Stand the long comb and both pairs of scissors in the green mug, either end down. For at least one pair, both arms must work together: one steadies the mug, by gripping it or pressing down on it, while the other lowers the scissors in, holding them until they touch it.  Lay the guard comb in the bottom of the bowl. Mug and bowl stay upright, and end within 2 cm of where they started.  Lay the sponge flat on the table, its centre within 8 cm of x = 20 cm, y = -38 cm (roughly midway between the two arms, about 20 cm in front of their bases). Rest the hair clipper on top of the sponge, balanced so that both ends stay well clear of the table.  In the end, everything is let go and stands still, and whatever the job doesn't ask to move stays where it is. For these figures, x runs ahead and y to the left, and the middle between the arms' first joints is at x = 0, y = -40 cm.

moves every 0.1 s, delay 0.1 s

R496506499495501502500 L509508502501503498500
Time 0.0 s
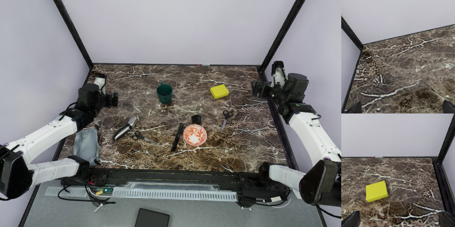C558 R600656390489543590599508508091 L420668388502542591598519490092

R493512497489501503500 L517516505503507495500
R489517496484502505493 L531520508505509494500
R487518495481502505493 L542515511507511494500
R488517494482503505495 L546503514510511493500
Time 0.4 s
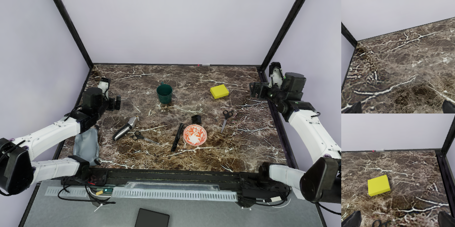C558 R598660390488551585599512507087 L424676388505545589597518485092

R489519493481504505494 L546494516512510493500
R490520492481504505494 L545493516513508493500
R489519492480504505500 L547494515513508494500
R489519491480504505495 L548494514513507495500
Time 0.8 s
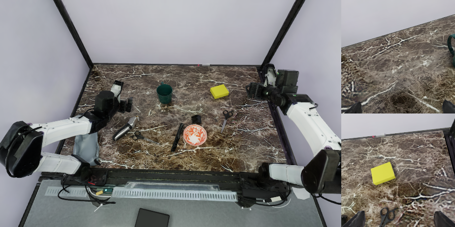C558 R594665389486564575598518503080 L438681391517541590595517474092

R489519491480505504495 L545492515513506495500
R489520490480505504500 L544488517514505495500
R488520490480505503494 L545486518514505495500
R488520489480505503494 L548482519515505494500
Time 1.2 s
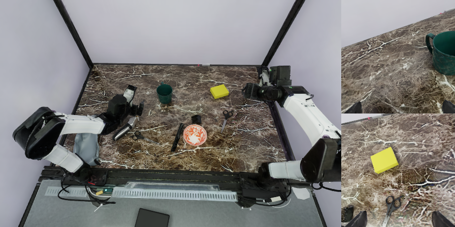C558 R591671387484576563597523497074 L452688392525538589593517466092

R488519489480505503500 L549480518516505494500
R489520489479505502495 L547486514515505493500
R489520489479505502495 L545491511513505492500
R488520488479505501500 L542495508512505492500
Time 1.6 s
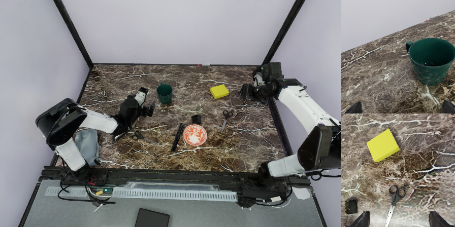C558 R587677386483586548596525490067 L466692394533532589590518461092

R487521486479505501494 L534501501509504489500
R486521486479505500494 L526506496507503487500
R487520486479505500500 L519509491505502485500
R485523485477506499494 L516509502503501483500
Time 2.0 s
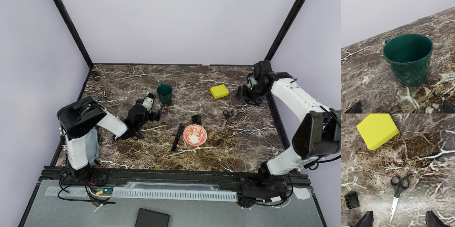C558 R582684384482594530595524481060 L476701392540528587588514455092

R483526483474507498494 L516509513500500483500
R481530482471507496491 L513499516501500485500
R482530480471507496494 L514487515503500487500
R488522481477506496500 L509479512505500489500
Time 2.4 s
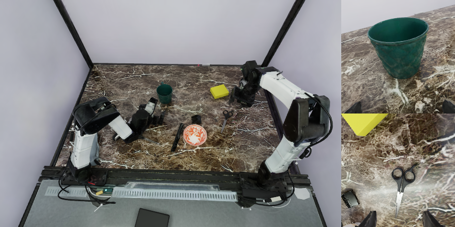C558 R577692384484598511594519473052 L478708392541528587589507455092

R492517480479506496495 L507480510504500491500
R493512481481505496495 L506483509504500493500
R493511484482505497500 L506484509504500494500
R493513483483504497500 L505486508504500495500
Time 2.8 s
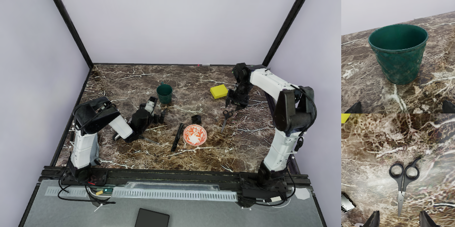C558 R574699382487599496593511466046 L479706393542525587589504455092

R496508483486503497500 L503491505502501496500
R496505485487502498500 L501497501
R496504486488502499500
R496505487488502499500
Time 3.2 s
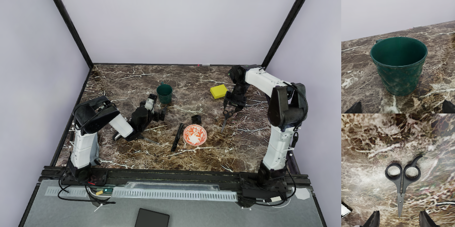C558 R574702381488598487593506463045 L480703395544521587589501455092

R497508485487502498500 L500502499
R497507485487502498500
R497503486489502499500
R497500486491501499500
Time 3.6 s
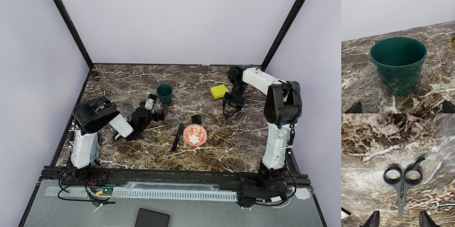C558 R573706381489597481592503461045 L481703395544521587589501455092

R498497486493501499500
R498496487493501499500
R498497487494501499500
R498497487494501499500
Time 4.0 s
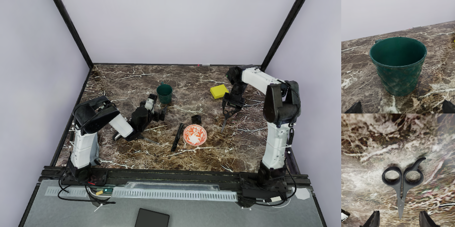C558 R573706381489597479592502461045 L481703395544521587589501455092

R498498489494500499500
R498498491495500500500
R499499495
R500500497
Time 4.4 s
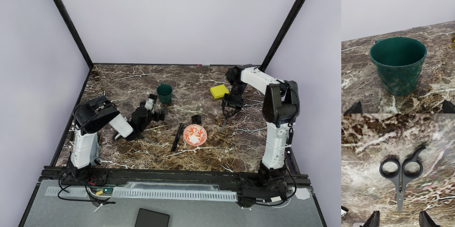C558 R572705378489596475592500460045 L481703395544521587589501455092

hold
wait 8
R501508501
R501516501501501500500
R501523501
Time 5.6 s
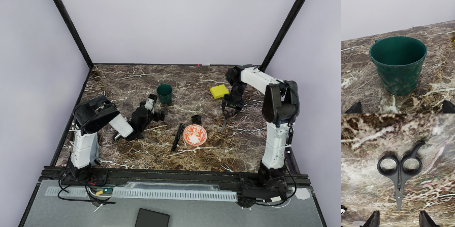C558 R572705377489596473592500460045 L481703395544521587589501455092

R501526500
R501520502
R500516503
R500513503
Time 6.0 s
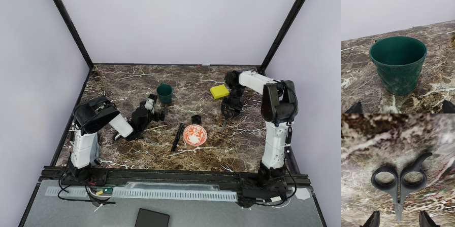C558 R572711377489596473592499460045 L481703395544521587589501455092

R501511501
R501513500
R501513500
R501511499
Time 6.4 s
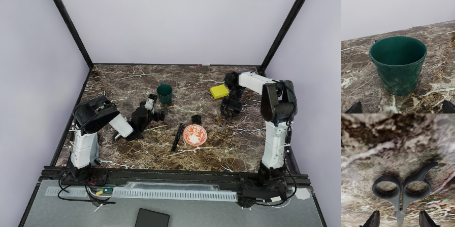C558 R572713378489596474592500460045 L481703395544521587589501455092

R501512499
R501512499
R501511499
R501509499
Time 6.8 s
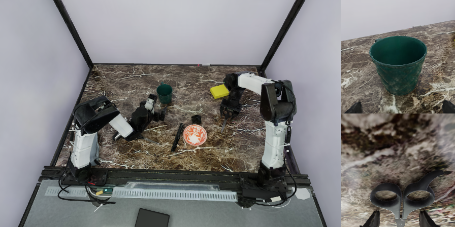C558 R572715378489596474592500460045 L481703395544521587589501455092

R501507499
R502507499
R501507499
R501507499
R501507499
R501507499
R501507499
R501504499500501500490
R501502499500501500490
R502502499500501499465
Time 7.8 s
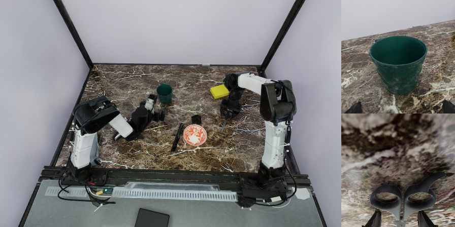C558 R572715378488596474592500460039 L481703395544521587589501455092

R502502499500501499471
R502502499500501499484
R502502499500500500490
R502502499500500500490
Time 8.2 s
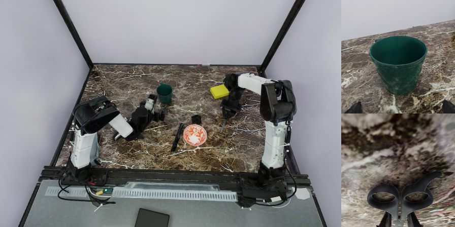C558 R572715378489596474592500460018 L481703395544521587589501455092

R501502499500500500490
R500490500504497502490 L502500508
R499479501508495504490 L504501517
R492466504512491506490 L506502522
R485453509516488508490 L509500525
R482452513517488509490 L509498519
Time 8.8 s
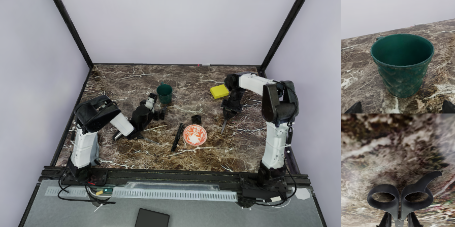C558 R572713377488596476592502462018 L480705398543523588590501456092

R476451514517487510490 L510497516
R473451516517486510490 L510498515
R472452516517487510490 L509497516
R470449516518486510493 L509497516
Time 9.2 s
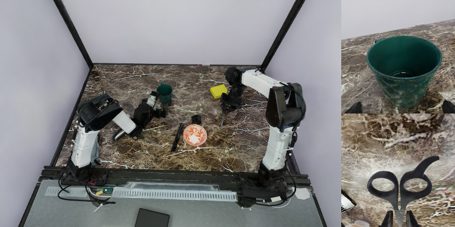C558 R567702380483598488595513472010 L482706402543523587590500456092

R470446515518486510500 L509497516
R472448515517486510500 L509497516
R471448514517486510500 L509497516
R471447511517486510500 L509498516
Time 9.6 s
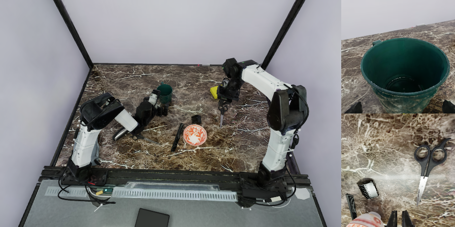C558 R559692385477597499596523484005 L484707405543523587590500456092

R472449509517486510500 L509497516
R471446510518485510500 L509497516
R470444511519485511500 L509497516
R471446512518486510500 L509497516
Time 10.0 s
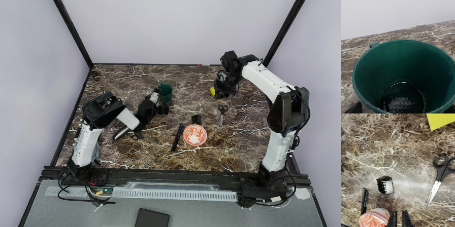C558 R552682389470595508595530498005 L485707408543523587590500456092

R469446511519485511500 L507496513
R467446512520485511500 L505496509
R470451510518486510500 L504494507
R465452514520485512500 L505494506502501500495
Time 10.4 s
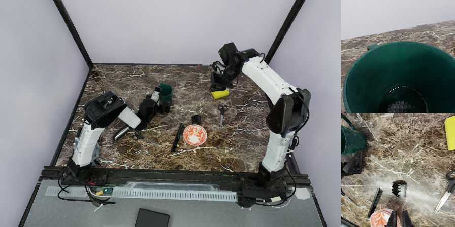C558 R545671392462591516592536512005 L486708410543523587590500456092

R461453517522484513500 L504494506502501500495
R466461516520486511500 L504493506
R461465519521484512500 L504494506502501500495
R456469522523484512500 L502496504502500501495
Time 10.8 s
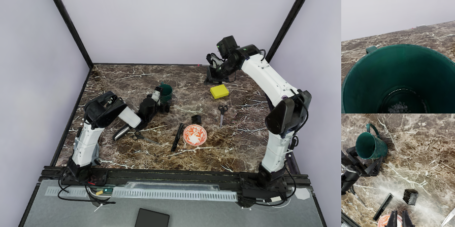C558 R537662395453585523587541526005 L487707411544522587589500455086

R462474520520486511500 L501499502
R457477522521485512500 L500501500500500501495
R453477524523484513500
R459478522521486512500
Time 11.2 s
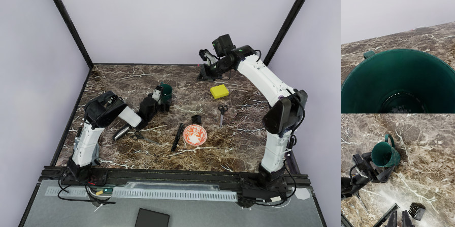C558 R528660399445579528581542540005 L488707412544521587589501455082

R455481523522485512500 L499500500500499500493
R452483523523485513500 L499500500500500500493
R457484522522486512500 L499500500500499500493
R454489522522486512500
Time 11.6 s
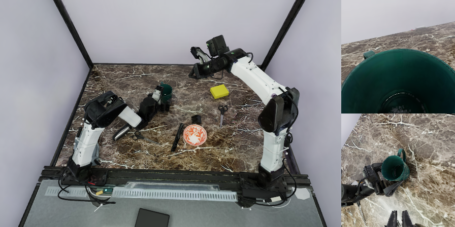C558 R518660404436570531573542554005 L488707412544521587589501455081

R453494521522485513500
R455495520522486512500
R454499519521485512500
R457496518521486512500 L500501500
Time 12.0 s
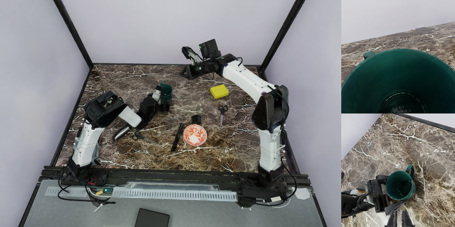C558 R508664409428562533564539566005 L488707412544521587589501455081

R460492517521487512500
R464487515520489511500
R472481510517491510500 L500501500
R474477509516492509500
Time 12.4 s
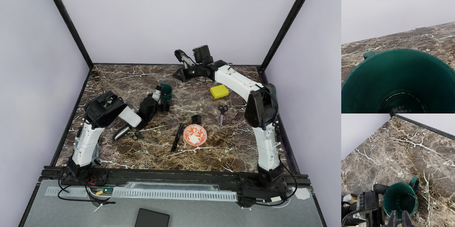C558 R500670414423555532556536574005 L488707412544521587589501455081

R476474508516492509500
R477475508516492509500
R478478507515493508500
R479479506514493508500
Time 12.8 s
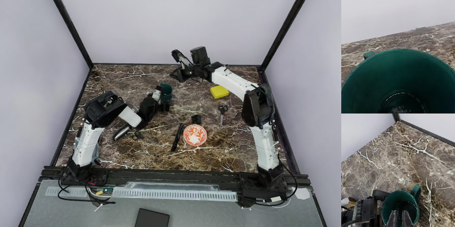C558 R496671415420551531552534578005 L488707412544521587589501455081

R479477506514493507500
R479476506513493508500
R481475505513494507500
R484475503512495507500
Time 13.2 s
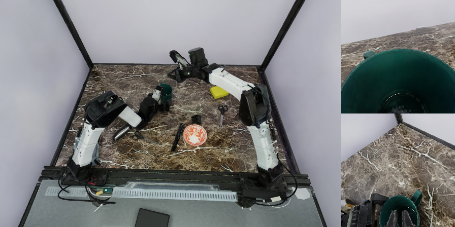C558 R493672417418548531549532581005 L488707412544521587589501455081

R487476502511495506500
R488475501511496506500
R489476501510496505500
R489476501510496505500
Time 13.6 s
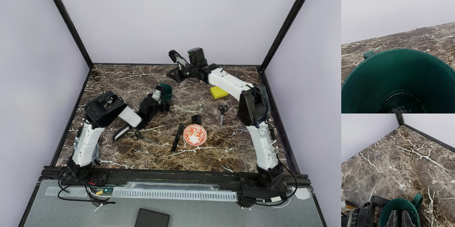C558 R492672417417547531548531582005 L488707412544521587589501455081

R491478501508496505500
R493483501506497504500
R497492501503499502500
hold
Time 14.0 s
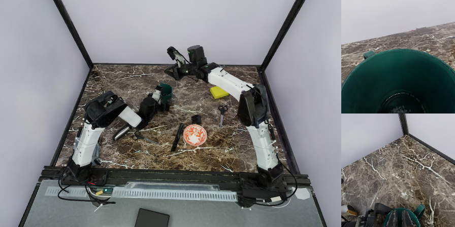C558 R489666418414541531544526586005 L488707412544521587589501455081

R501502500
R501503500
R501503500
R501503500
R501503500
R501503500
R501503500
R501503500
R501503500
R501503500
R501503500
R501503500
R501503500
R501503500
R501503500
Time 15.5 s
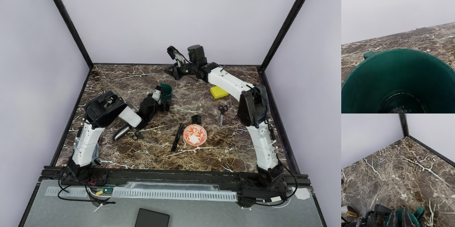C558 R489666418414540531544526586005 L488707412544521587589501455081

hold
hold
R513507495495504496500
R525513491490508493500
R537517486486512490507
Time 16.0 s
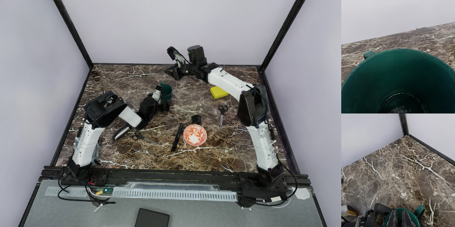C558 R490669417415543531545527585005 L488707412544521587589501455081

R546503484486515490507
R539482490492513494505
R539477492493514494500
R543485493491515493500
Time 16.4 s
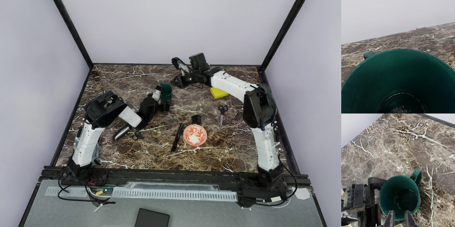C558 R499678411425558531557534575011 L488707412544521587589501455081

R540495494490514493500
R544502492488515492507
R546502490487515491507
R540498490489513493505
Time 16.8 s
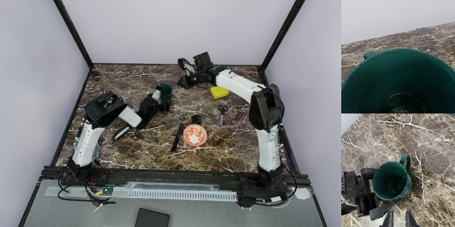C558 R508680408434567532568536564015 L488707412544521587589501455081

R543496489489514492505
R546497489488515491505
R540497489490513493500
R543499488488514491500
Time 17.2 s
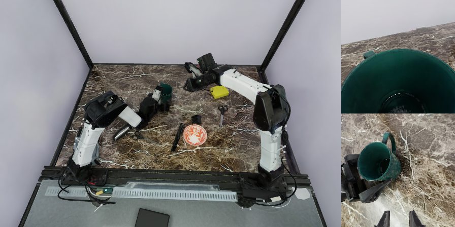C558 R517684404443577530577537552021 L488707412544521587589501455081

R546502486487515490500
R540499488489513492500
R544500486489515491508
R547501485488516491508
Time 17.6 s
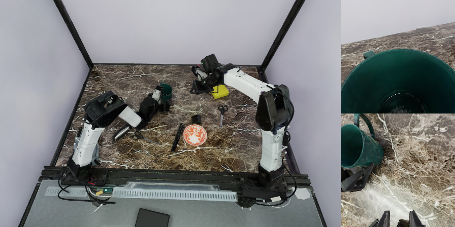C558 R527688401454585525586535538023 L488707412544521587589501455081

R540498486490513492505
R543500486488514491500
R546502484487515490500
R540500485489513491500
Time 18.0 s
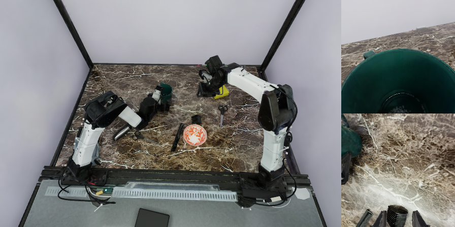C558 R537691397464591519592531524029 L488707412544521587589501455081

R543502484488515490508
R546504482486515489508
R540502483488513491505
R544506482486514490500
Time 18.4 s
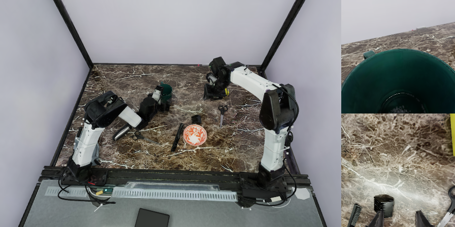C558 R546694394474596512596524510036 L488707412544521587589501455081

R544508481486515489500
R539508482487513490500
R538511482486513490507
R534514482486512490507
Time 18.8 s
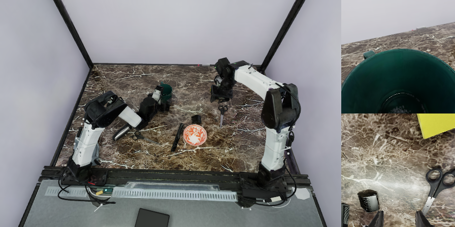C558 R556696391482598505598518497037 L488707412544521587589501455081

R531516483486511490505
R529515485487510491500
R524510487489508492500
R520508489491508493500
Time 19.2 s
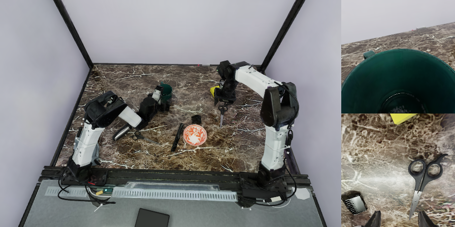C558 R562700388489599496599510488043 L488707412544521587589501455081

R516506491492507494500
R514507493493507495500
R514507494493507495500
R514506495494507495500
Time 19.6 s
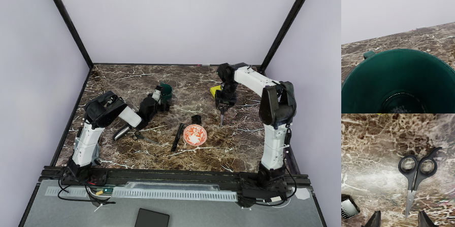C558 R564704386492599491599506484043 L488707412544521587589501455081

R513504496494507495500
R512501497495505495500
R511498497496504496500
R511497496497504497500
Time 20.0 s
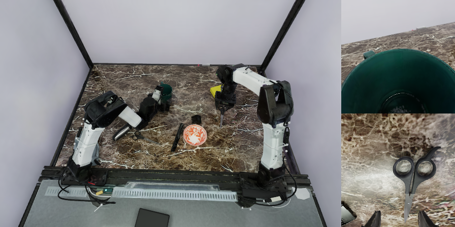C558 R564706386494599488598503481043 L488707412544521587589501455081

R511496496497503497500
R510496496497503497500
R509496497498503498500
R506498498
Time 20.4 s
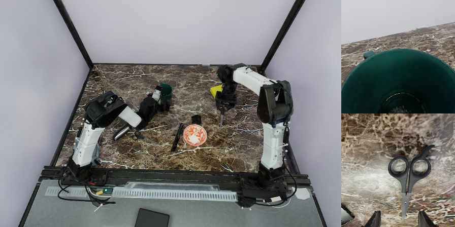C558 R566706385496599486598501479043 L488707412544521587589501455081

R503499498
hold
hold
hold
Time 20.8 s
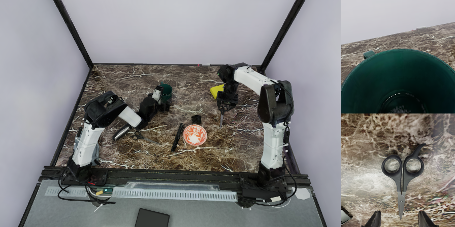C558 R567705385496599485597500477043 L488707412544521587589501455081

hold
R502507501
R504515502500501500500
R504515502
R503518504
R501520505
R500520505
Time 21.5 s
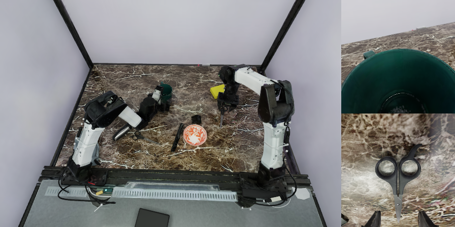C558 R569707384497599484597500476043 L488707412544521587589501455081

R499521504
R499519505
R500517504
R500517504
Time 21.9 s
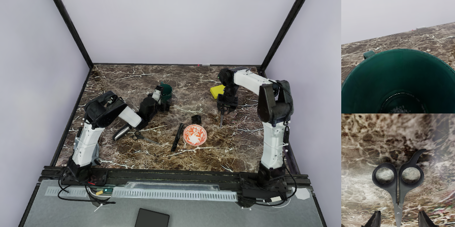C558 R569711384497599485597500476043 L488707412544521587589501455081

R500517504
R500518503
R500519503
R500516503
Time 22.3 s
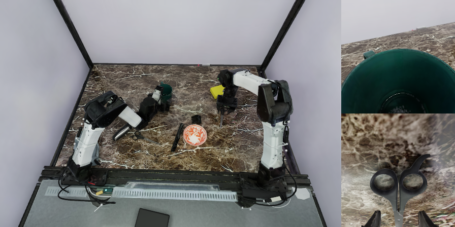C558 R569713385497599485597500476043 L488707412544521587589501455081

R500513503
R500510504
R500509503
R500509502
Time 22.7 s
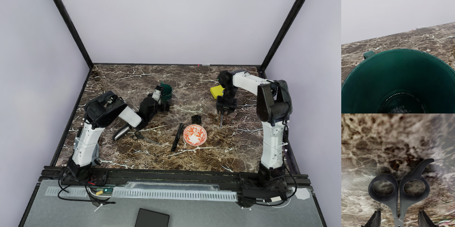C558 R569715385496599485597500476043 L488707412544521587589501455081

R500509502
R500508502
R500506501
R500506501
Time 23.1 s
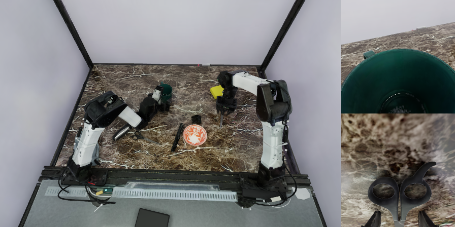C558 R568716385496599485597500476043 L488707412544521587589501455081

R500504501500500500492
R500502501500500500492
R501502501500500500466
R501502500500500500471
R501502500500500499483
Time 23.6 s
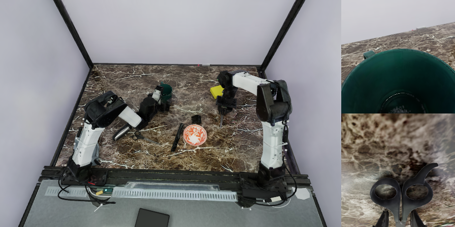C558 R568716385496599486597501476021 L488707412544521587589501455081

R501502500500499499491
R501502500500500499491
R501502500500500499491
R501502500
R501502500
R501502500
R501502500
R501502500
R501502500
R501502500
R501502500
R501502500
R501502500
R501502499
R500489500503497502490
R498477501506494504490
R490460504512490508490
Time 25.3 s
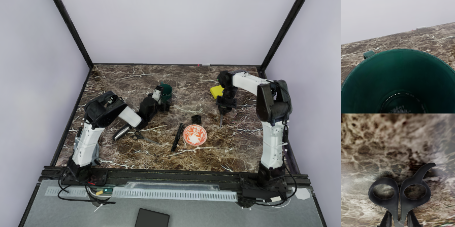C558 R568716385496599486597501476017 L488707412544521587589501455081

R481443509517487511490
R469427515522484515490
R471434515519487514490
R462432515520485516490
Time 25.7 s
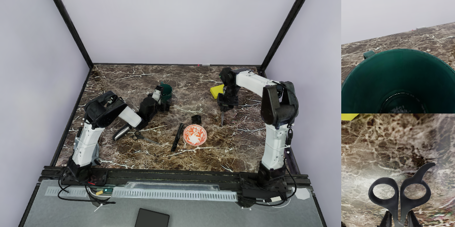C558 R568707387493600496598506484017 L488707412544521587589501455081

R455431516520484517490
R461440512516486516490
R456429514519485518490
R454422514522483520490
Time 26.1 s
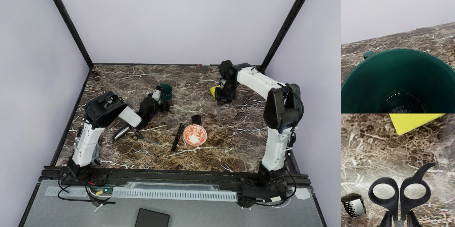C558 R561697391487599507599513495017 L488707412544521587589501455081

R460432511519485517490
R456425511521484519490
R465438507516487516490
R459431510519485518490
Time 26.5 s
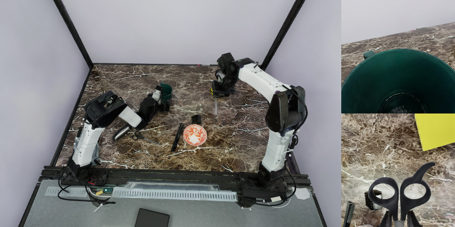C558 R554687394479596517598521506017 L488707412544521587589501455081

R454423511522482519490
R458428509520484518490
R466437505517487516490
R464439504518486517490
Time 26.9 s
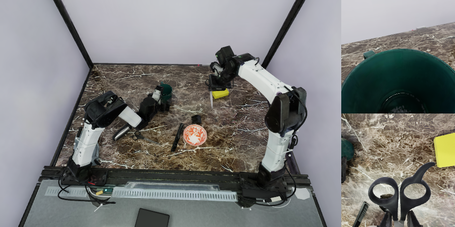C558 R547678398470592525595526517017 L488707412544521587589501455081

R456434507521483519490
R458435506520484518490
R451431509523482520490
R448433511525481520490
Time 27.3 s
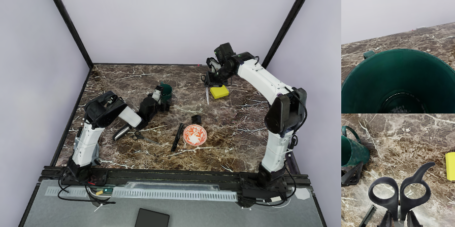C558 R540673401462588530591530527017 L488707412544521587589501455081

R456440507521484518490
R462444505519486516490
R457447507520485517490
R449448511523482519490
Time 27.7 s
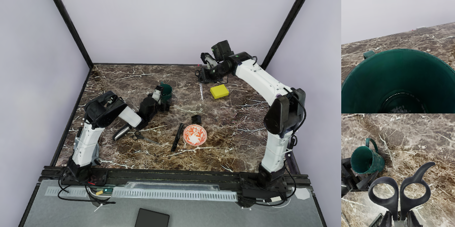C558 R533668404454581536587533537017 L488707412544521587589501455081

R450451509522482519490
R445459509522481519490
R443467510522480519490
R448472508520481517490
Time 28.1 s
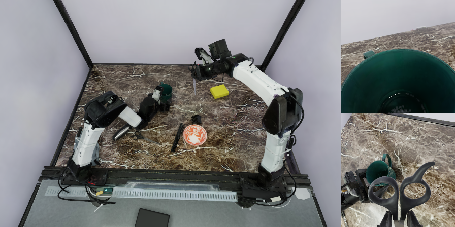C558 R524664408443570543580534550017 L488707412544521587589501455081

R445476508521481517490
R444476508522480518490
R453470505520483516490
R453470504520483516490
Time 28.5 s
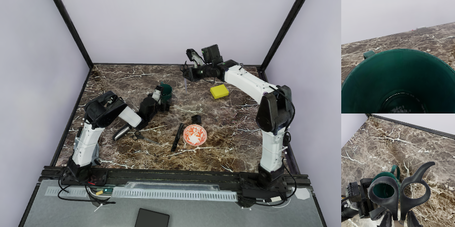C558 R513668413434561544572534561017 L488707412544521587589501455081

R455470503520483516490
R461466501519485515490
R461470499518484514490
R463470497517485513490
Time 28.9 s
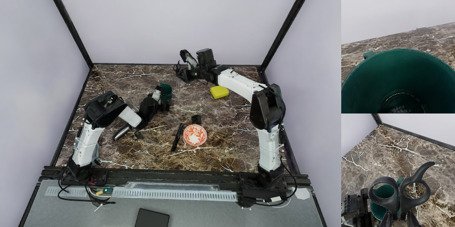C558 R505672417428553545566532568017 L488707412544521587589501455081

R466466496516486512490
R467466496515486512490
R469462495515486512490
R471459496515487512490
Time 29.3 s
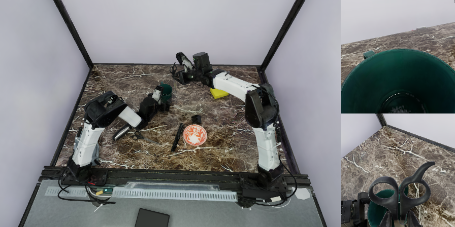C558 R500676418424549544562531572017 L488707412544521587589501455081

R473455495515488512490
R473452495515488512490
R472451495515488512490
R472452495515487512490
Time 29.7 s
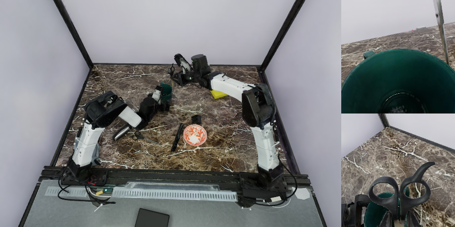C558 R498678420422546543559530575017 L488707412543521588589501455081

R473455494515487511490
R474454492514488511490
R476453490513488511490 L502500499
R477451489512489511490 L503500499
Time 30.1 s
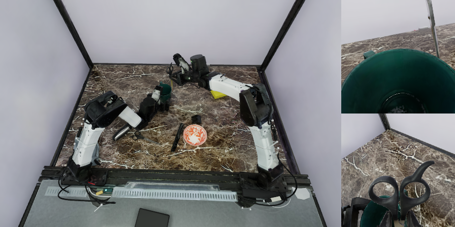C558 R496679421422544544558528576017 L487707412542521588590501457081

R478451488511489511490 L503500499
R478451488511489511490 L503500499
R478451488511489511490 L502500499
R478452488511489510490 L503500499
R480457488509490510490 L502500499
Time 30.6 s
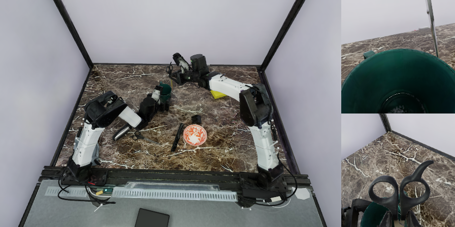C558 R495676422420541544557526578017 L487707412542521588590501457081

R484467487506491507490 L503501499
R490481488502493505490 L502501499
R502492496 L502500499
R513498507499503499490
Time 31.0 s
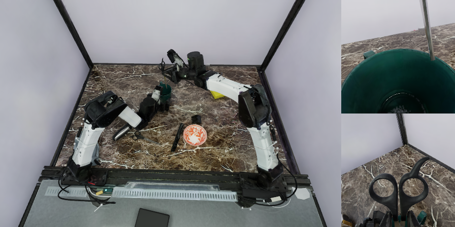C558 R487667416412531536544524587017 L487707412542521588590501457081

R515500510499505498490
R514501509498505498490
R512504508498505498490
R508508506497504497490
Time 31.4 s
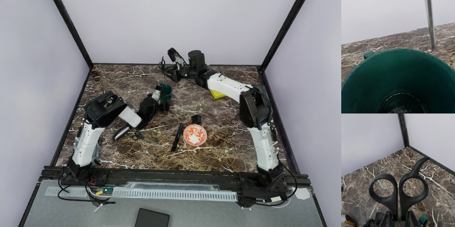C558 R488664417412529536544523587017 L487707412543521588590501456081

R504512502497503497490
R501513500497502497490
R500510499498501498490
R499508499
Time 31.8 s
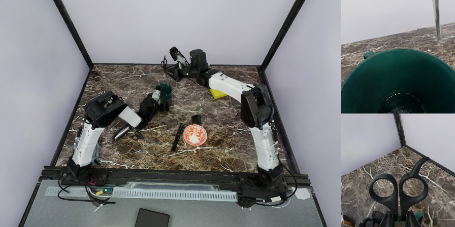C558 R490665418413531538546524585017 L487707412543521588590501456081

R499505499
R499503500
R499503500
R499503500
R499502500
R499505500
R499508501499500502490
R499509501
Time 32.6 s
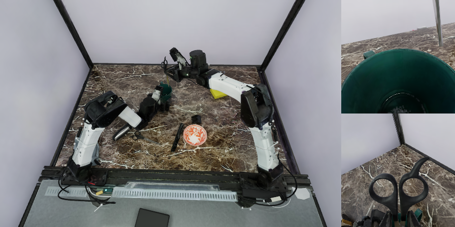C558 R490667418414532539547525585017 L487707412543521588590501456081

R498509502499500503490
R497506502501500504490
R497506503501500504490
R497509503501500504490
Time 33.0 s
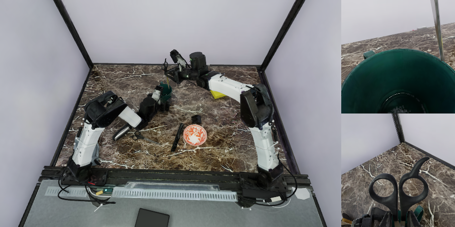C558 R490669417414532539548527584017 L487707412543521588590501456081

R497509503501500504490
R496509503501499504490
R496512502501499503490
R496513502501499503490
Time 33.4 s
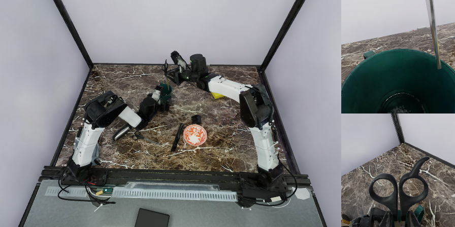C558 R490670417413530539548528583017 L487707412543521588590501456081

R496516501
R496518501
R496518502500499502490
R496518502
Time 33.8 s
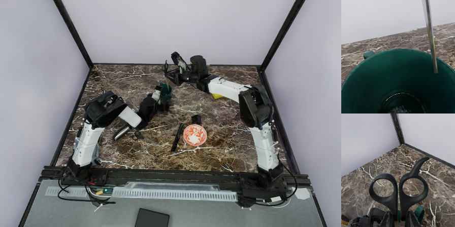C558 R490671417413529540547529583017 L487707412543521588590501456081

R496520502
R496520501500499502490
R496519501
R496519501
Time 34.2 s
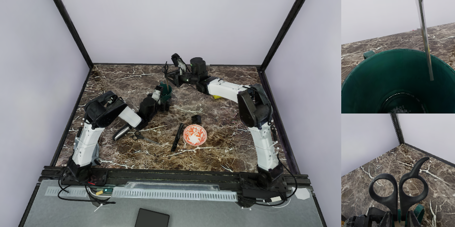C558 R490674417413528540547529583017 L487707412543521588590501456081

R496519502
R497518502
R497519501
R497520500500498502490
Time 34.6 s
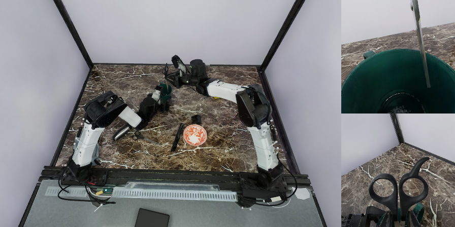C558 R490676417413528540547530583017 L487707412543521588590501456081

R497519500
R497520500
R496520500
R496518499
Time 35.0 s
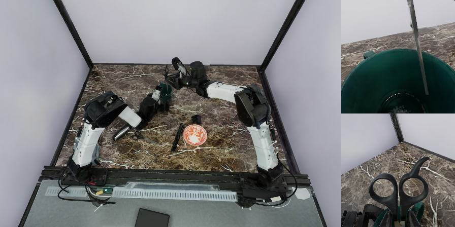C558 R490679417413527540547530583017 L487707412543521588590501456081

R496519499
R497520498
R497519499
R497520498
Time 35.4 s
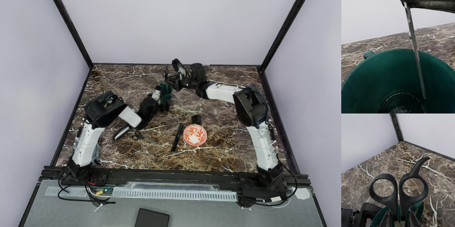C558 R490681417413527540547530583017 L487707412543521588590501456081

R496520498
R496519498
R496519498
R497520498
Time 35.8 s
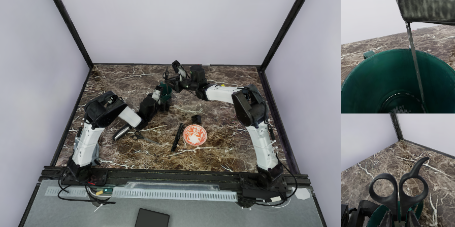C558 R491684417413527540547530583017 L487707412543521588590501456081

R497519498
R497520498
R497520498
R497519498
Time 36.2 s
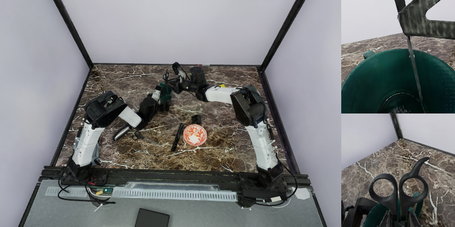C558 R491686417413527540547530583017 L487707412543521588590501456081

R497519498
R497520498
R497519498
R498519498
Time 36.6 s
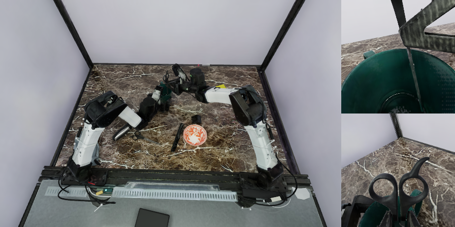C558 R491689417412527540547530583017 L487707412543521588590501456081

R498520498
R498519497
R497520497
R497520497
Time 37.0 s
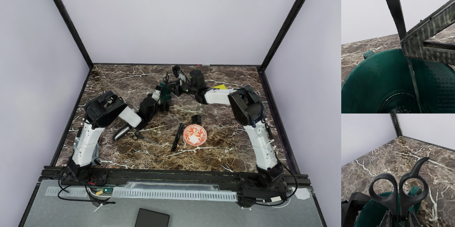C558 R491691417412526540547530583017 L487707412543521588590501456081

R498521497
R498524497
R498527496
R498529496497498499490
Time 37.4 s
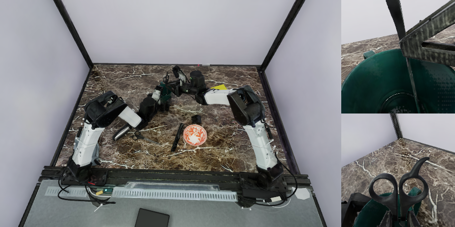C558 R491691417412524541547529584017 L487707412543521588590501456081

R499529495497498499490
R500529495496498498490
R500529495495498498490
R500529495495498497490
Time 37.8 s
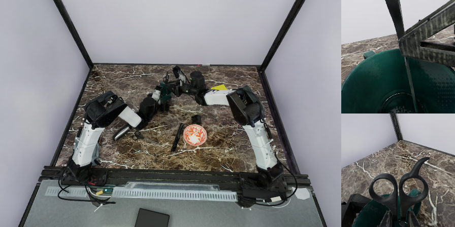C558 R490691417412522542547528584017 L487707412543521588590501456081

R500529495495498497490
R500529495495498497490
R500500500500500500490
R500500500500500500490
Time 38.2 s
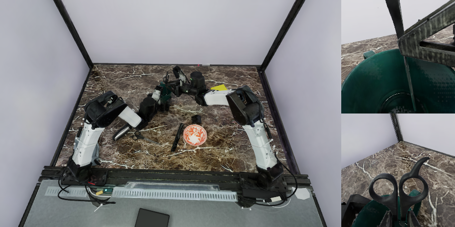C558 R490691417411521541546527585017 L487707412543521588590501456081

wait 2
R501500502503502499490
R502499504507504498490
R502500507507504498490
R502501509506504498490
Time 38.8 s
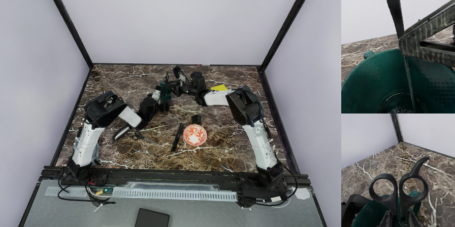C558 R491691417411520542546527585017 L487707412543521588590501456081

R502502511505504498490
R502504513505504498490
R502504513505503498490
R501504511504503498490
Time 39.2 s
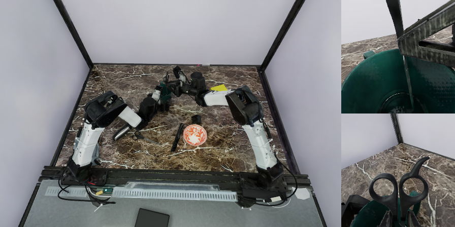C558 R490691418411519542546525585017 L487707412543521588590501456081

R501505508503503497490
R501504506503503497490
R501504507503503497490
R502504507503503497490
R502504507502503497490
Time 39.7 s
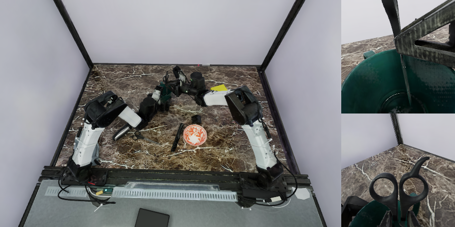C558 R490691419411518542546524586017 L487707412543521588590501456081

R502504505502503498490
R502504504501502498490
R502504503
R501504502
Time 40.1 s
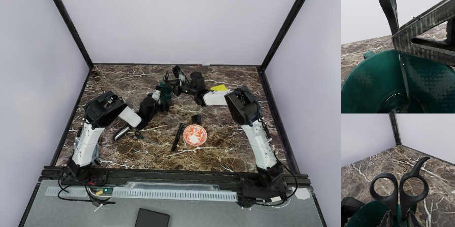C558 R490690420412518544547521586017 L487707412543521588590501456081

R501504501
R501504501499501499524
R501505501498501499524
R501504501498501499521
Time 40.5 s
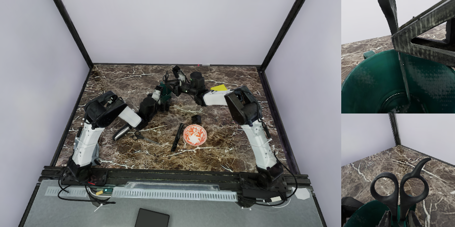C558 R490691421413518545548520585029 L487707412543521588590501456081

R499503497497499500500
R499503497497499500500
R499503496497498500500
R500503497497499500500
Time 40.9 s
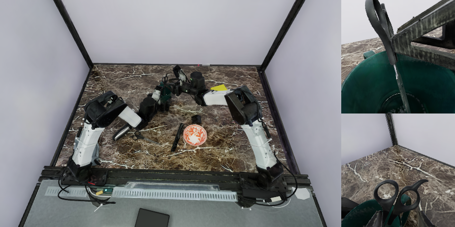C558 R491691421414518547550519585040 L487707412543521588590501456081

R508492493
R515482489
R527476486499497497500
R535468485502496495500
R532463489505496495500
R535464494511494491508 L500500500500500499514
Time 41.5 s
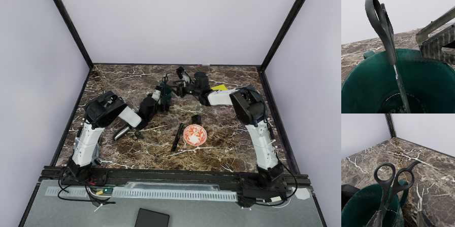C558 R498693418415527546552522583040 L487707412543521588590501456081

R536465497516491488508
R525464497517491491506
R529464499519490490507 L503488503504500496500
R530465498520488487506 L504483505506500494500
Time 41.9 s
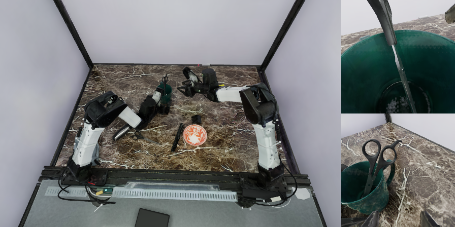C558 R510695419419539544552512585049 L486711411542528586589503455090

R537468498521487484509 L504482505506500494500
R541467500523486482506 L504483505506500494500
R542467502523486481509 L499482493505500495500
R540468503523486480506 L494483480504500496500
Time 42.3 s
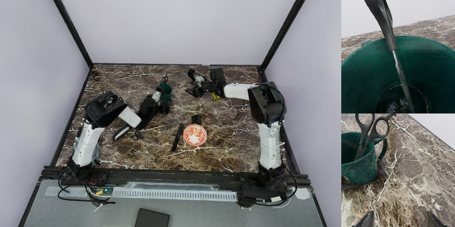C558 R523698418425552541545494589059 L486709411542525587590502456090

R535467503521485480509 L486484467501504500500
R533465506521486479506 L484478460500508502500
R522461507519489486500 L492469474502507500500
R523462508518491484500 L496470477502512503500
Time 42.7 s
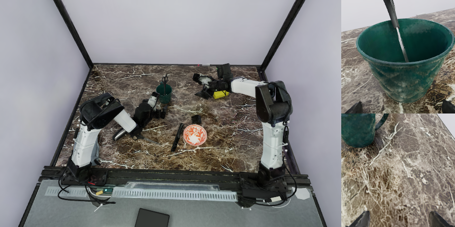C558 R535701417434565536530479593069 L480710402544528585588503453090

R524463509517491482500 L497479477499517508500
R527464512516491479508 L492489469496521513495
R530464513516491477508 L490492467494523516495
R531469512513492475508 L489495467494524517491
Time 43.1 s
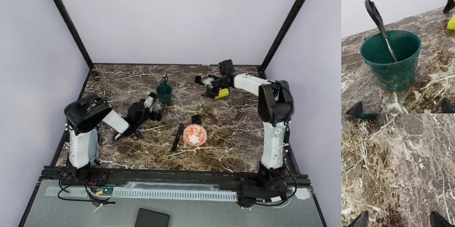C558 R543701418445576535517469594074 L479703395554531578581507442088

R530475509511492474500 L488502464492526518495
R528478509509493473505 L487507461491527519492
R527483509507493473500 L487509459490527520495
R526489508504494472505 L487510457490527520491
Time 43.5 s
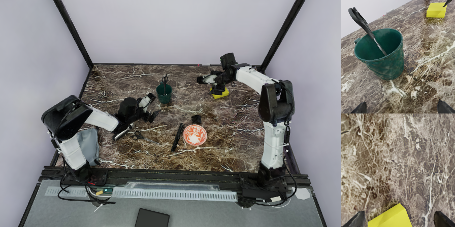C558 R552698419464586536500462592081 L475699388564542565566515426079

R525492507503495472500 L486511455489527520494
R523492505502495472500 L485511455489526519492
R520490504502495472500 L484510456489526519495
R516488505501495472500 L485506458490526518492
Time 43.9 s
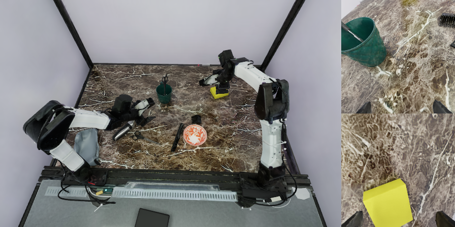C558 R561700421488594532486467593084 L471700378568557547545519413069

R515487505501496471500 L486501460490526517494
R515487505501496471506 L485498460490527516491
R517488502500497471506 L484498458490527516494
R515486502500498474505 L483498456489527517492
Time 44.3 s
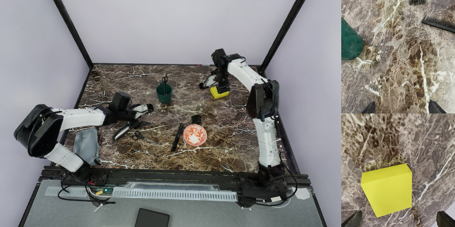C558 R566701422513595528474476593088 L467700369565570528522519404059

R514485502501498476500 L482498454489527517495
R510484502502499484500 L482498455489526516492
R506484500503499490500 L482499457489525515495
R502482502504499495500 L485499462490520512500
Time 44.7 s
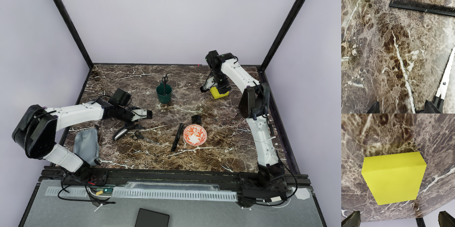C558 R570702422532592524468486594091 L463700361557582511497515401050

R498482505505499498500 L488500466491519510500
R495482506506499500500 L490502470491517509500
R494484507506499501500 L492503473491516509500
R494486505505499501500 L493504477491514508500
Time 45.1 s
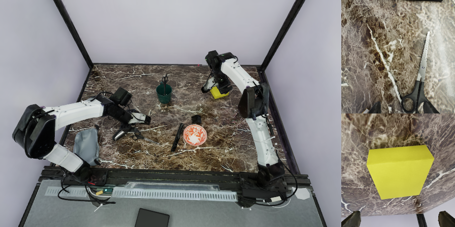C558 R572700421535590524467488594091 L460700356549587499481509402048

R495487505505499501500 L493506480492512508500
R496488505505500502500 L493507483493511508500
R498489505504500502500 L494507485493511508500
R499490504504500502500 L495506487494510507500
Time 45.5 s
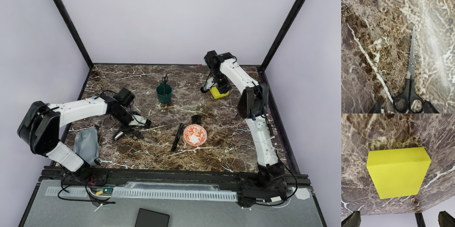C558 R571700421536590525466488593091 L459703353543590491471504404048

R500490503503500501500 L495503489495507505500
R500491502 L494501489495505504500
R501495500 L495499490496503503500
L495499490496503503500
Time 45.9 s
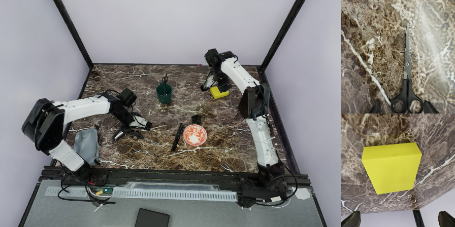C558 R570697422535590528466484593091 L459704352540591488466502406048

R501503500 L496499491496502503500
R501503500 L496499491496502503500
R501503500 L496499492496502503500
R501503500 L497499493497502502500
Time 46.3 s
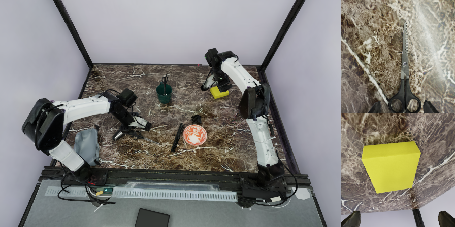C558 R570697422535590528466484593091 L459704351539591486465500406048

R501503500 L497500495
R501503500 L498500497
R500503499
R501503499
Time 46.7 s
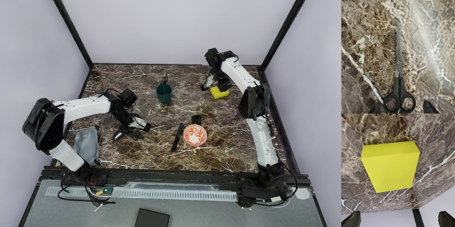C558 R570696422534589528466484593091 L458704350537591483464498407048

R501504499
R500504499
R500504500
R500503499
R501503500
R500504500
R500503500
R500504500
R500503500
R500503500
hold
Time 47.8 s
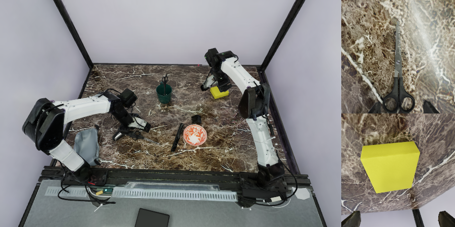C558 R570697423535589528466484593091 L458704350537591483464497407048

hold
hold
hold
L503509501
L505517502500502500500
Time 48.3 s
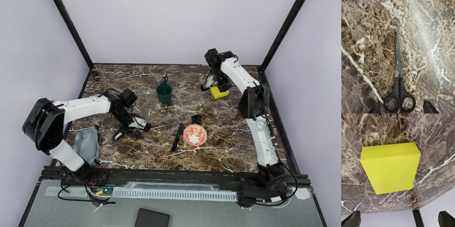C558 R570697423535590528466484593091 L458704350537591483464498407048

L505517502
L504519498
L504518496
L502514495
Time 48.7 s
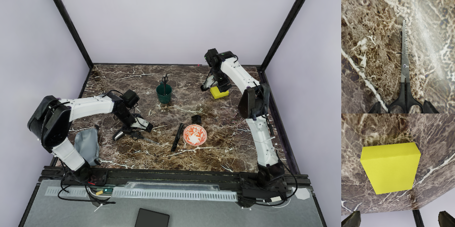C558 R570697423535590528466484593091 L460707352538591484463499407048

L500518492
L498519491
L498517490497500502500
L497517490497500502500
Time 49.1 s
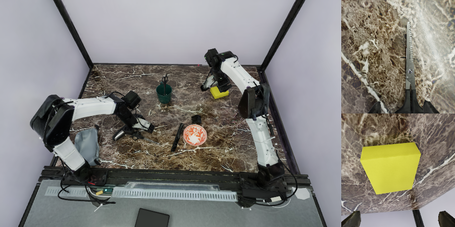C558 R570697423535590528466484593091 L462710352538591485462501408048

L496516491497499502500
L495515491497499502500
L495516490497499502500
L496517490497499502500
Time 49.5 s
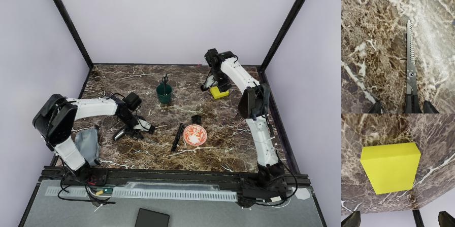C558 R570697423535590528466484593091 L462712352538591485461501408048

L495516490497499502500
L495513490497499502500
L495510490497499502500
L495508491497499502500
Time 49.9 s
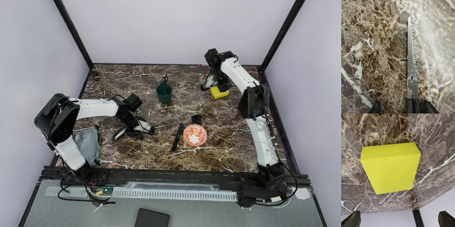C558 R570697423535590528466484593091 L462714352539591485461501408048

L494508490497499502500
L494508490496499502500
L495507491497499502500
L495507491497499502500
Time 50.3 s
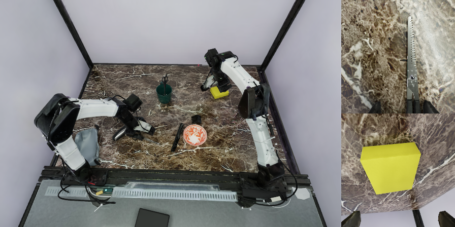C558 R570697423535590528466484593091 L462715352539591485461501408048

L495507491497499502500
L495505491497500502487
L495502491497500502487
L495502492497500502463
L496502494498500502471
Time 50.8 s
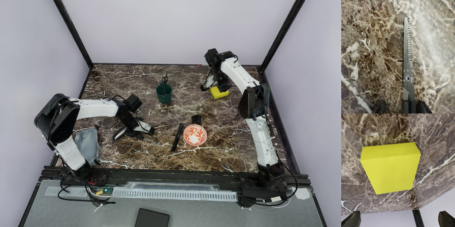C558 R570697423535590528466484593091 L462715351539591484461500408030

L495502494498500502483
L495502494498500502489
L495502494498499502489
L495502494498499502489
L495496494
L495490494
L508485492
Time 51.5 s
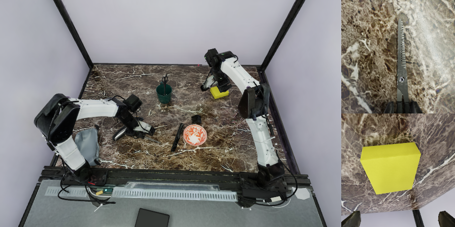C558 R570697423535590528466484593091 L462715351539591483461499408019

L521481489499498501490
L530470492496493500490
L534458501494486499490
L527453517491478498490
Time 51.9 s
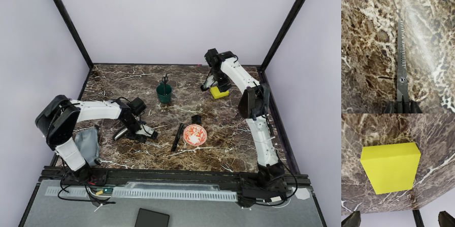C558 R570697423535590528466484593091 L466712344535591478461492408019

L520455524488475498490
L513461528484474498490
L509467533481474498490
L507471536480474498490
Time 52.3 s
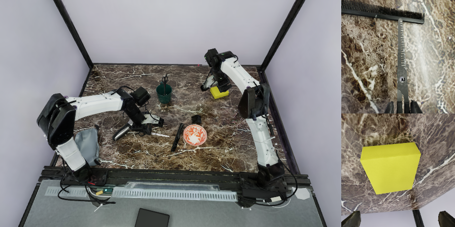C558 R570697423535590528466484593091 L472701351539589479481485403019

L507471536480475497490
L508469534480475496490
L508468533480476496490
L508470531480476497490
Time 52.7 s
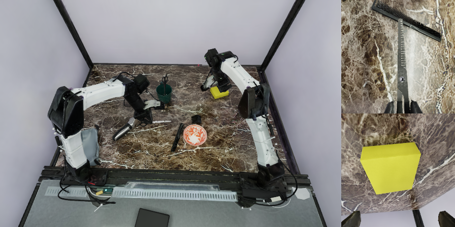C558 R570697423535590528466484593091 L473695363545586475505469405019

L507471528479476497490
L506474524479476498490
L506474522479476498490
L506475520479476498490
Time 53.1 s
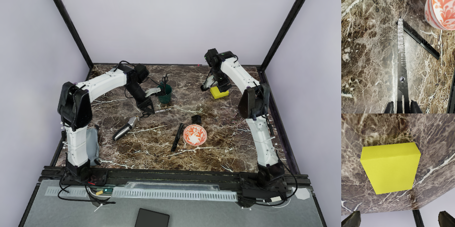C558 R570697423535589528466484593091 L475689372550582472526455414019

L506476520478476498490
L506477518478476498490
L505478518478476499490
L505478516478476499490
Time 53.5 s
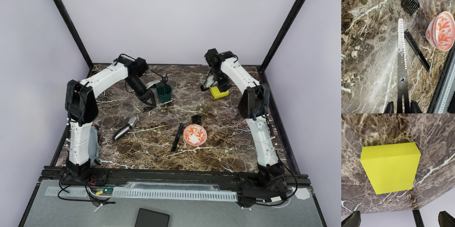C558 R570697423535589528466484593091 L477685378555578469544442431019

L505478516478476499490
L505478516478476498490
L504479516478476499490
L504479515478476499490
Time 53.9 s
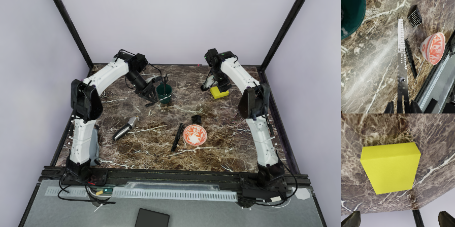C558 R570697423535589528466484593091 L478682382559574467558433454019

L504479515478476499490
L504480514478476499490
L504480514478476498490
L504481514478476498490
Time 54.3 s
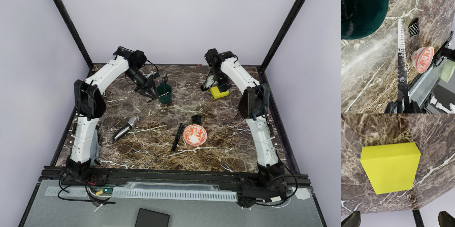C558 R570697423535589528466484593091 L479679385563570467568429480019

L504480515478476498490
L505480515478476498490
L505480516479476498490
L504481514478477499490
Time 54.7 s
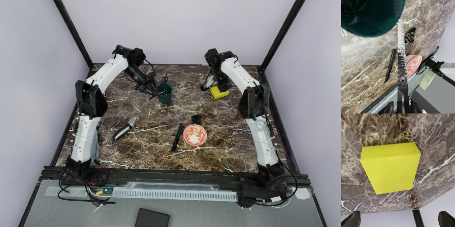C558 R570697423535589528466484593091 L481677388568566469572431509019

L504481515479477499490
L504481516479477498490
L503482514478476498490
L503481515479476498490
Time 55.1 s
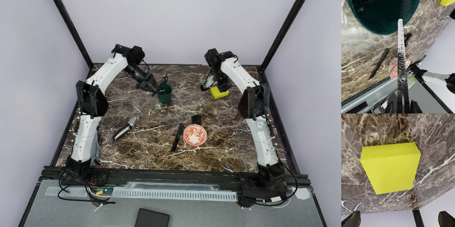C558 R570697423535589528466484593091 L482674390571563470570439537019

L504481517480476498490
L504480516480477498490
L503479516481477497490
L503478515481477497490
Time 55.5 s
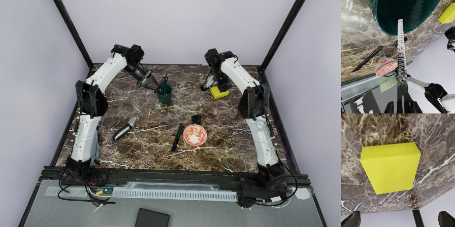C558 R570697423535589528466484593091 L483673393575561473562452562019

L502477516481477497490
L502470515485479497490
L502465514488481496490
L501466510494486495490
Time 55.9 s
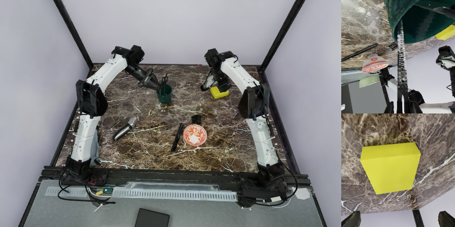C558 R570697423535589528466484593091 L485675396576560476549470582019

L499467507498491494490
L498469505501495493490
L498470505503497493490
L498472505504498493490
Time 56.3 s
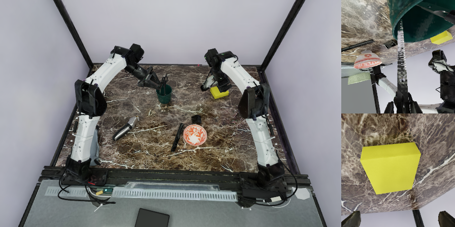C558 R570697423535589528466484593091 L485673397578559479542477588019

L498472504504498494490
L499474504505498494490
L500478502505499495490
L501486502504500497490
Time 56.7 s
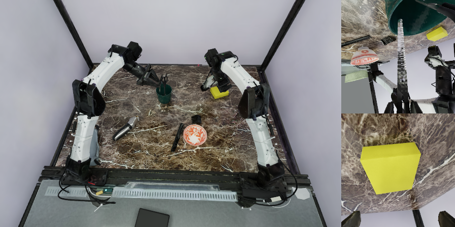C558 R570697423535589528466484593091 L485668398580557481539474588019

hold
L501509501
L500510501
L500510501
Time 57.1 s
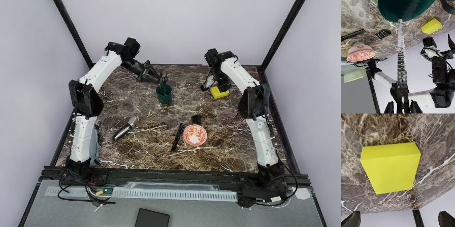C558 R570697423535589528466484593091 L485664398582555483538469587019

L500510501
L500510501
L500510501
L500508501
L500505500
hold
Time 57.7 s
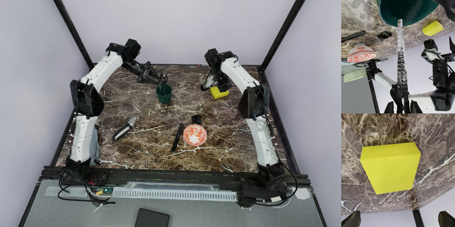C558 R570697423535589528466484593091 L485666398582555482538471588019

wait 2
L500502501500499500490
L500504503
L500508505500497500490
L501509506500496499490
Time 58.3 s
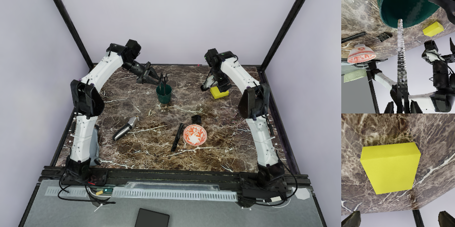C558 R570697423535589528466484593091 L485667399582555482538471588019

L501512507499496499490
L500503507502496498490
L500498508504496498490
L499502507503497498490
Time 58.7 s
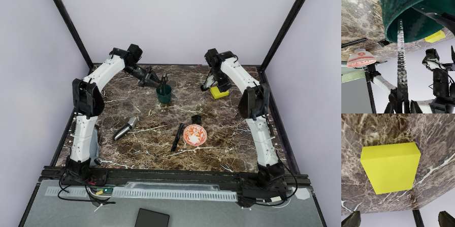C558 R570697423535589528466484593091 L485674399581555482537475590019

L498503507504497498490
L498503508505498498490
L497507507504498498490
L497507508504498498490
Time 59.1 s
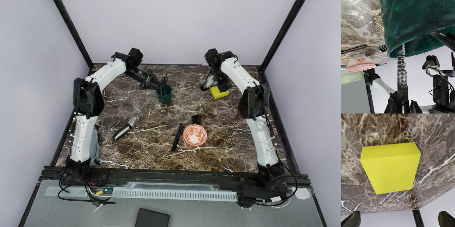C558 R570697423535589528466484593091 L485680400582555482536476590019

L497510508504498498490
L498510507504499498490
L498509507504499498490
L499504506503499499490
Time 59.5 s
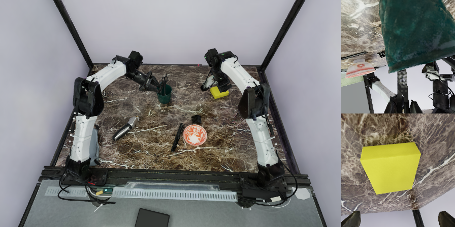C558 R570697423535589528466484593091 L485684401582555484535474590019

L499505505
L498506505
L498510505
L498513504
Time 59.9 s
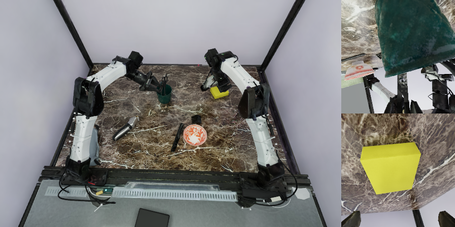C558 R570697423535589528466484593091 L485684402582554485535472590019

L497516504
L497516504
L498513504
L498509503
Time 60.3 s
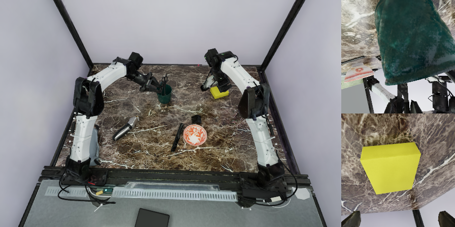C558 R570697423535589528466484593091 L485687403583554485534472590019

L498507502
L498507502
L498506501
L498506501
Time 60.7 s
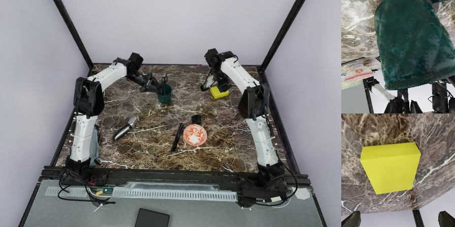C558 R570697423535589528466484593091 L485688403583554485534472590019

L498503501
hold
hold
hold
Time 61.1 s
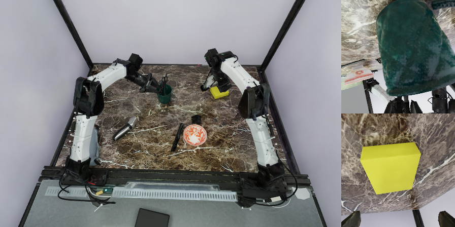C558 R570697423535589528466484593091 L485689403583554486534472590019

hold
hold
R501508501 L500500500500500500522
R502517501500501500500 L500500500500500500522
R502522501 L493495501500500500519
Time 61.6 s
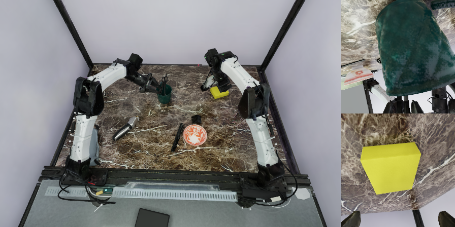C558 R570698422535590527466485593091 L485689404583554486534472590029

R501520503 L485490502
R499514506504501502500 L479487503501501500500
R499513507504501502500 L477482503502502501500
R500513506504501502500 L478478501506507502500
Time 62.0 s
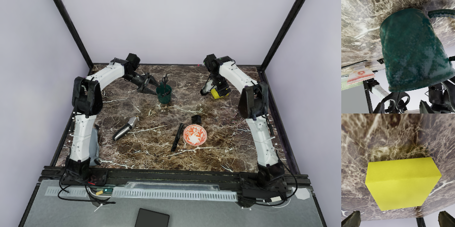C558 R571706421536590524466489593091 L480688405582555486534472590040

R499510508505501502500 L480480498509512504500
R499512507505501502500 L480489488511516507500
R499512506504501502500 L478499479512519510500
R500507506504501502500 L476505470513520513507
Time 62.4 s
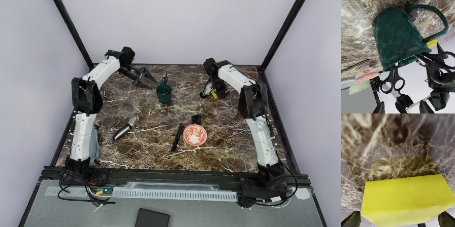C558 R571712421536590524466489593091 L475682407581557485542462582040

R500500506504501502500 L477504469515521513507
R500498506504501502500 L477501469518522513508
R500497504503501502500 L477497467519522512500
R500497503503501501500 L478490467522523512506
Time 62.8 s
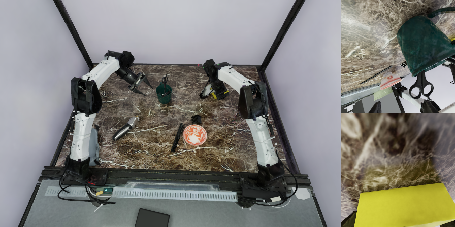C558 R571713421536590526466487593091 L468688400571567478560459568048

R500497503 L479488468523523511500
R500496503 L480489470523523511506
R500496503 L481493471523523511500
R500496502 L483496473523524511507
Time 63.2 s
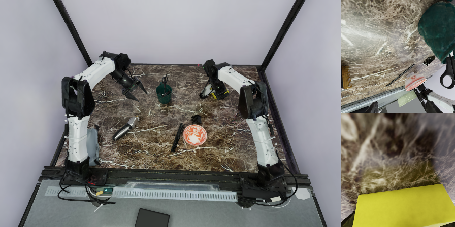C558 R570714422535590526466486593091 L461688390560577477575455548055

R500496501 L483497474524524511505
R500497500 L483496476524523511507
R500497500 L482496477525523511500
L482496478525523511506
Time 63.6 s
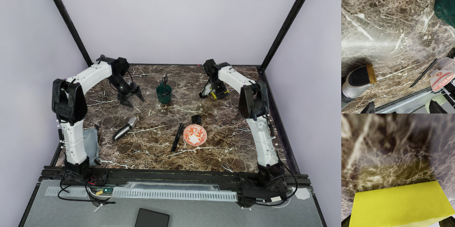C558 R570713422535590528467484593091 L455689381549585480587456523063

L482497479525523511500
L482498480524523512506
L482498481524523512500
L482498482524523512507
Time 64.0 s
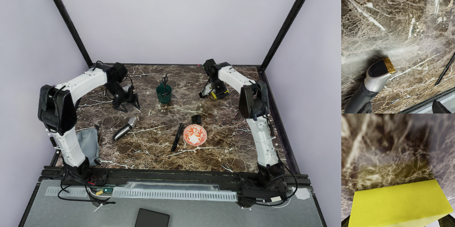C558 R570713422535589528467484593091 L449690373538592487592461496070

L481498483524522511505
L481498483524522511506
L482498484524522511500
L487497492519516509500
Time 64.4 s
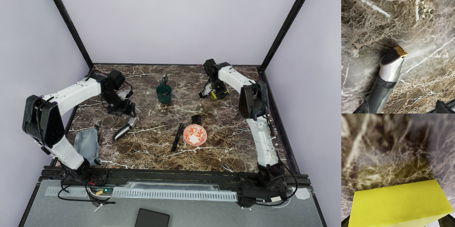C558 R570713422535589528467484593091 L443692365529596498592472471077

L489497495517515509505
L490498497516513508505
L489500493515513508500
L491497494513510506500
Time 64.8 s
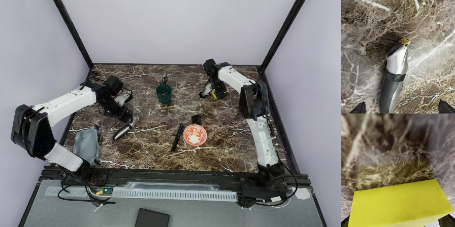C558 R570713422535589528467484593091 L440693361523597507587483455082

L493494498512509505500
L495495500511507505500
L495497498510507505500
L494498496509507505500
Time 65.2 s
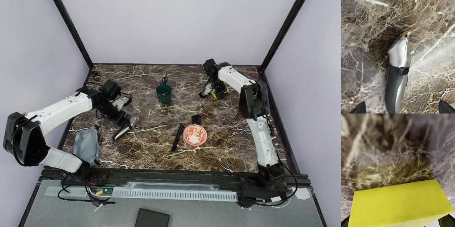C558 R570713422535589528467484593091 L438693358521597513584489446083

L494497497510507505500
L495496498509506505500
L497496500508505504500
L498495503506503503500
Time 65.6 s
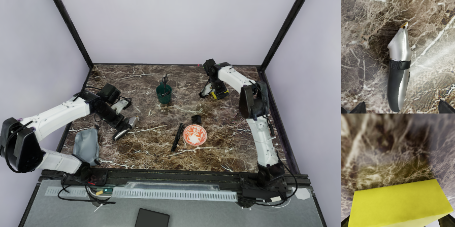C558 R570713422535589528467484593091 L436693356519597516581494441083

L498496504505501502500
L499496504504501502500
L499496503504500502500
L499496503504500502500
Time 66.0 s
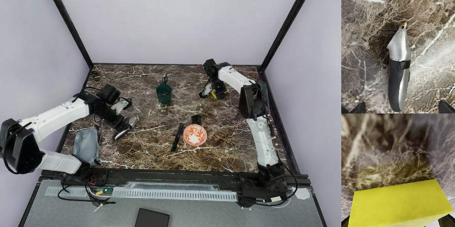C558 R570713422535589528467484593091 L436693356519597518580496440083

L499496503504500501500
L499497502
hold
hold
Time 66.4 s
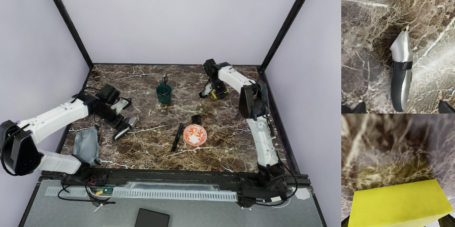C558 R570713422535589528467484593091 L436692357518596521579499439083

hold
hold
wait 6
R500501500500500500467
R500501500500500500467
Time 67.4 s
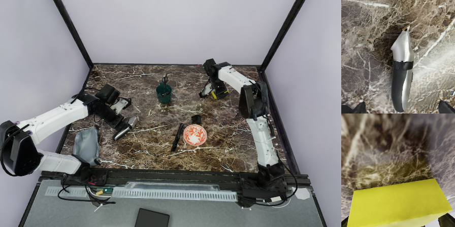C558 R570713422535589528467484593079 L436692357518596521579499439083

R501501500499500500479
hold
hold
R500503498
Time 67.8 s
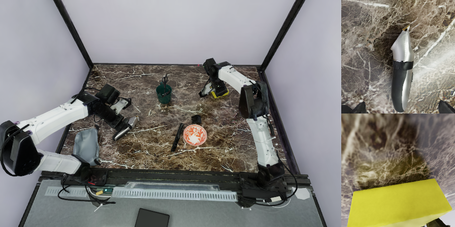C558 R570712423535589529467483593061 L436692357518596521579499439083

R488500493
R477495490498499500500
R466481484499494500500
R456475477498489499500
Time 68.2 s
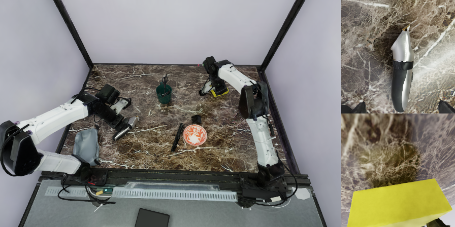C558 R568708423534589530467481593061 L436692357518596521579499439083

R456483466496486498500
R459484464498486499500
R464486464500487500500
R475490474501490501500
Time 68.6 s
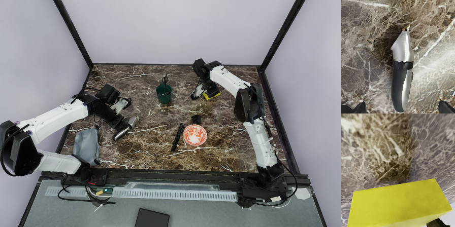C558 R555705414532590531456485588061 L436692357518596521579499439083

R472494478502490501500
R470499477502489501500
R465501471501487501500
R469499476501489501500
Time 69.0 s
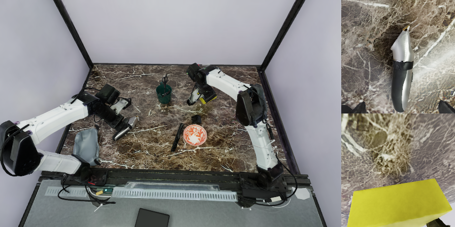C558 R548703406529590533448486584061 L436692357518596521579499439083

R467495477502489502500
R468495477502489502500
R467497470502488502500
R471498475501489502500
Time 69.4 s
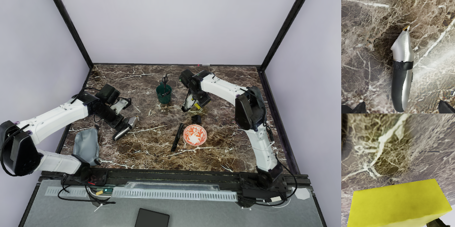C558 R539703398526590536440486578061 L436692357518596521579499439083

R469497474502489502500
R469498475502489502500
R466499470501488501500
R471499474501489501500
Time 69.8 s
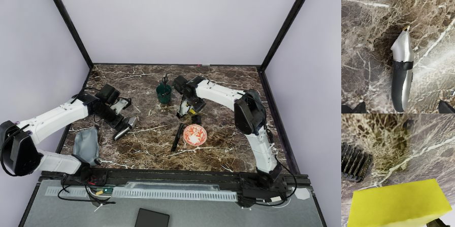C558 R530703390522590538432486572061 L436692357518596521579499439083

R470498474501489501500
R471498473501489501500
R468498469501488501500
R472498473501489501500
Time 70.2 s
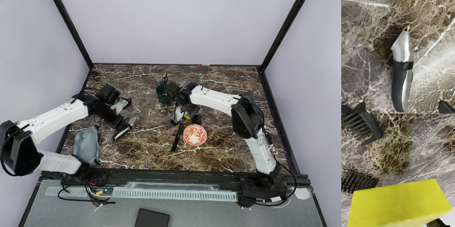C558 R521703383518590540425486565061 L436692357518596521579499439083

R472498472501489501500
R472498472501489501500
R469498469500488501500
R472498474500489501500
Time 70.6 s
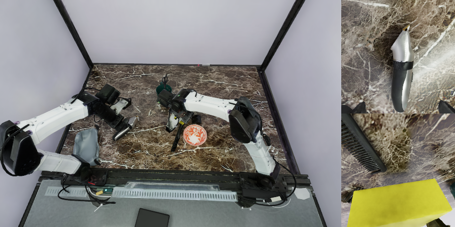C558 R512703374513590542419486557061 L436692357518596521579499439083

R470499473500489501500
R469500473500489501500
R466502468500487501500
R472506472499489499500
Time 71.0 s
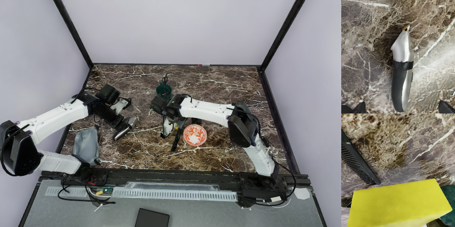C558 R503700367507589545414482548061 L436692357518596521579499439083

R473514471499489498500
R475519474498490497500
R476523474498490497500
R477523474498490497500
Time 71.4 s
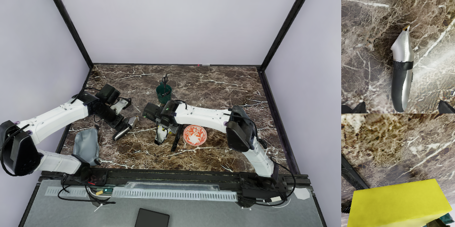C558 R495700360501589546410481540061 L436692357518596521579499439083

R483519480498492497500
R488520487499494498500
R492522492499496498500
R495526494499497498500
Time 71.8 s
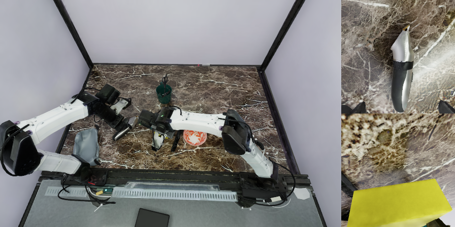C558 R491702355499589546408482534061 L436692357518596521579499439083

R495528493498497498500
R497531493498497497500
R497530492498497497500
R497530492498496497500
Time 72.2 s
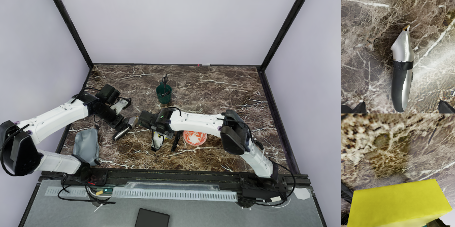C558 R490704355499589546408481534061 L436692357518596521579499439083

R496529491498496497500
R497526492498497497500
R497524492498497498500
R498521492498497498500
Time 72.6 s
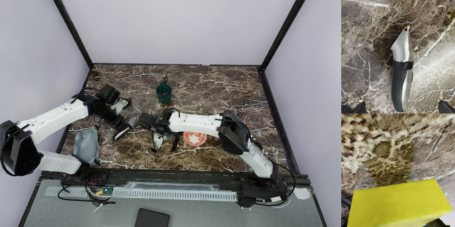C558 R490707355499589546408482534061 L436692357518596521579499439083

R498520492498497498500
R498518492498497498500
R498518492498497498500
R498517493498497498500
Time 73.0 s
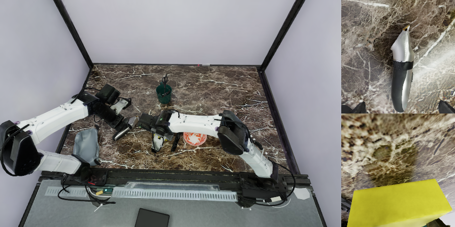C558 R489708355499589546407482533061 L436692357518596521579499439083

R499513494498498498500
R499507497
hold
R499498500
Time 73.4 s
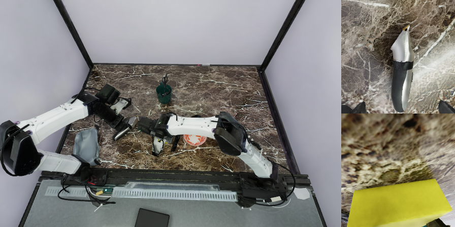C558 R489713353500590544406485531061 L436692357518596521579499439083

R500498500
R500498501
R500498501
R500498501
R500498501
R500498501
R500498501
R500498501
R500498501
R500498501
R500498501
R500498501
R500498501
R500498501
R500498501501500500521 L501509500500502500500
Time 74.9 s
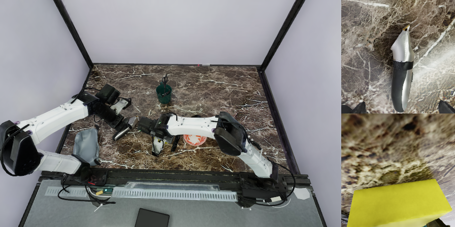C558 R489713353500590544406485531061 L436692357518596521579499439083

R500498501501500500521 L501519500500505500500
R500491501501500500515 L501524501500505500500
R500485501 L503523504501505500500
R500476501500501501500 L506516507502504498500
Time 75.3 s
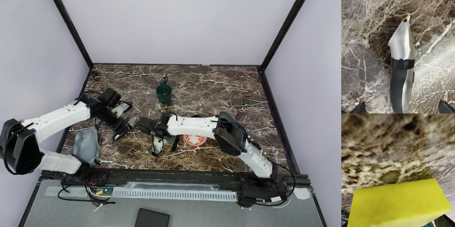C558 R489712353500590544406484531081 L435698355516597519578499438083

R500470500499503502500 L507513509503504498500
R502467499496507505500 L506513509503503498500
R504466499492512508500 L506514508502502498500
R505469498489517511500 L506514507502502498500
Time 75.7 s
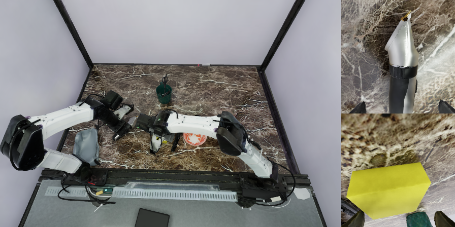C558 R487707353498590543407482533081 L435703356516597519577499437083

R505470498487520513500 L506513507502502498500
R508472501486523515500 L506513507502502498500
R509475501485523515500 L505513507502502498500
R510476501485524516500 L505514507502502498500
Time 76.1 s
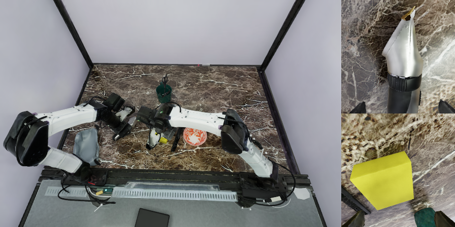C558 R487701353494594535416477549081 L436708357516597518577499437083

R510477502485523516500 L505514506502502498500
R519481503484524515500 L505508506502502498500
R528485505484524513500 L505503505503502497500
R538489508484524511500 L504499505503502497500
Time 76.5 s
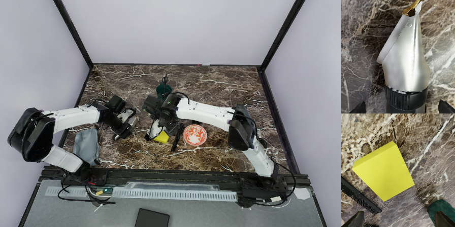C558 R492696355488596525432474568081 L436712358516597518577499436083

R538488511486524512500 L504499504502502498500
R528489508489519511500 L504498503
R527490508490518510500 L504497503
R528492508490517510500 L503497503
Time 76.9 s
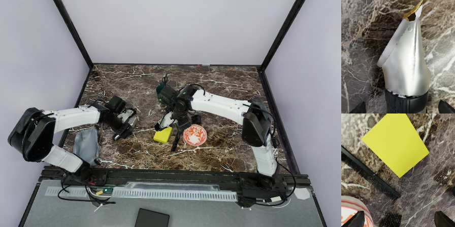C558 R505694358487598516450480584081 L437712358517597519577500436083

R531496508490516508500 L503498502
R535495510490517508500 L503498501
R536493511491517508500 L502498501
R537494509490517508500 L501498501
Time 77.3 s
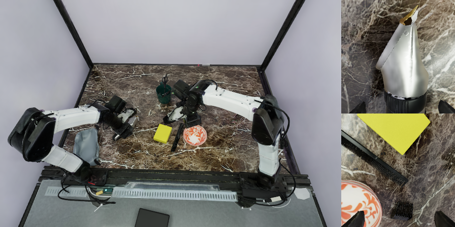C558 R516693361484598510465485592081 L437712359518596520576499435083

R538494509490516508500 L501498501
R535494509490515507500 L501498501
R531496506491513506500 L501498501
R525497502491511505500 L500498501
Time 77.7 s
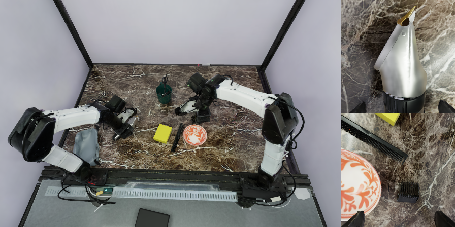C558 R529692366481598506481490598081 L437712359518596519576499435083

R517499496493508504500 L500498501
R514499495493507504500
R513499495494506503500 L500498501
R514498496494506503500 L501498501
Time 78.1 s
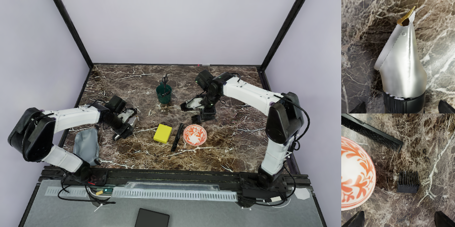C558 R534691368478598504488494599081 L437712359518596519576499435083

R514498497494506503500
R512498495494505503500 L501498501
R511498494494505503500 L500499501
R511499493494504502500
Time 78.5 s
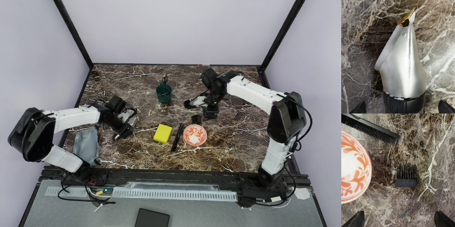C558 R538691370477597503493496600081 L438712359518596520576499435083

R511499493494504502500
R508499493495503502500
R505499492495503502500
R503498491496502502500
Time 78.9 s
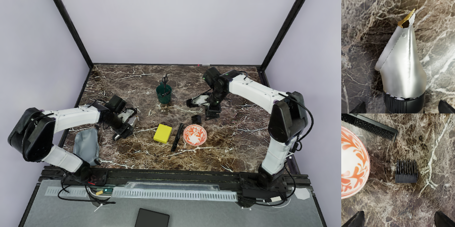C558 R540691370477597502496497600081 L438712359518596520576499435083

R503498491496502502500
R503498492496502502500
R503499492496502502500
R502499493497501501500
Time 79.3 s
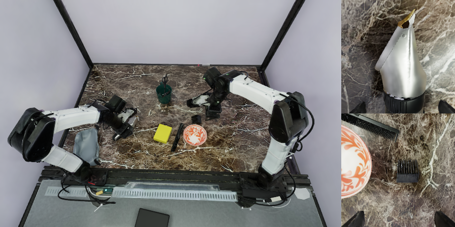C558 R540691369476597501496498600081 L438712359518596520576499435083

R501499496
R500500498
hold
hold
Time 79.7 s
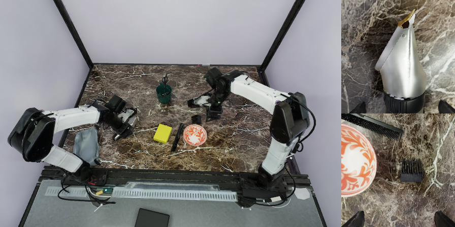C558 R541691368475597499497501600081 L438712359518596520576499435083

hold
L500500500500500500475
L500500500500500500475
L500500500500500500484
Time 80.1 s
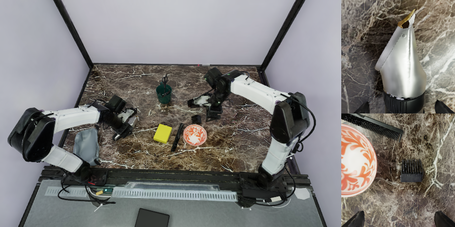C558 R541691368475597498497501600081 L438712359518596520576499435067

hold
hold
hold
L500500500500500500464
L500500500500500500463
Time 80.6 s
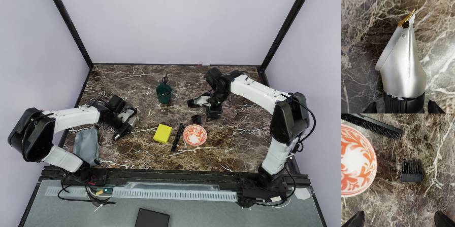C558 R541691368475597498497501600081 L438712359518596520576499435052

L500500500500500500476
L500500500500500500481
L500500500500500500481
L500500500500500500481
L502490500
L504480500500499500490
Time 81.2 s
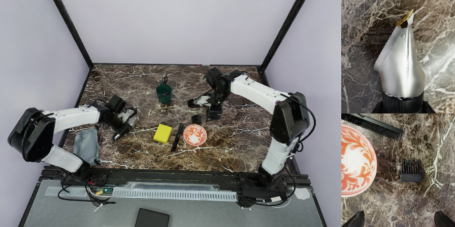C558 R541691368475597498497501600081 L438712359518596520576499435042

L520470498500495500490
L536465498501491500490
L546471495501488500490
L543481494500485501490
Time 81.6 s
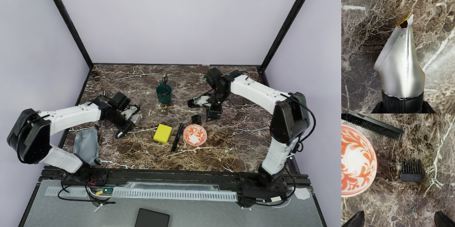C558 R541691368475597498497501600081 L446703358520596521576498435042

L536492494498482503490
L521500497498484504490
L523497499499485503490
L527494500500485503490
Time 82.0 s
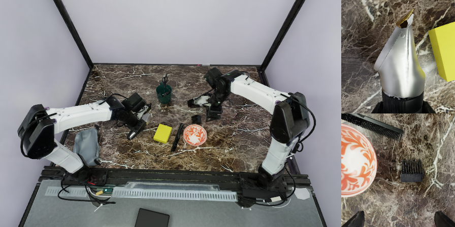C558 R541691368475597498497501600081 L459699354519596521582497442042

L536491500501485503490
L529494500501488502490
L526495499501487503490
L521496500501486504490
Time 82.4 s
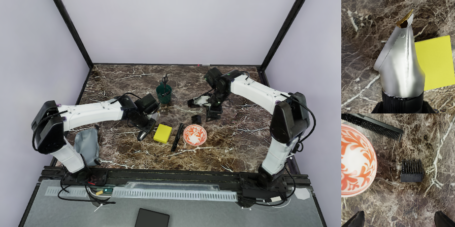C558 R541691368475597498497501600081 L471696352517596522586496450042

L524496502501487504490
L524497500502489503490
L516498500502490503490
L510502502502491504490
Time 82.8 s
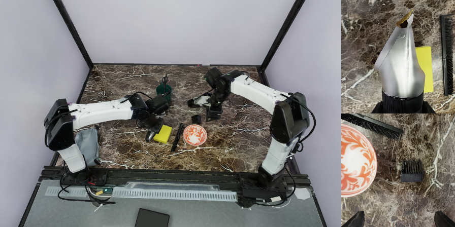C558 R541691368475597499497501600081 L480694351515596523591496459042

L508504503502492504490
L507505504502493504490
L506506503502494504490
L506505503503495503490
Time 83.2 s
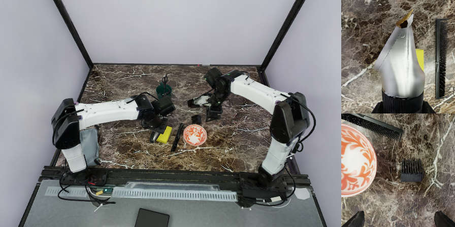C558 R541691368475597499497501600081 L483694351513597523593496463042

L506504503503496503490
L507504504503496503490
L506504505503496503490
L503504505503497503490
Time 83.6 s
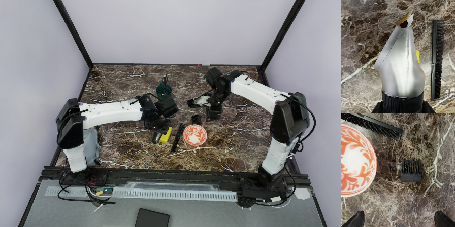C558 R541691368475597499497501600081 L486694350512597523594497466042

L499504505503498503490
L497503505503498503490
L498503505503498503490
L498503505503498503490
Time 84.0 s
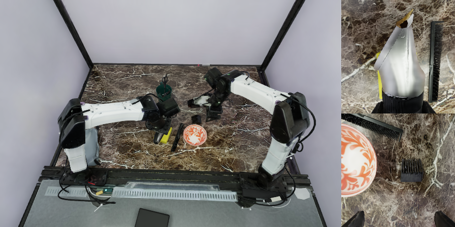C558 R541691368475597499497501600081 L487695350512597523594497467042

L498503504503499503490
L499502503
hold
hold
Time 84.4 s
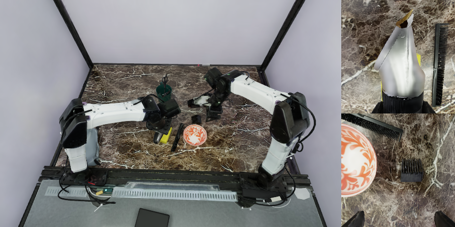C558 R541691368475597499497501600081 L486696351509596526595500468042

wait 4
L500507499
L500513499
L500519499
L499524499
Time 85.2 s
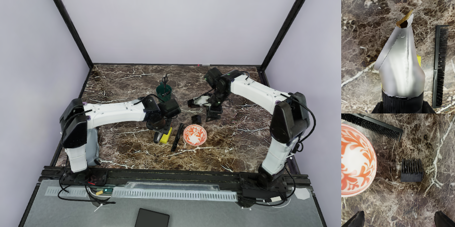C558 R541691368475597499497501600081 L487696351509596527595500468042

L498526498
L498525498
L499521499
L499515499
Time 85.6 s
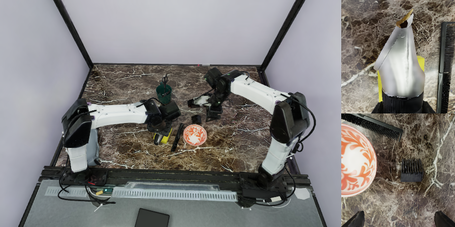C558 R541691368475597499497501600081 L486701351508596526595500468042

L499514499
L498515499
L497518498
L496519498
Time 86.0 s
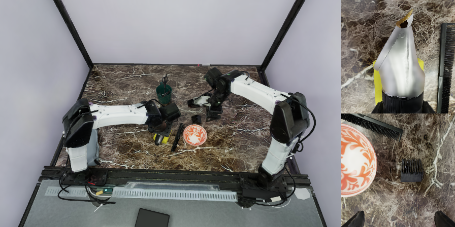C558 R541691368475597499497501600081 L487703352510596527595500468042

L496516498
L497512498
L497509498
L496509498
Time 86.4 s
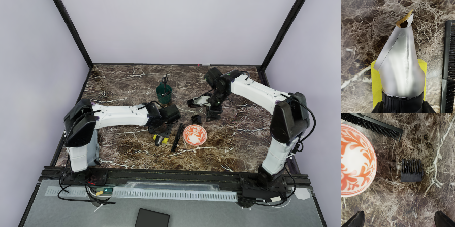C558 R541691368475597499497501600081 L487705352509596527595500468042

L495509497
L496507498
L497504498
L498501499
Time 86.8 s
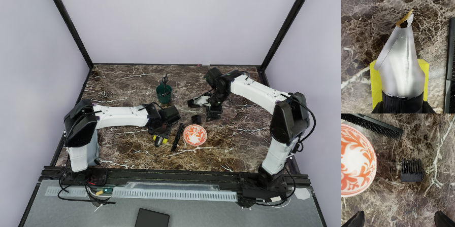C558 R541691368475597499497501600081 L487707351509596527595500468042

L498501499
L498501499
hold
hold
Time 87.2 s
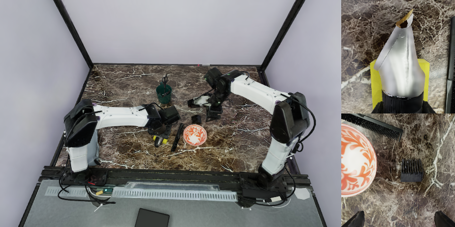C558 R541691368475597499497501600081 L486707351509596526595500468042

hold
R492507510 L499499499499500500525
R483515520 L499499499499500500525
R483514520 L499500499499500500522
R483518521 L499490499
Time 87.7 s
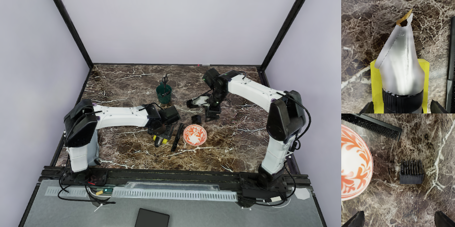C558 R540694370477597496497503600081 L486707351509596526595500468065

R484519520503501503500 L500481499
R486511519505501503500 L500467499500500500500
R488506515504501503500 L504454500502500498500
R490497512504501503500 L501445494507500496496
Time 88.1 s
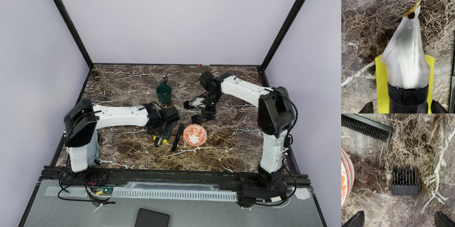C558 R537702373478597494497505600081 L485706351506597525595502468066

R492492509504501503500 L494444487511500495500
R492492509504501503500 L490453483511500496500
R492492508504501503500 L485464480512499497493
R493493507503501503500 L481477482511497498493
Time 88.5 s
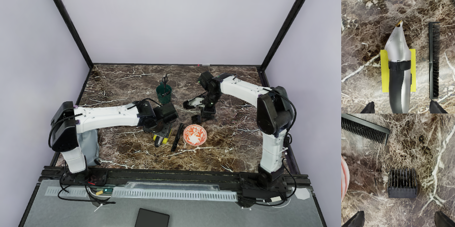C558 R537702374477597496497504600081 L485690347513594533594499465061

R495494505502501502500 L481484483510497499495
R497496502 L485484487510497498500
R498498500 L490483493509497497500
L492486495508496497500
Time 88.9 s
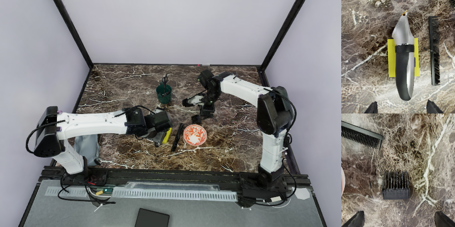C558 R535701376475597498499501600081 L480686340514591540594501465056

L493488496507497498500
R500500498 L494490496507497498500
R500500498 L494490496506497498500
L493490497506497498500
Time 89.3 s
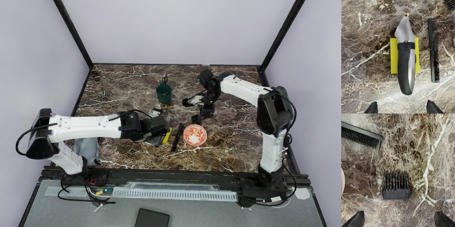C558 R535701376475597498499501600081 L478684338516588545594501465056

L494489497506497497500
L494491498505498498500
L496492499504498498500
L497494502503498499500
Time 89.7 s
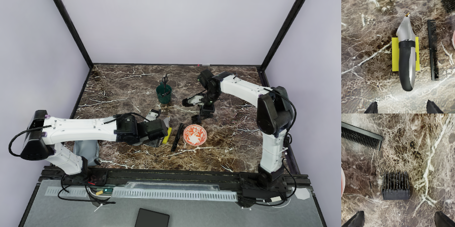C558 R535701376475597498499501600081 L477682336517586547594500466056

L498495502503498499500
L498496502503498499500
L498496502502498499500
L498496501
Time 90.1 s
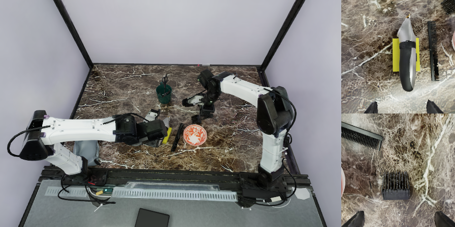C558 R535701376475597498499501600081 L477682336517586549594500466056

L499497501
L499498501
hold
hold
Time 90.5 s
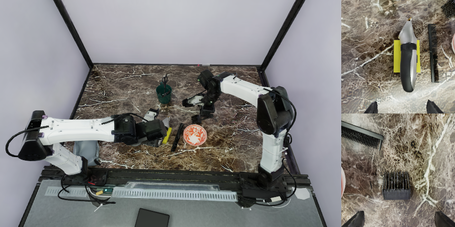C558 R535701376476597498499502600081 L477681337517585550595500468056

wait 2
R497507498501499500500
R494516495500498500500
R493521495
R492521499
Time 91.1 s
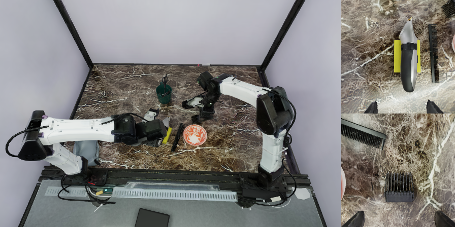C558 R535704374476597497498502600081 L476681337517585550595500468056

R493521503
R495522504
R496523503
R497520501
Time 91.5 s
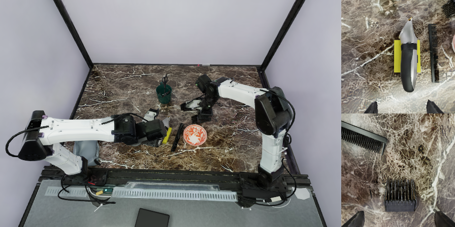C558 R533707374475597499496500600081 L476681337517585550595500468056

R497519501
R497518501
R498520500
R498522499
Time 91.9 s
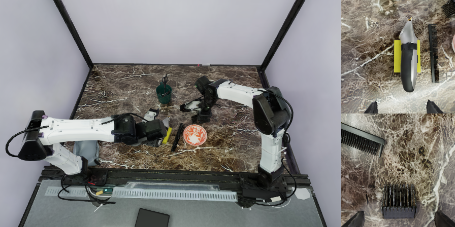C558 R532709375474597499496499600081 L476681337517585550595500468056

R499520499
R499516500
R499513500
R500512500
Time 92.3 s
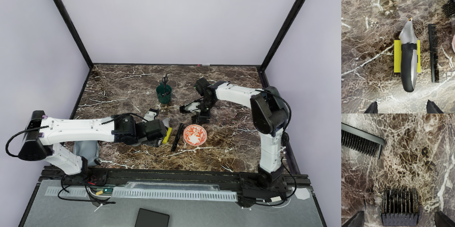C558 R532712374474597499496500600081 L476681337517585550595500468056

R500512500
R501512499
R501510499
R500506500
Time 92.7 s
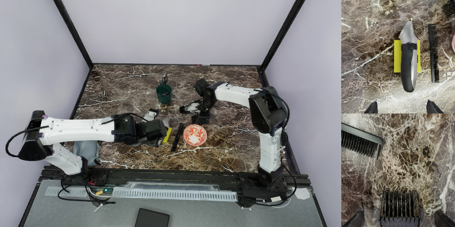C558 R532714374475597498496501600081 L476681337517585550595500468056

R500501500
hold
hold
hold
R500499501501499500487
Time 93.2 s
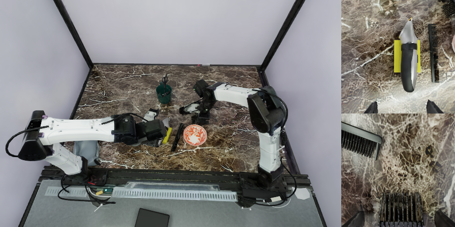C558 R532715374475597497497502600081 L476681337517585550595500468056

R500499501501499500487
R500499501501499500491
hold
hold
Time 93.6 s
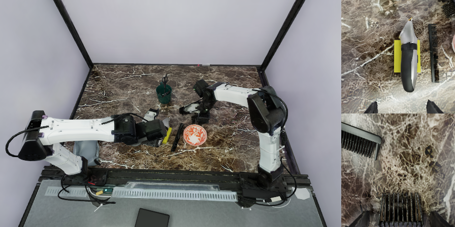C558 R532715374475597498497502600069 L476681337517585550595500468056

hold
R501499500501500500467
R501499500500500500467
R501500500500500500479
R501499500500500500489
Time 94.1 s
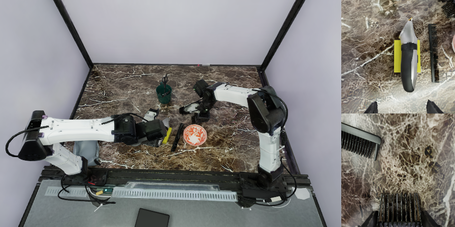C558 R532715374475597498497502600049 L476681337517585550595500468056

R501499500500500500489
R501499500500500500489
R501489500
R501478499
R500462498500502499490
R499446497501504499490
R497432490502508499490
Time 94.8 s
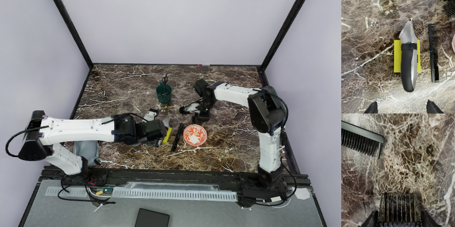C558 R532712374476597497497503600049 L476681337517585550595500468056

R497428479501512497490
R499445464499514496490
R500464456498515495490
R502481455497515494490
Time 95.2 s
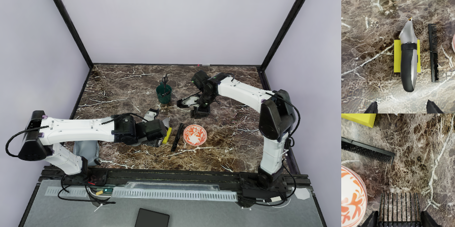C558 R528694369475597502503499600049 L476681337517585550595500468056

R504492457497514494490
R503496464498514495490
R504497470499513496490
R502495477501511497490
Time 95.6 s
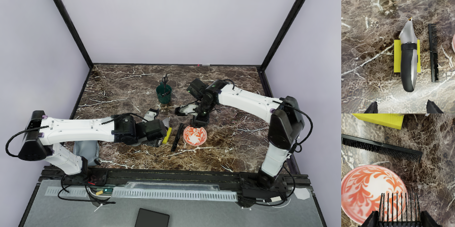C558 R527691354480598500511502599049 L476681337517585550595500468056

R501494483501510498490
R501495491502508499490
R502498495501507499490
R503501497502506499490
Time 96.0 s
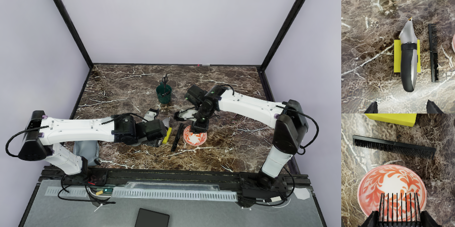C558 R526691348482598500516503599049 L476681337517585550595500468056

R501502497502506500490
R499502496502505500490
R498501498503505501490
R497500499503504502490
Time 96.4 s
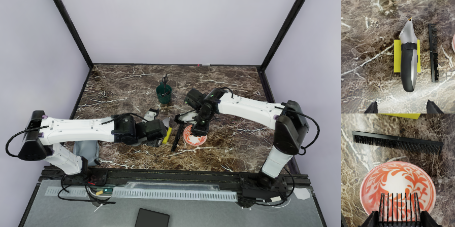C558 R527694346484599500519503598049 L476681337517585550595500468056

R498499500503504502490
R498496502503504502490
R498494504503503502490
R498494504503503502490
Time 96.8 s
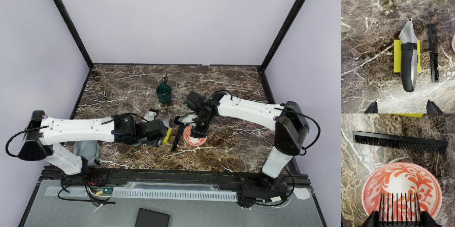C558 R527695344484599500520503598049 L476681337517585550595500468055

R499494504503503501490
R499494504503503501490
R499495503502502501490
R499496502
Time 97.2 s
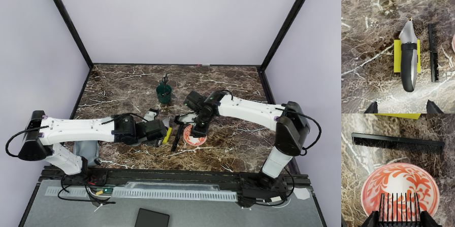C558 R527694345484599502522502598049 L476681337517585550595500468055

R499498502
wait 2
R499506500
R499513500
R500518499
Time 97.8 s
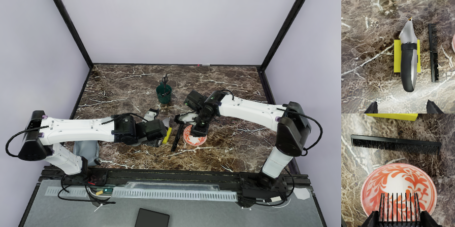C558 R527694345483598503523501597048 L476681337517585550595500468055

R501522498
R500522499
R499522500
R499523500
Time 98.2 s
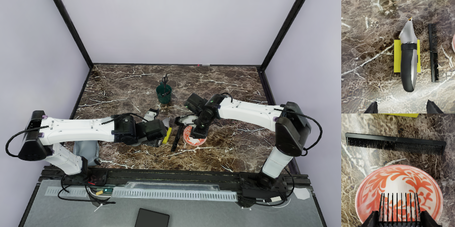C558 R527698345482598503523501597048 L476681337517585550595500468055

R499523500
R500522499
R500519499
R501519498
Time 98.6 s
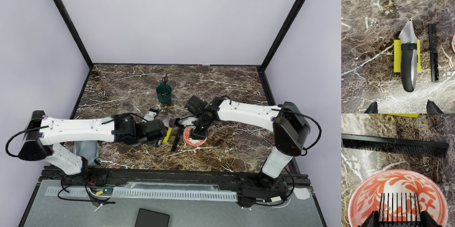C558 R526702345481598505523500597049 L476681337517585550595500468055

R501519498
R502521498498500497490
R503522497498500497490
R503519497498500497490
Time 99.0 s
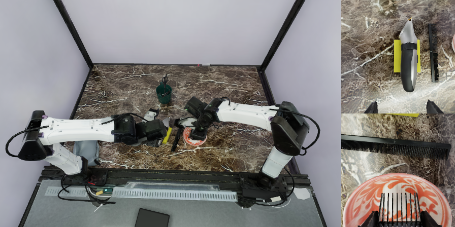C558 R526704346481598505523500597049 L476681337517585550595500468055

R503516497498499497490
R502513498498499497490
R502513498498499497490
R503513497498499497490
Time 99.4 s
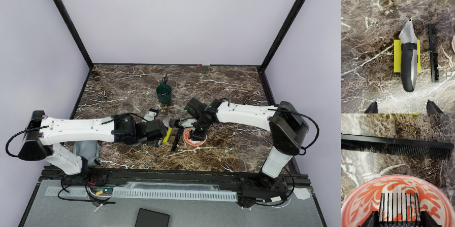C558 R526705346481598505523499597049 L476681337517585550595500468055

R503512497498499497490
R503511497498499497490
R502507498
R501503499
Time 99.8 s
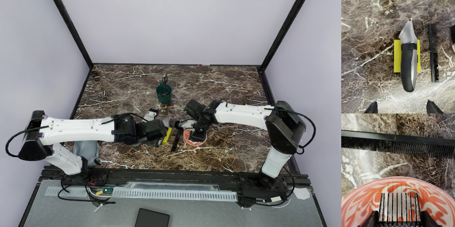C558 R527708345483598504523501597049 L476681337517585550595500468055

hold
hold
hold
R500499499500500500514
R501499499500500500513
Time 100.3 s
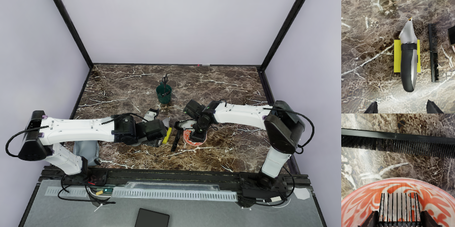C558 R527708345483599503523501597049 L476681337517585550595500468055

R501499500500500500510
hold
hold
hold
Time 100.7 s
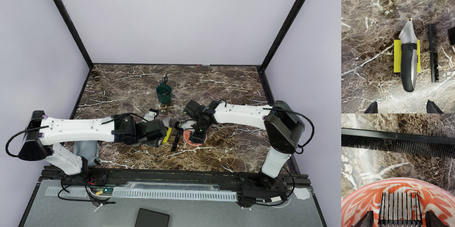C558 R527708345483599503523501597060 L476681337517585550595500468055

R500489500
R500480500
R500470500
R499460502
R499451502
R500447500
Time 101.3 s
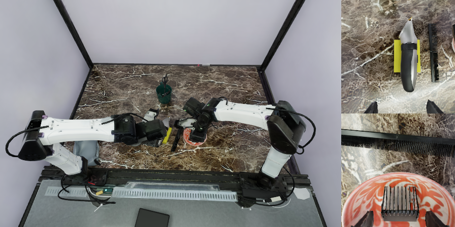C558 R526703345484599503523501597060 L476681337517585550595500468055

R510448494501502502500 L504504492
R519451487501504503500 L509508485
R524459484501505503500 L510510482
R529465480501508504500 L515516478
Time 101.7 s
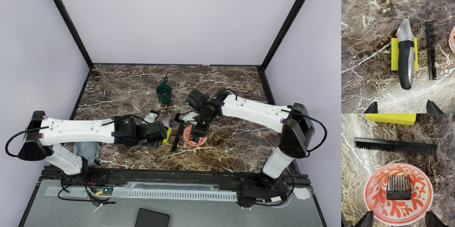C558 R527689345480598505523499597060 L478681334518585549594499466055

R534475477500511504500 L519520477
R536482476499511503500 L521520477502497500500
R532483480500511504500 L528521487503497499500
R526483484501510505500 L534520499503496498500
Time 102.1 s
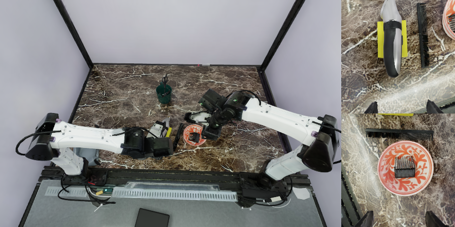C558 R536680338475596509529498596060 L482688325517587547593502464055

R521489487500509503500 L534517506504496497500
R514494492499507501500 L532517513504497497500
R507498497499506500500 L527514518504498497500
R504501499498504499500 L524511521504498497500
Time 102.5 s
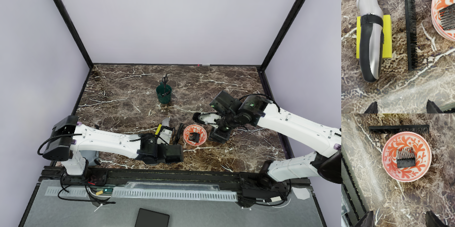C558 R541676334472595512534498594060 L491695324516587547594502465055

R503501499498504499500 L521509522504498498500
R503501499499503499500 L517507519503499499500
R502501499499503500500 L512508515503500500500
R502500500 L509508512503501500500
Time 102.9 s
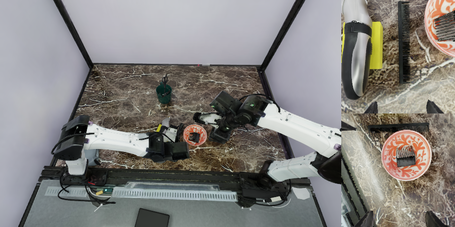C558 R542676334472595512536498593060 L497699328517586548595500468055

L506509511503501500500
L505510510
L504511510
L502514510503500502500
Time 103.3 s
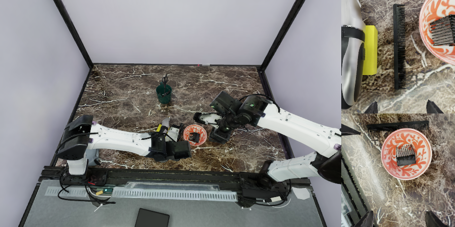C558 R542677334473595512537499593060 L499700329519586548594498467055

L500514509502500502500
L499511508502500502500
L498508508502500502500
L496507507502500503500
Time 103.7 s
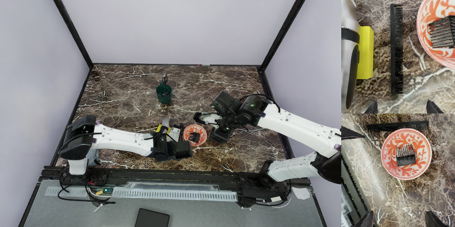C558 R542677334473595512537499593060 L501702330519585549594497467055

L496508506502500503500
L495508506502500503500
L495507505502500503500
L495505504502500503500
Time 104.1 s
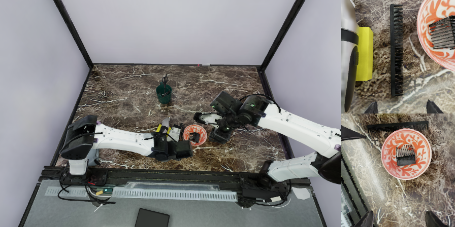C558 R542676334473595512537499593060 L501703330519585549594498467055

L496503503
L498501502
L498501501
hold
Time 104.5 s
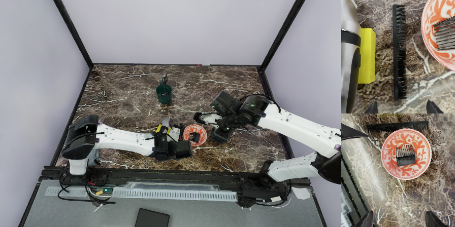C558 R542676334473595512537499593060 L500704331517585550594500467055

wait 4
L500508503
L500516506500501500500
L501521509
L503521509
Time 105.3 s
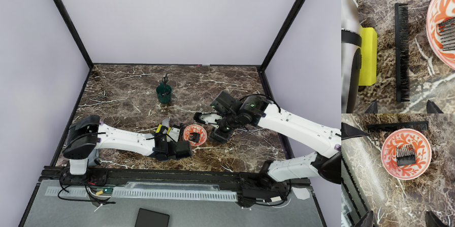C558 R542676334473595512537499593060 L499706332516585550594502467055

L507512506500502497500
L509508505500502496500
L509507504499501497500
L509508503499501497500
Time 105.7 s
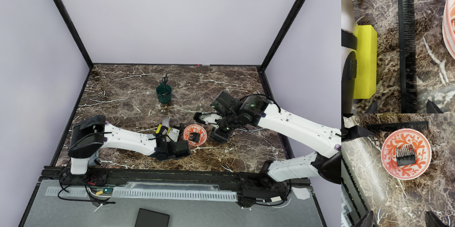C558 R542676334473595512537499593060 L499711335516585551594503467055

L507509502
L507508501499501497500
L506506500
L505507500
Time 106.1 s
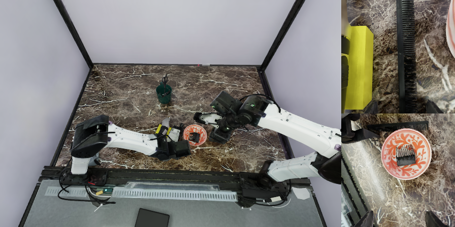C558 R542676334473595512537499593060 L499714336516584551594502467055

L505508499
L505507499
L503507498
L502507498
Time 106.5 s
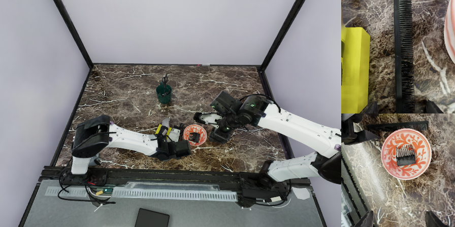C558 R542676334473595512537499593060 L501715336518584552594501467055

L500507497
L500507497
L500507497
L499507497
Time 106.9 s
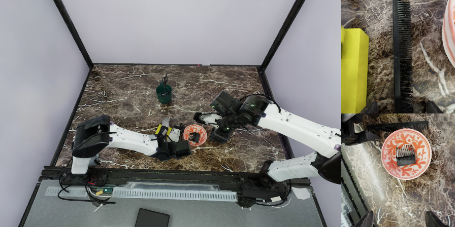C558 R542676334473595512537499593060 L501715337518583552594500467055

L499507497497501501500
L498506497497501502500
L498507497497501502500
L499504497497501501486
L498501497497501501486
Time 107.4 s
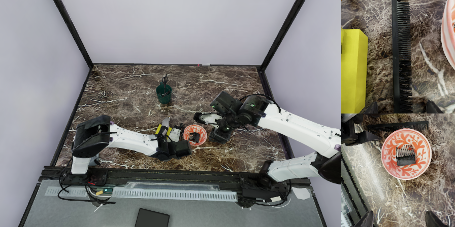C558 R542676334473595512537499593060 L501715337519583552594500466053

L498502496497501502460
L498502496497500501465
L498502496497500501476
L499502495497501501487
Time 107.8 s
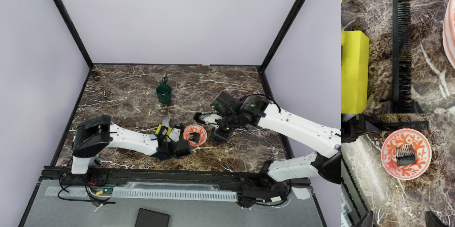C558 R542676334473595512537499593060 L501715337518583552594501466021

L499502495497501501487
L499502495497501501487
L499496495497500501490
L499489496
L499476497497500500490
L499463498496499498490
L495446503492495493490
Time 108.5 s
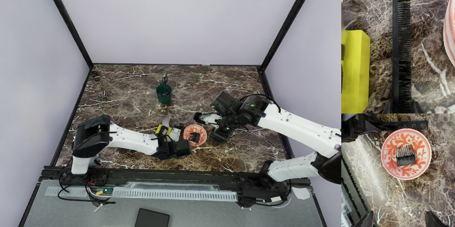C558 R542676334473595512537499593060 L500714337517584551594502466021

L491431509490491487490
L490421516488486482490
L491417519487483478490
L490420517486483477490
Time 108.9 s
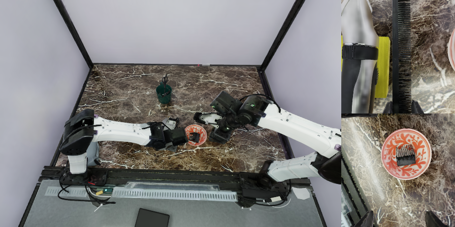C558 R542676334473595512537499593060 L496702339517589542596494474021

L487426515485483478490
L485428513485483478490
L487426513485483478490
L487426514485483477490
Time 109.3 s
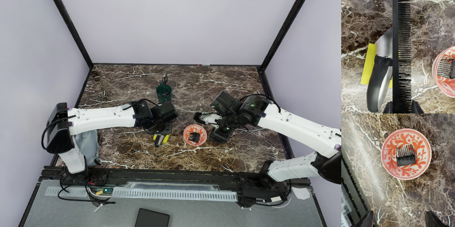C558 R542676334473595512537499593060 L491685346525592531597476493021

L487427514485483477490
L486432515485483477490
L487436515484484478490
L489441517484484478490
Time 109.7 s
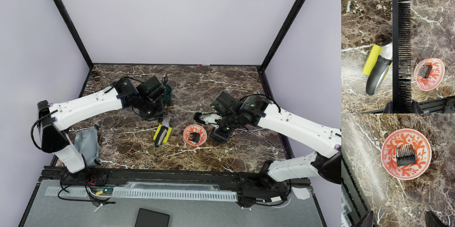C558 R542676334473595512537499593060 L486670353535591522591461516021

L491445518484484478490
L493453521483485479490
L495461522482485480490
L499469526481486480490
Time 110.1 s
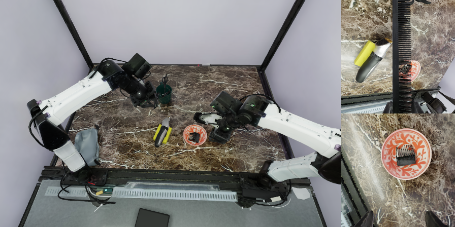C558 R542676334473595512537499593060 L482657361548587514578451538021

L500474527481486481490
L502476529482486480490
L503477531482486480490
L504480533482486479490
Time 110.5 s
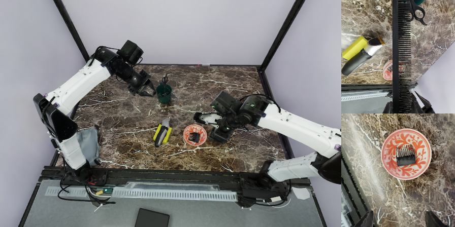C558 R542676334473595512537499593060 L480655372557582506563452560021

L506482536482486479490
L507485538482486480490
L509485538483487480490
L509482527489490483490
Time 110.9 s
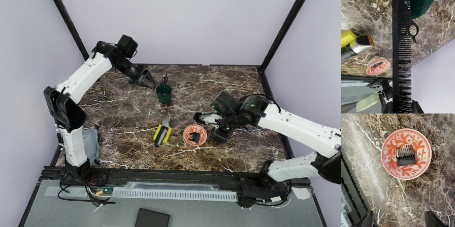C558 R542676334473595512537499593060 L479657385567574500546459579021

L508482523491491485490
L509479520493492485490
L509479523495493486490
L508481524495493487490
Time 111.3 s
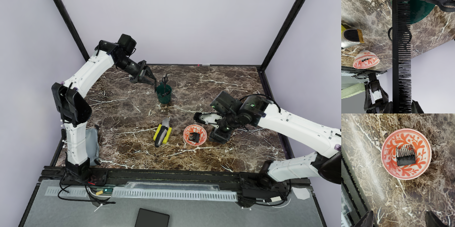C558 R542676334473595512537499593060 L480658392574568497534468588021

L507480517498496489490
L507478513499496490490
L506477510501497491490
L506478511501497491490
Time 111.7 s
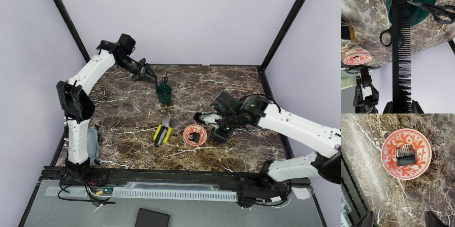C558 R542676334473595512537499593060 L480660397577564496527473592021

L506480513501497491490
L505481514500497491490
L505481514500497491490
L505480511501497492490
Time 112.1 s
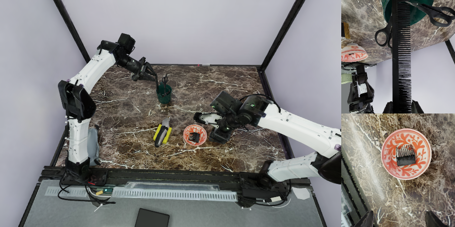C558 R542676334473595512537499593060 L481660400579561496524475594021

L505479508502498493490
L505477505504499494490
L505477503505500494490
L505478503505500494490
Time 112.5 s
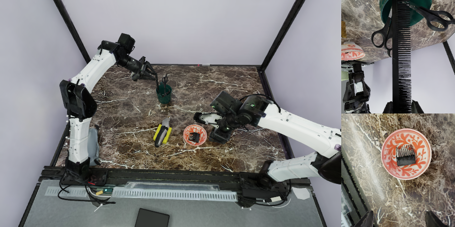C558 R542676334473595512537499593060 L481660402580560496521478595021

L505478503505500494490
L504479502504500495490
L503482501504500496490
L501486500503500498490
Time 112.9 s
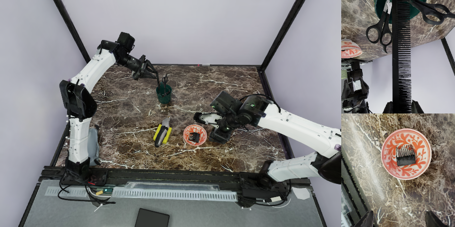C558 R542676334473595512537499593060 L482658402582557498520475595021

L500492499
L499494498
L499495498
L499498497
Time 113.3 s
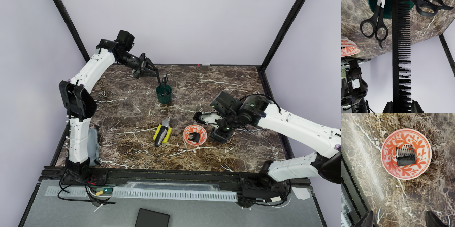C558 R542676334473595512537499593060 L482656403583556499520473594021

L499498497
L499498497
L499499497
L499500498
L500503498
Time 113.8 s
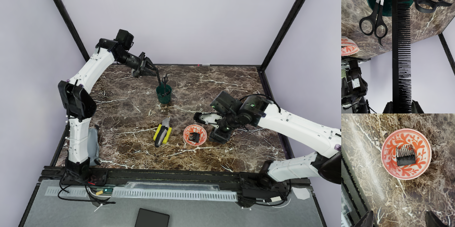C558 R542676334473595512537499593060 L482654403583555499519472594021

L500505499
L500505500
L500505500
L500504500
L500504500
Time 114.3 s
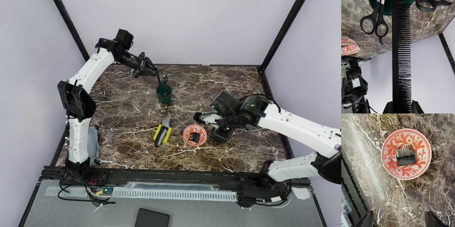C558 R542676334473595512537499593060 L482654402583555499520472594021

L500504500
L500504501
L500504501
L500503501
L500503501
L500509501
L500516501
L500519501
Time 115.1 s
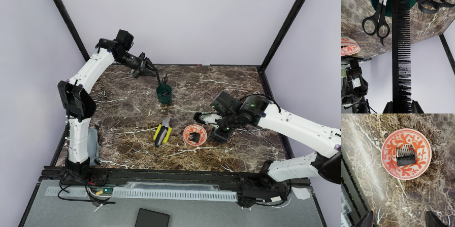C558 R542676334473595512537499593060 L482656402583556498520475595021

L501512503503500499490
L501503504506500498490
L502499505508500497490
L501500504507500497490
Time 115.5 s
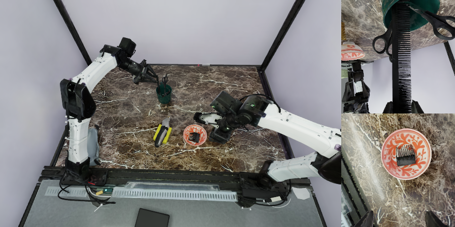C558 R542676334473595512537499593060 L482665401582557495520479596021

L501503505507500498490
L501504505506500498490
L502505505506500498490
L501506505506500498490
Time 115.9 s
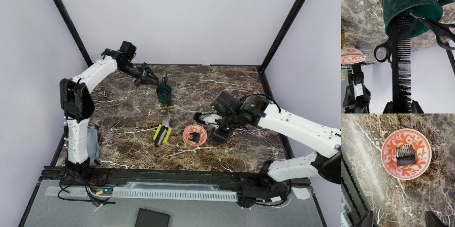C558 R542676334473595512537499593060 L482669401582557496520478596021

L501506505506500498490
L501505505506500498490
L501504504506500498490
L501502504505500498490
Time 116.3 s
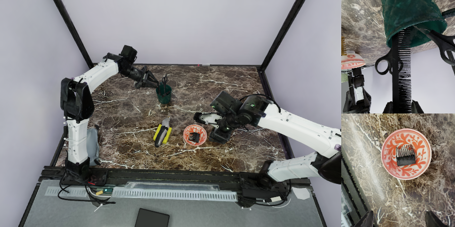C558 R542676334473595512537499593060 L482674401582557496520478595021

L501497503505500498490
L500496504505500499490
L500497503504500499490
L500499503504500499490
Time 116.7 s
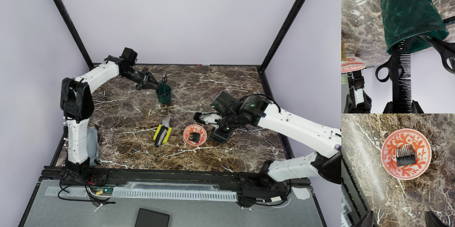C558 R542676334473595512537499593060 L482677401582557497520477595021

L500501503504500499490
L500500503504500499490
L500497503504500499490
L500495503504500499490
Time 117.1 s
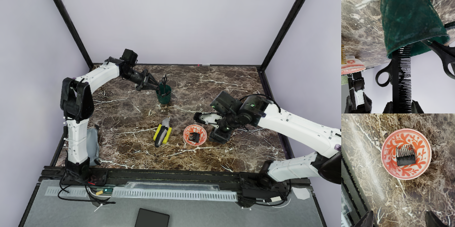C558 R542676334473595512537499593060 L482678401582556497520476595021

L500494503504500499490
L500494503504500499490
L500493503504500499490
L500493502503500499490
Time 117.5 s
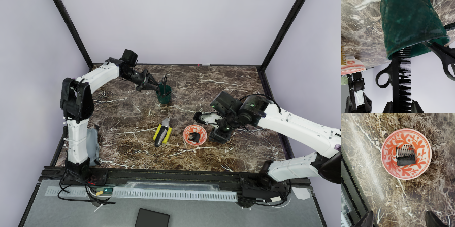C558 R542676334473595512537499593060 L482679401583556497520476595021

L500493502503500499490
L500495502
L500497502
hold
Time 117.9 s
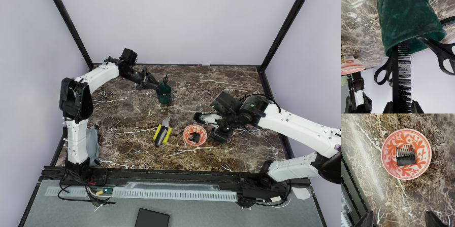C558 R542676334473595512537499593060 L482677402583556498520474594021

hold
L499502500
L499502500
L499502500
L499502500
L499502500
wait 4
L500502499
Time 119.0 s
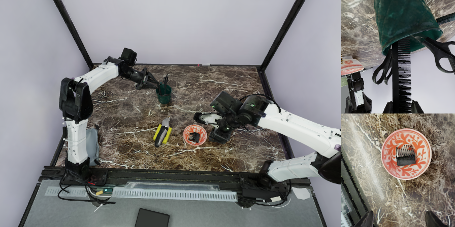C558 R542676334473595512537499593060 L482677402583555499519472594021

hold
hold
hold
L501501500500500500522
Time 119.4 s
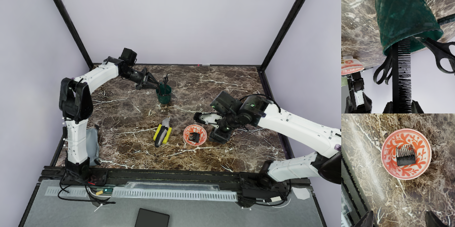C558 R542676334473595512537499593060 L482677402583556499520473594021

L501501500500500500522
L501501500500500500519
hold
hold
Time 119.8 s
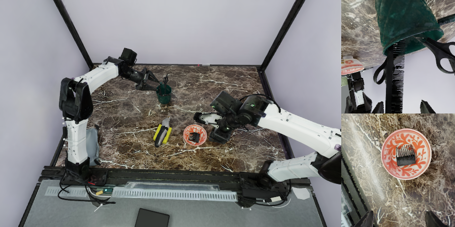C558 R542676334473595512537499593060 L482677402583556499520473594042

hold
hold
L493496500
L485490500
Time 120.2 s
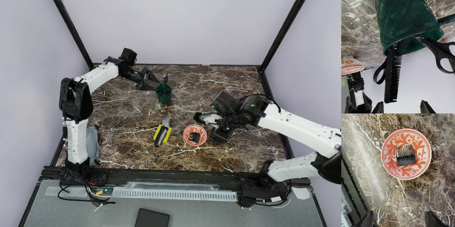C558 R542676334473595512537499593060 L482677402583556499520473594042

L477485500
L473480500
L474473499
L477468497502502498500
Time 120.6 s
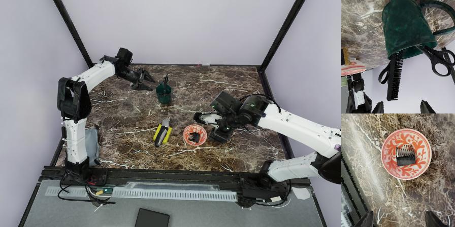C558 R542676334473595512537499593060 L475677403582558499518475595042

L486471494502503497500
L493475494502503497500
L499480493502503497500
L501481494502502497500
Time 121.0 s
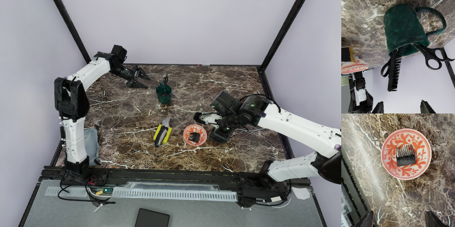C558 R542676334473595512537499593060 L470674404581558499519476595042

L501480496503502496500
L502480497503502496500
L501481497503501497500
L501485499502501498500
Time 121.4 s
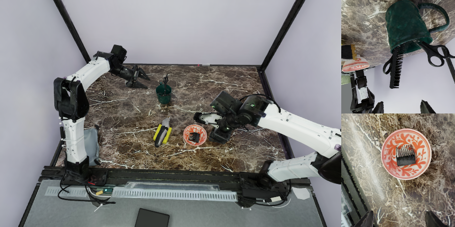C558 R542676334473595512537499593060 L470673403582557498520475595042

L500492499
hold
L499505500
L499506500
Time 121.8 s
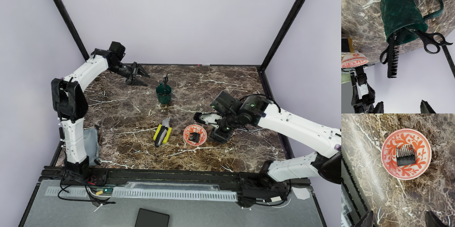C558 R542676334473595512537499593060 L471668402583555499520472594042

L499506501
L499506501
L500506501
L500506501
L500506501
L500505501
L500506501
L500505501
L500505501
L500505501
L500505501
L500504501
L500503500
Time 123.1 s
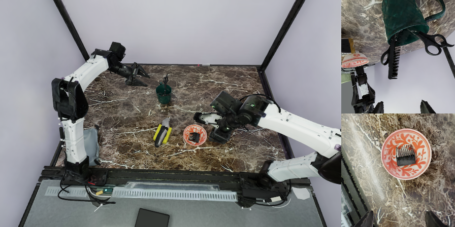C558 R542676334473595512537499593060 L471669402583556498520473594042

hold
hold
hold
hold
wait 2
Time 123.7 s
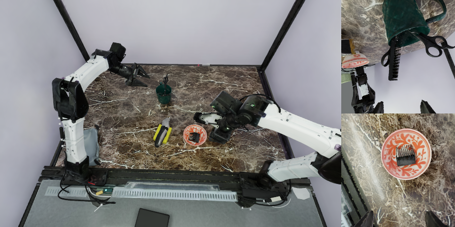C558 R542676334473595512537499593060 L471669402583556498520474594042

hold
hold
hold
hold
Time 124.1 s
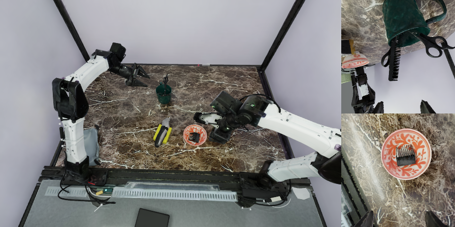C558 R542676334473595512537499593060 L471670402583556498520473594042

hold
hold
hold
hold
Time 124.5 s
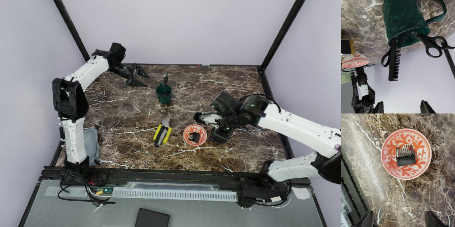C558 R542676334473595512537499593060 L471670402583556498520474594042

done
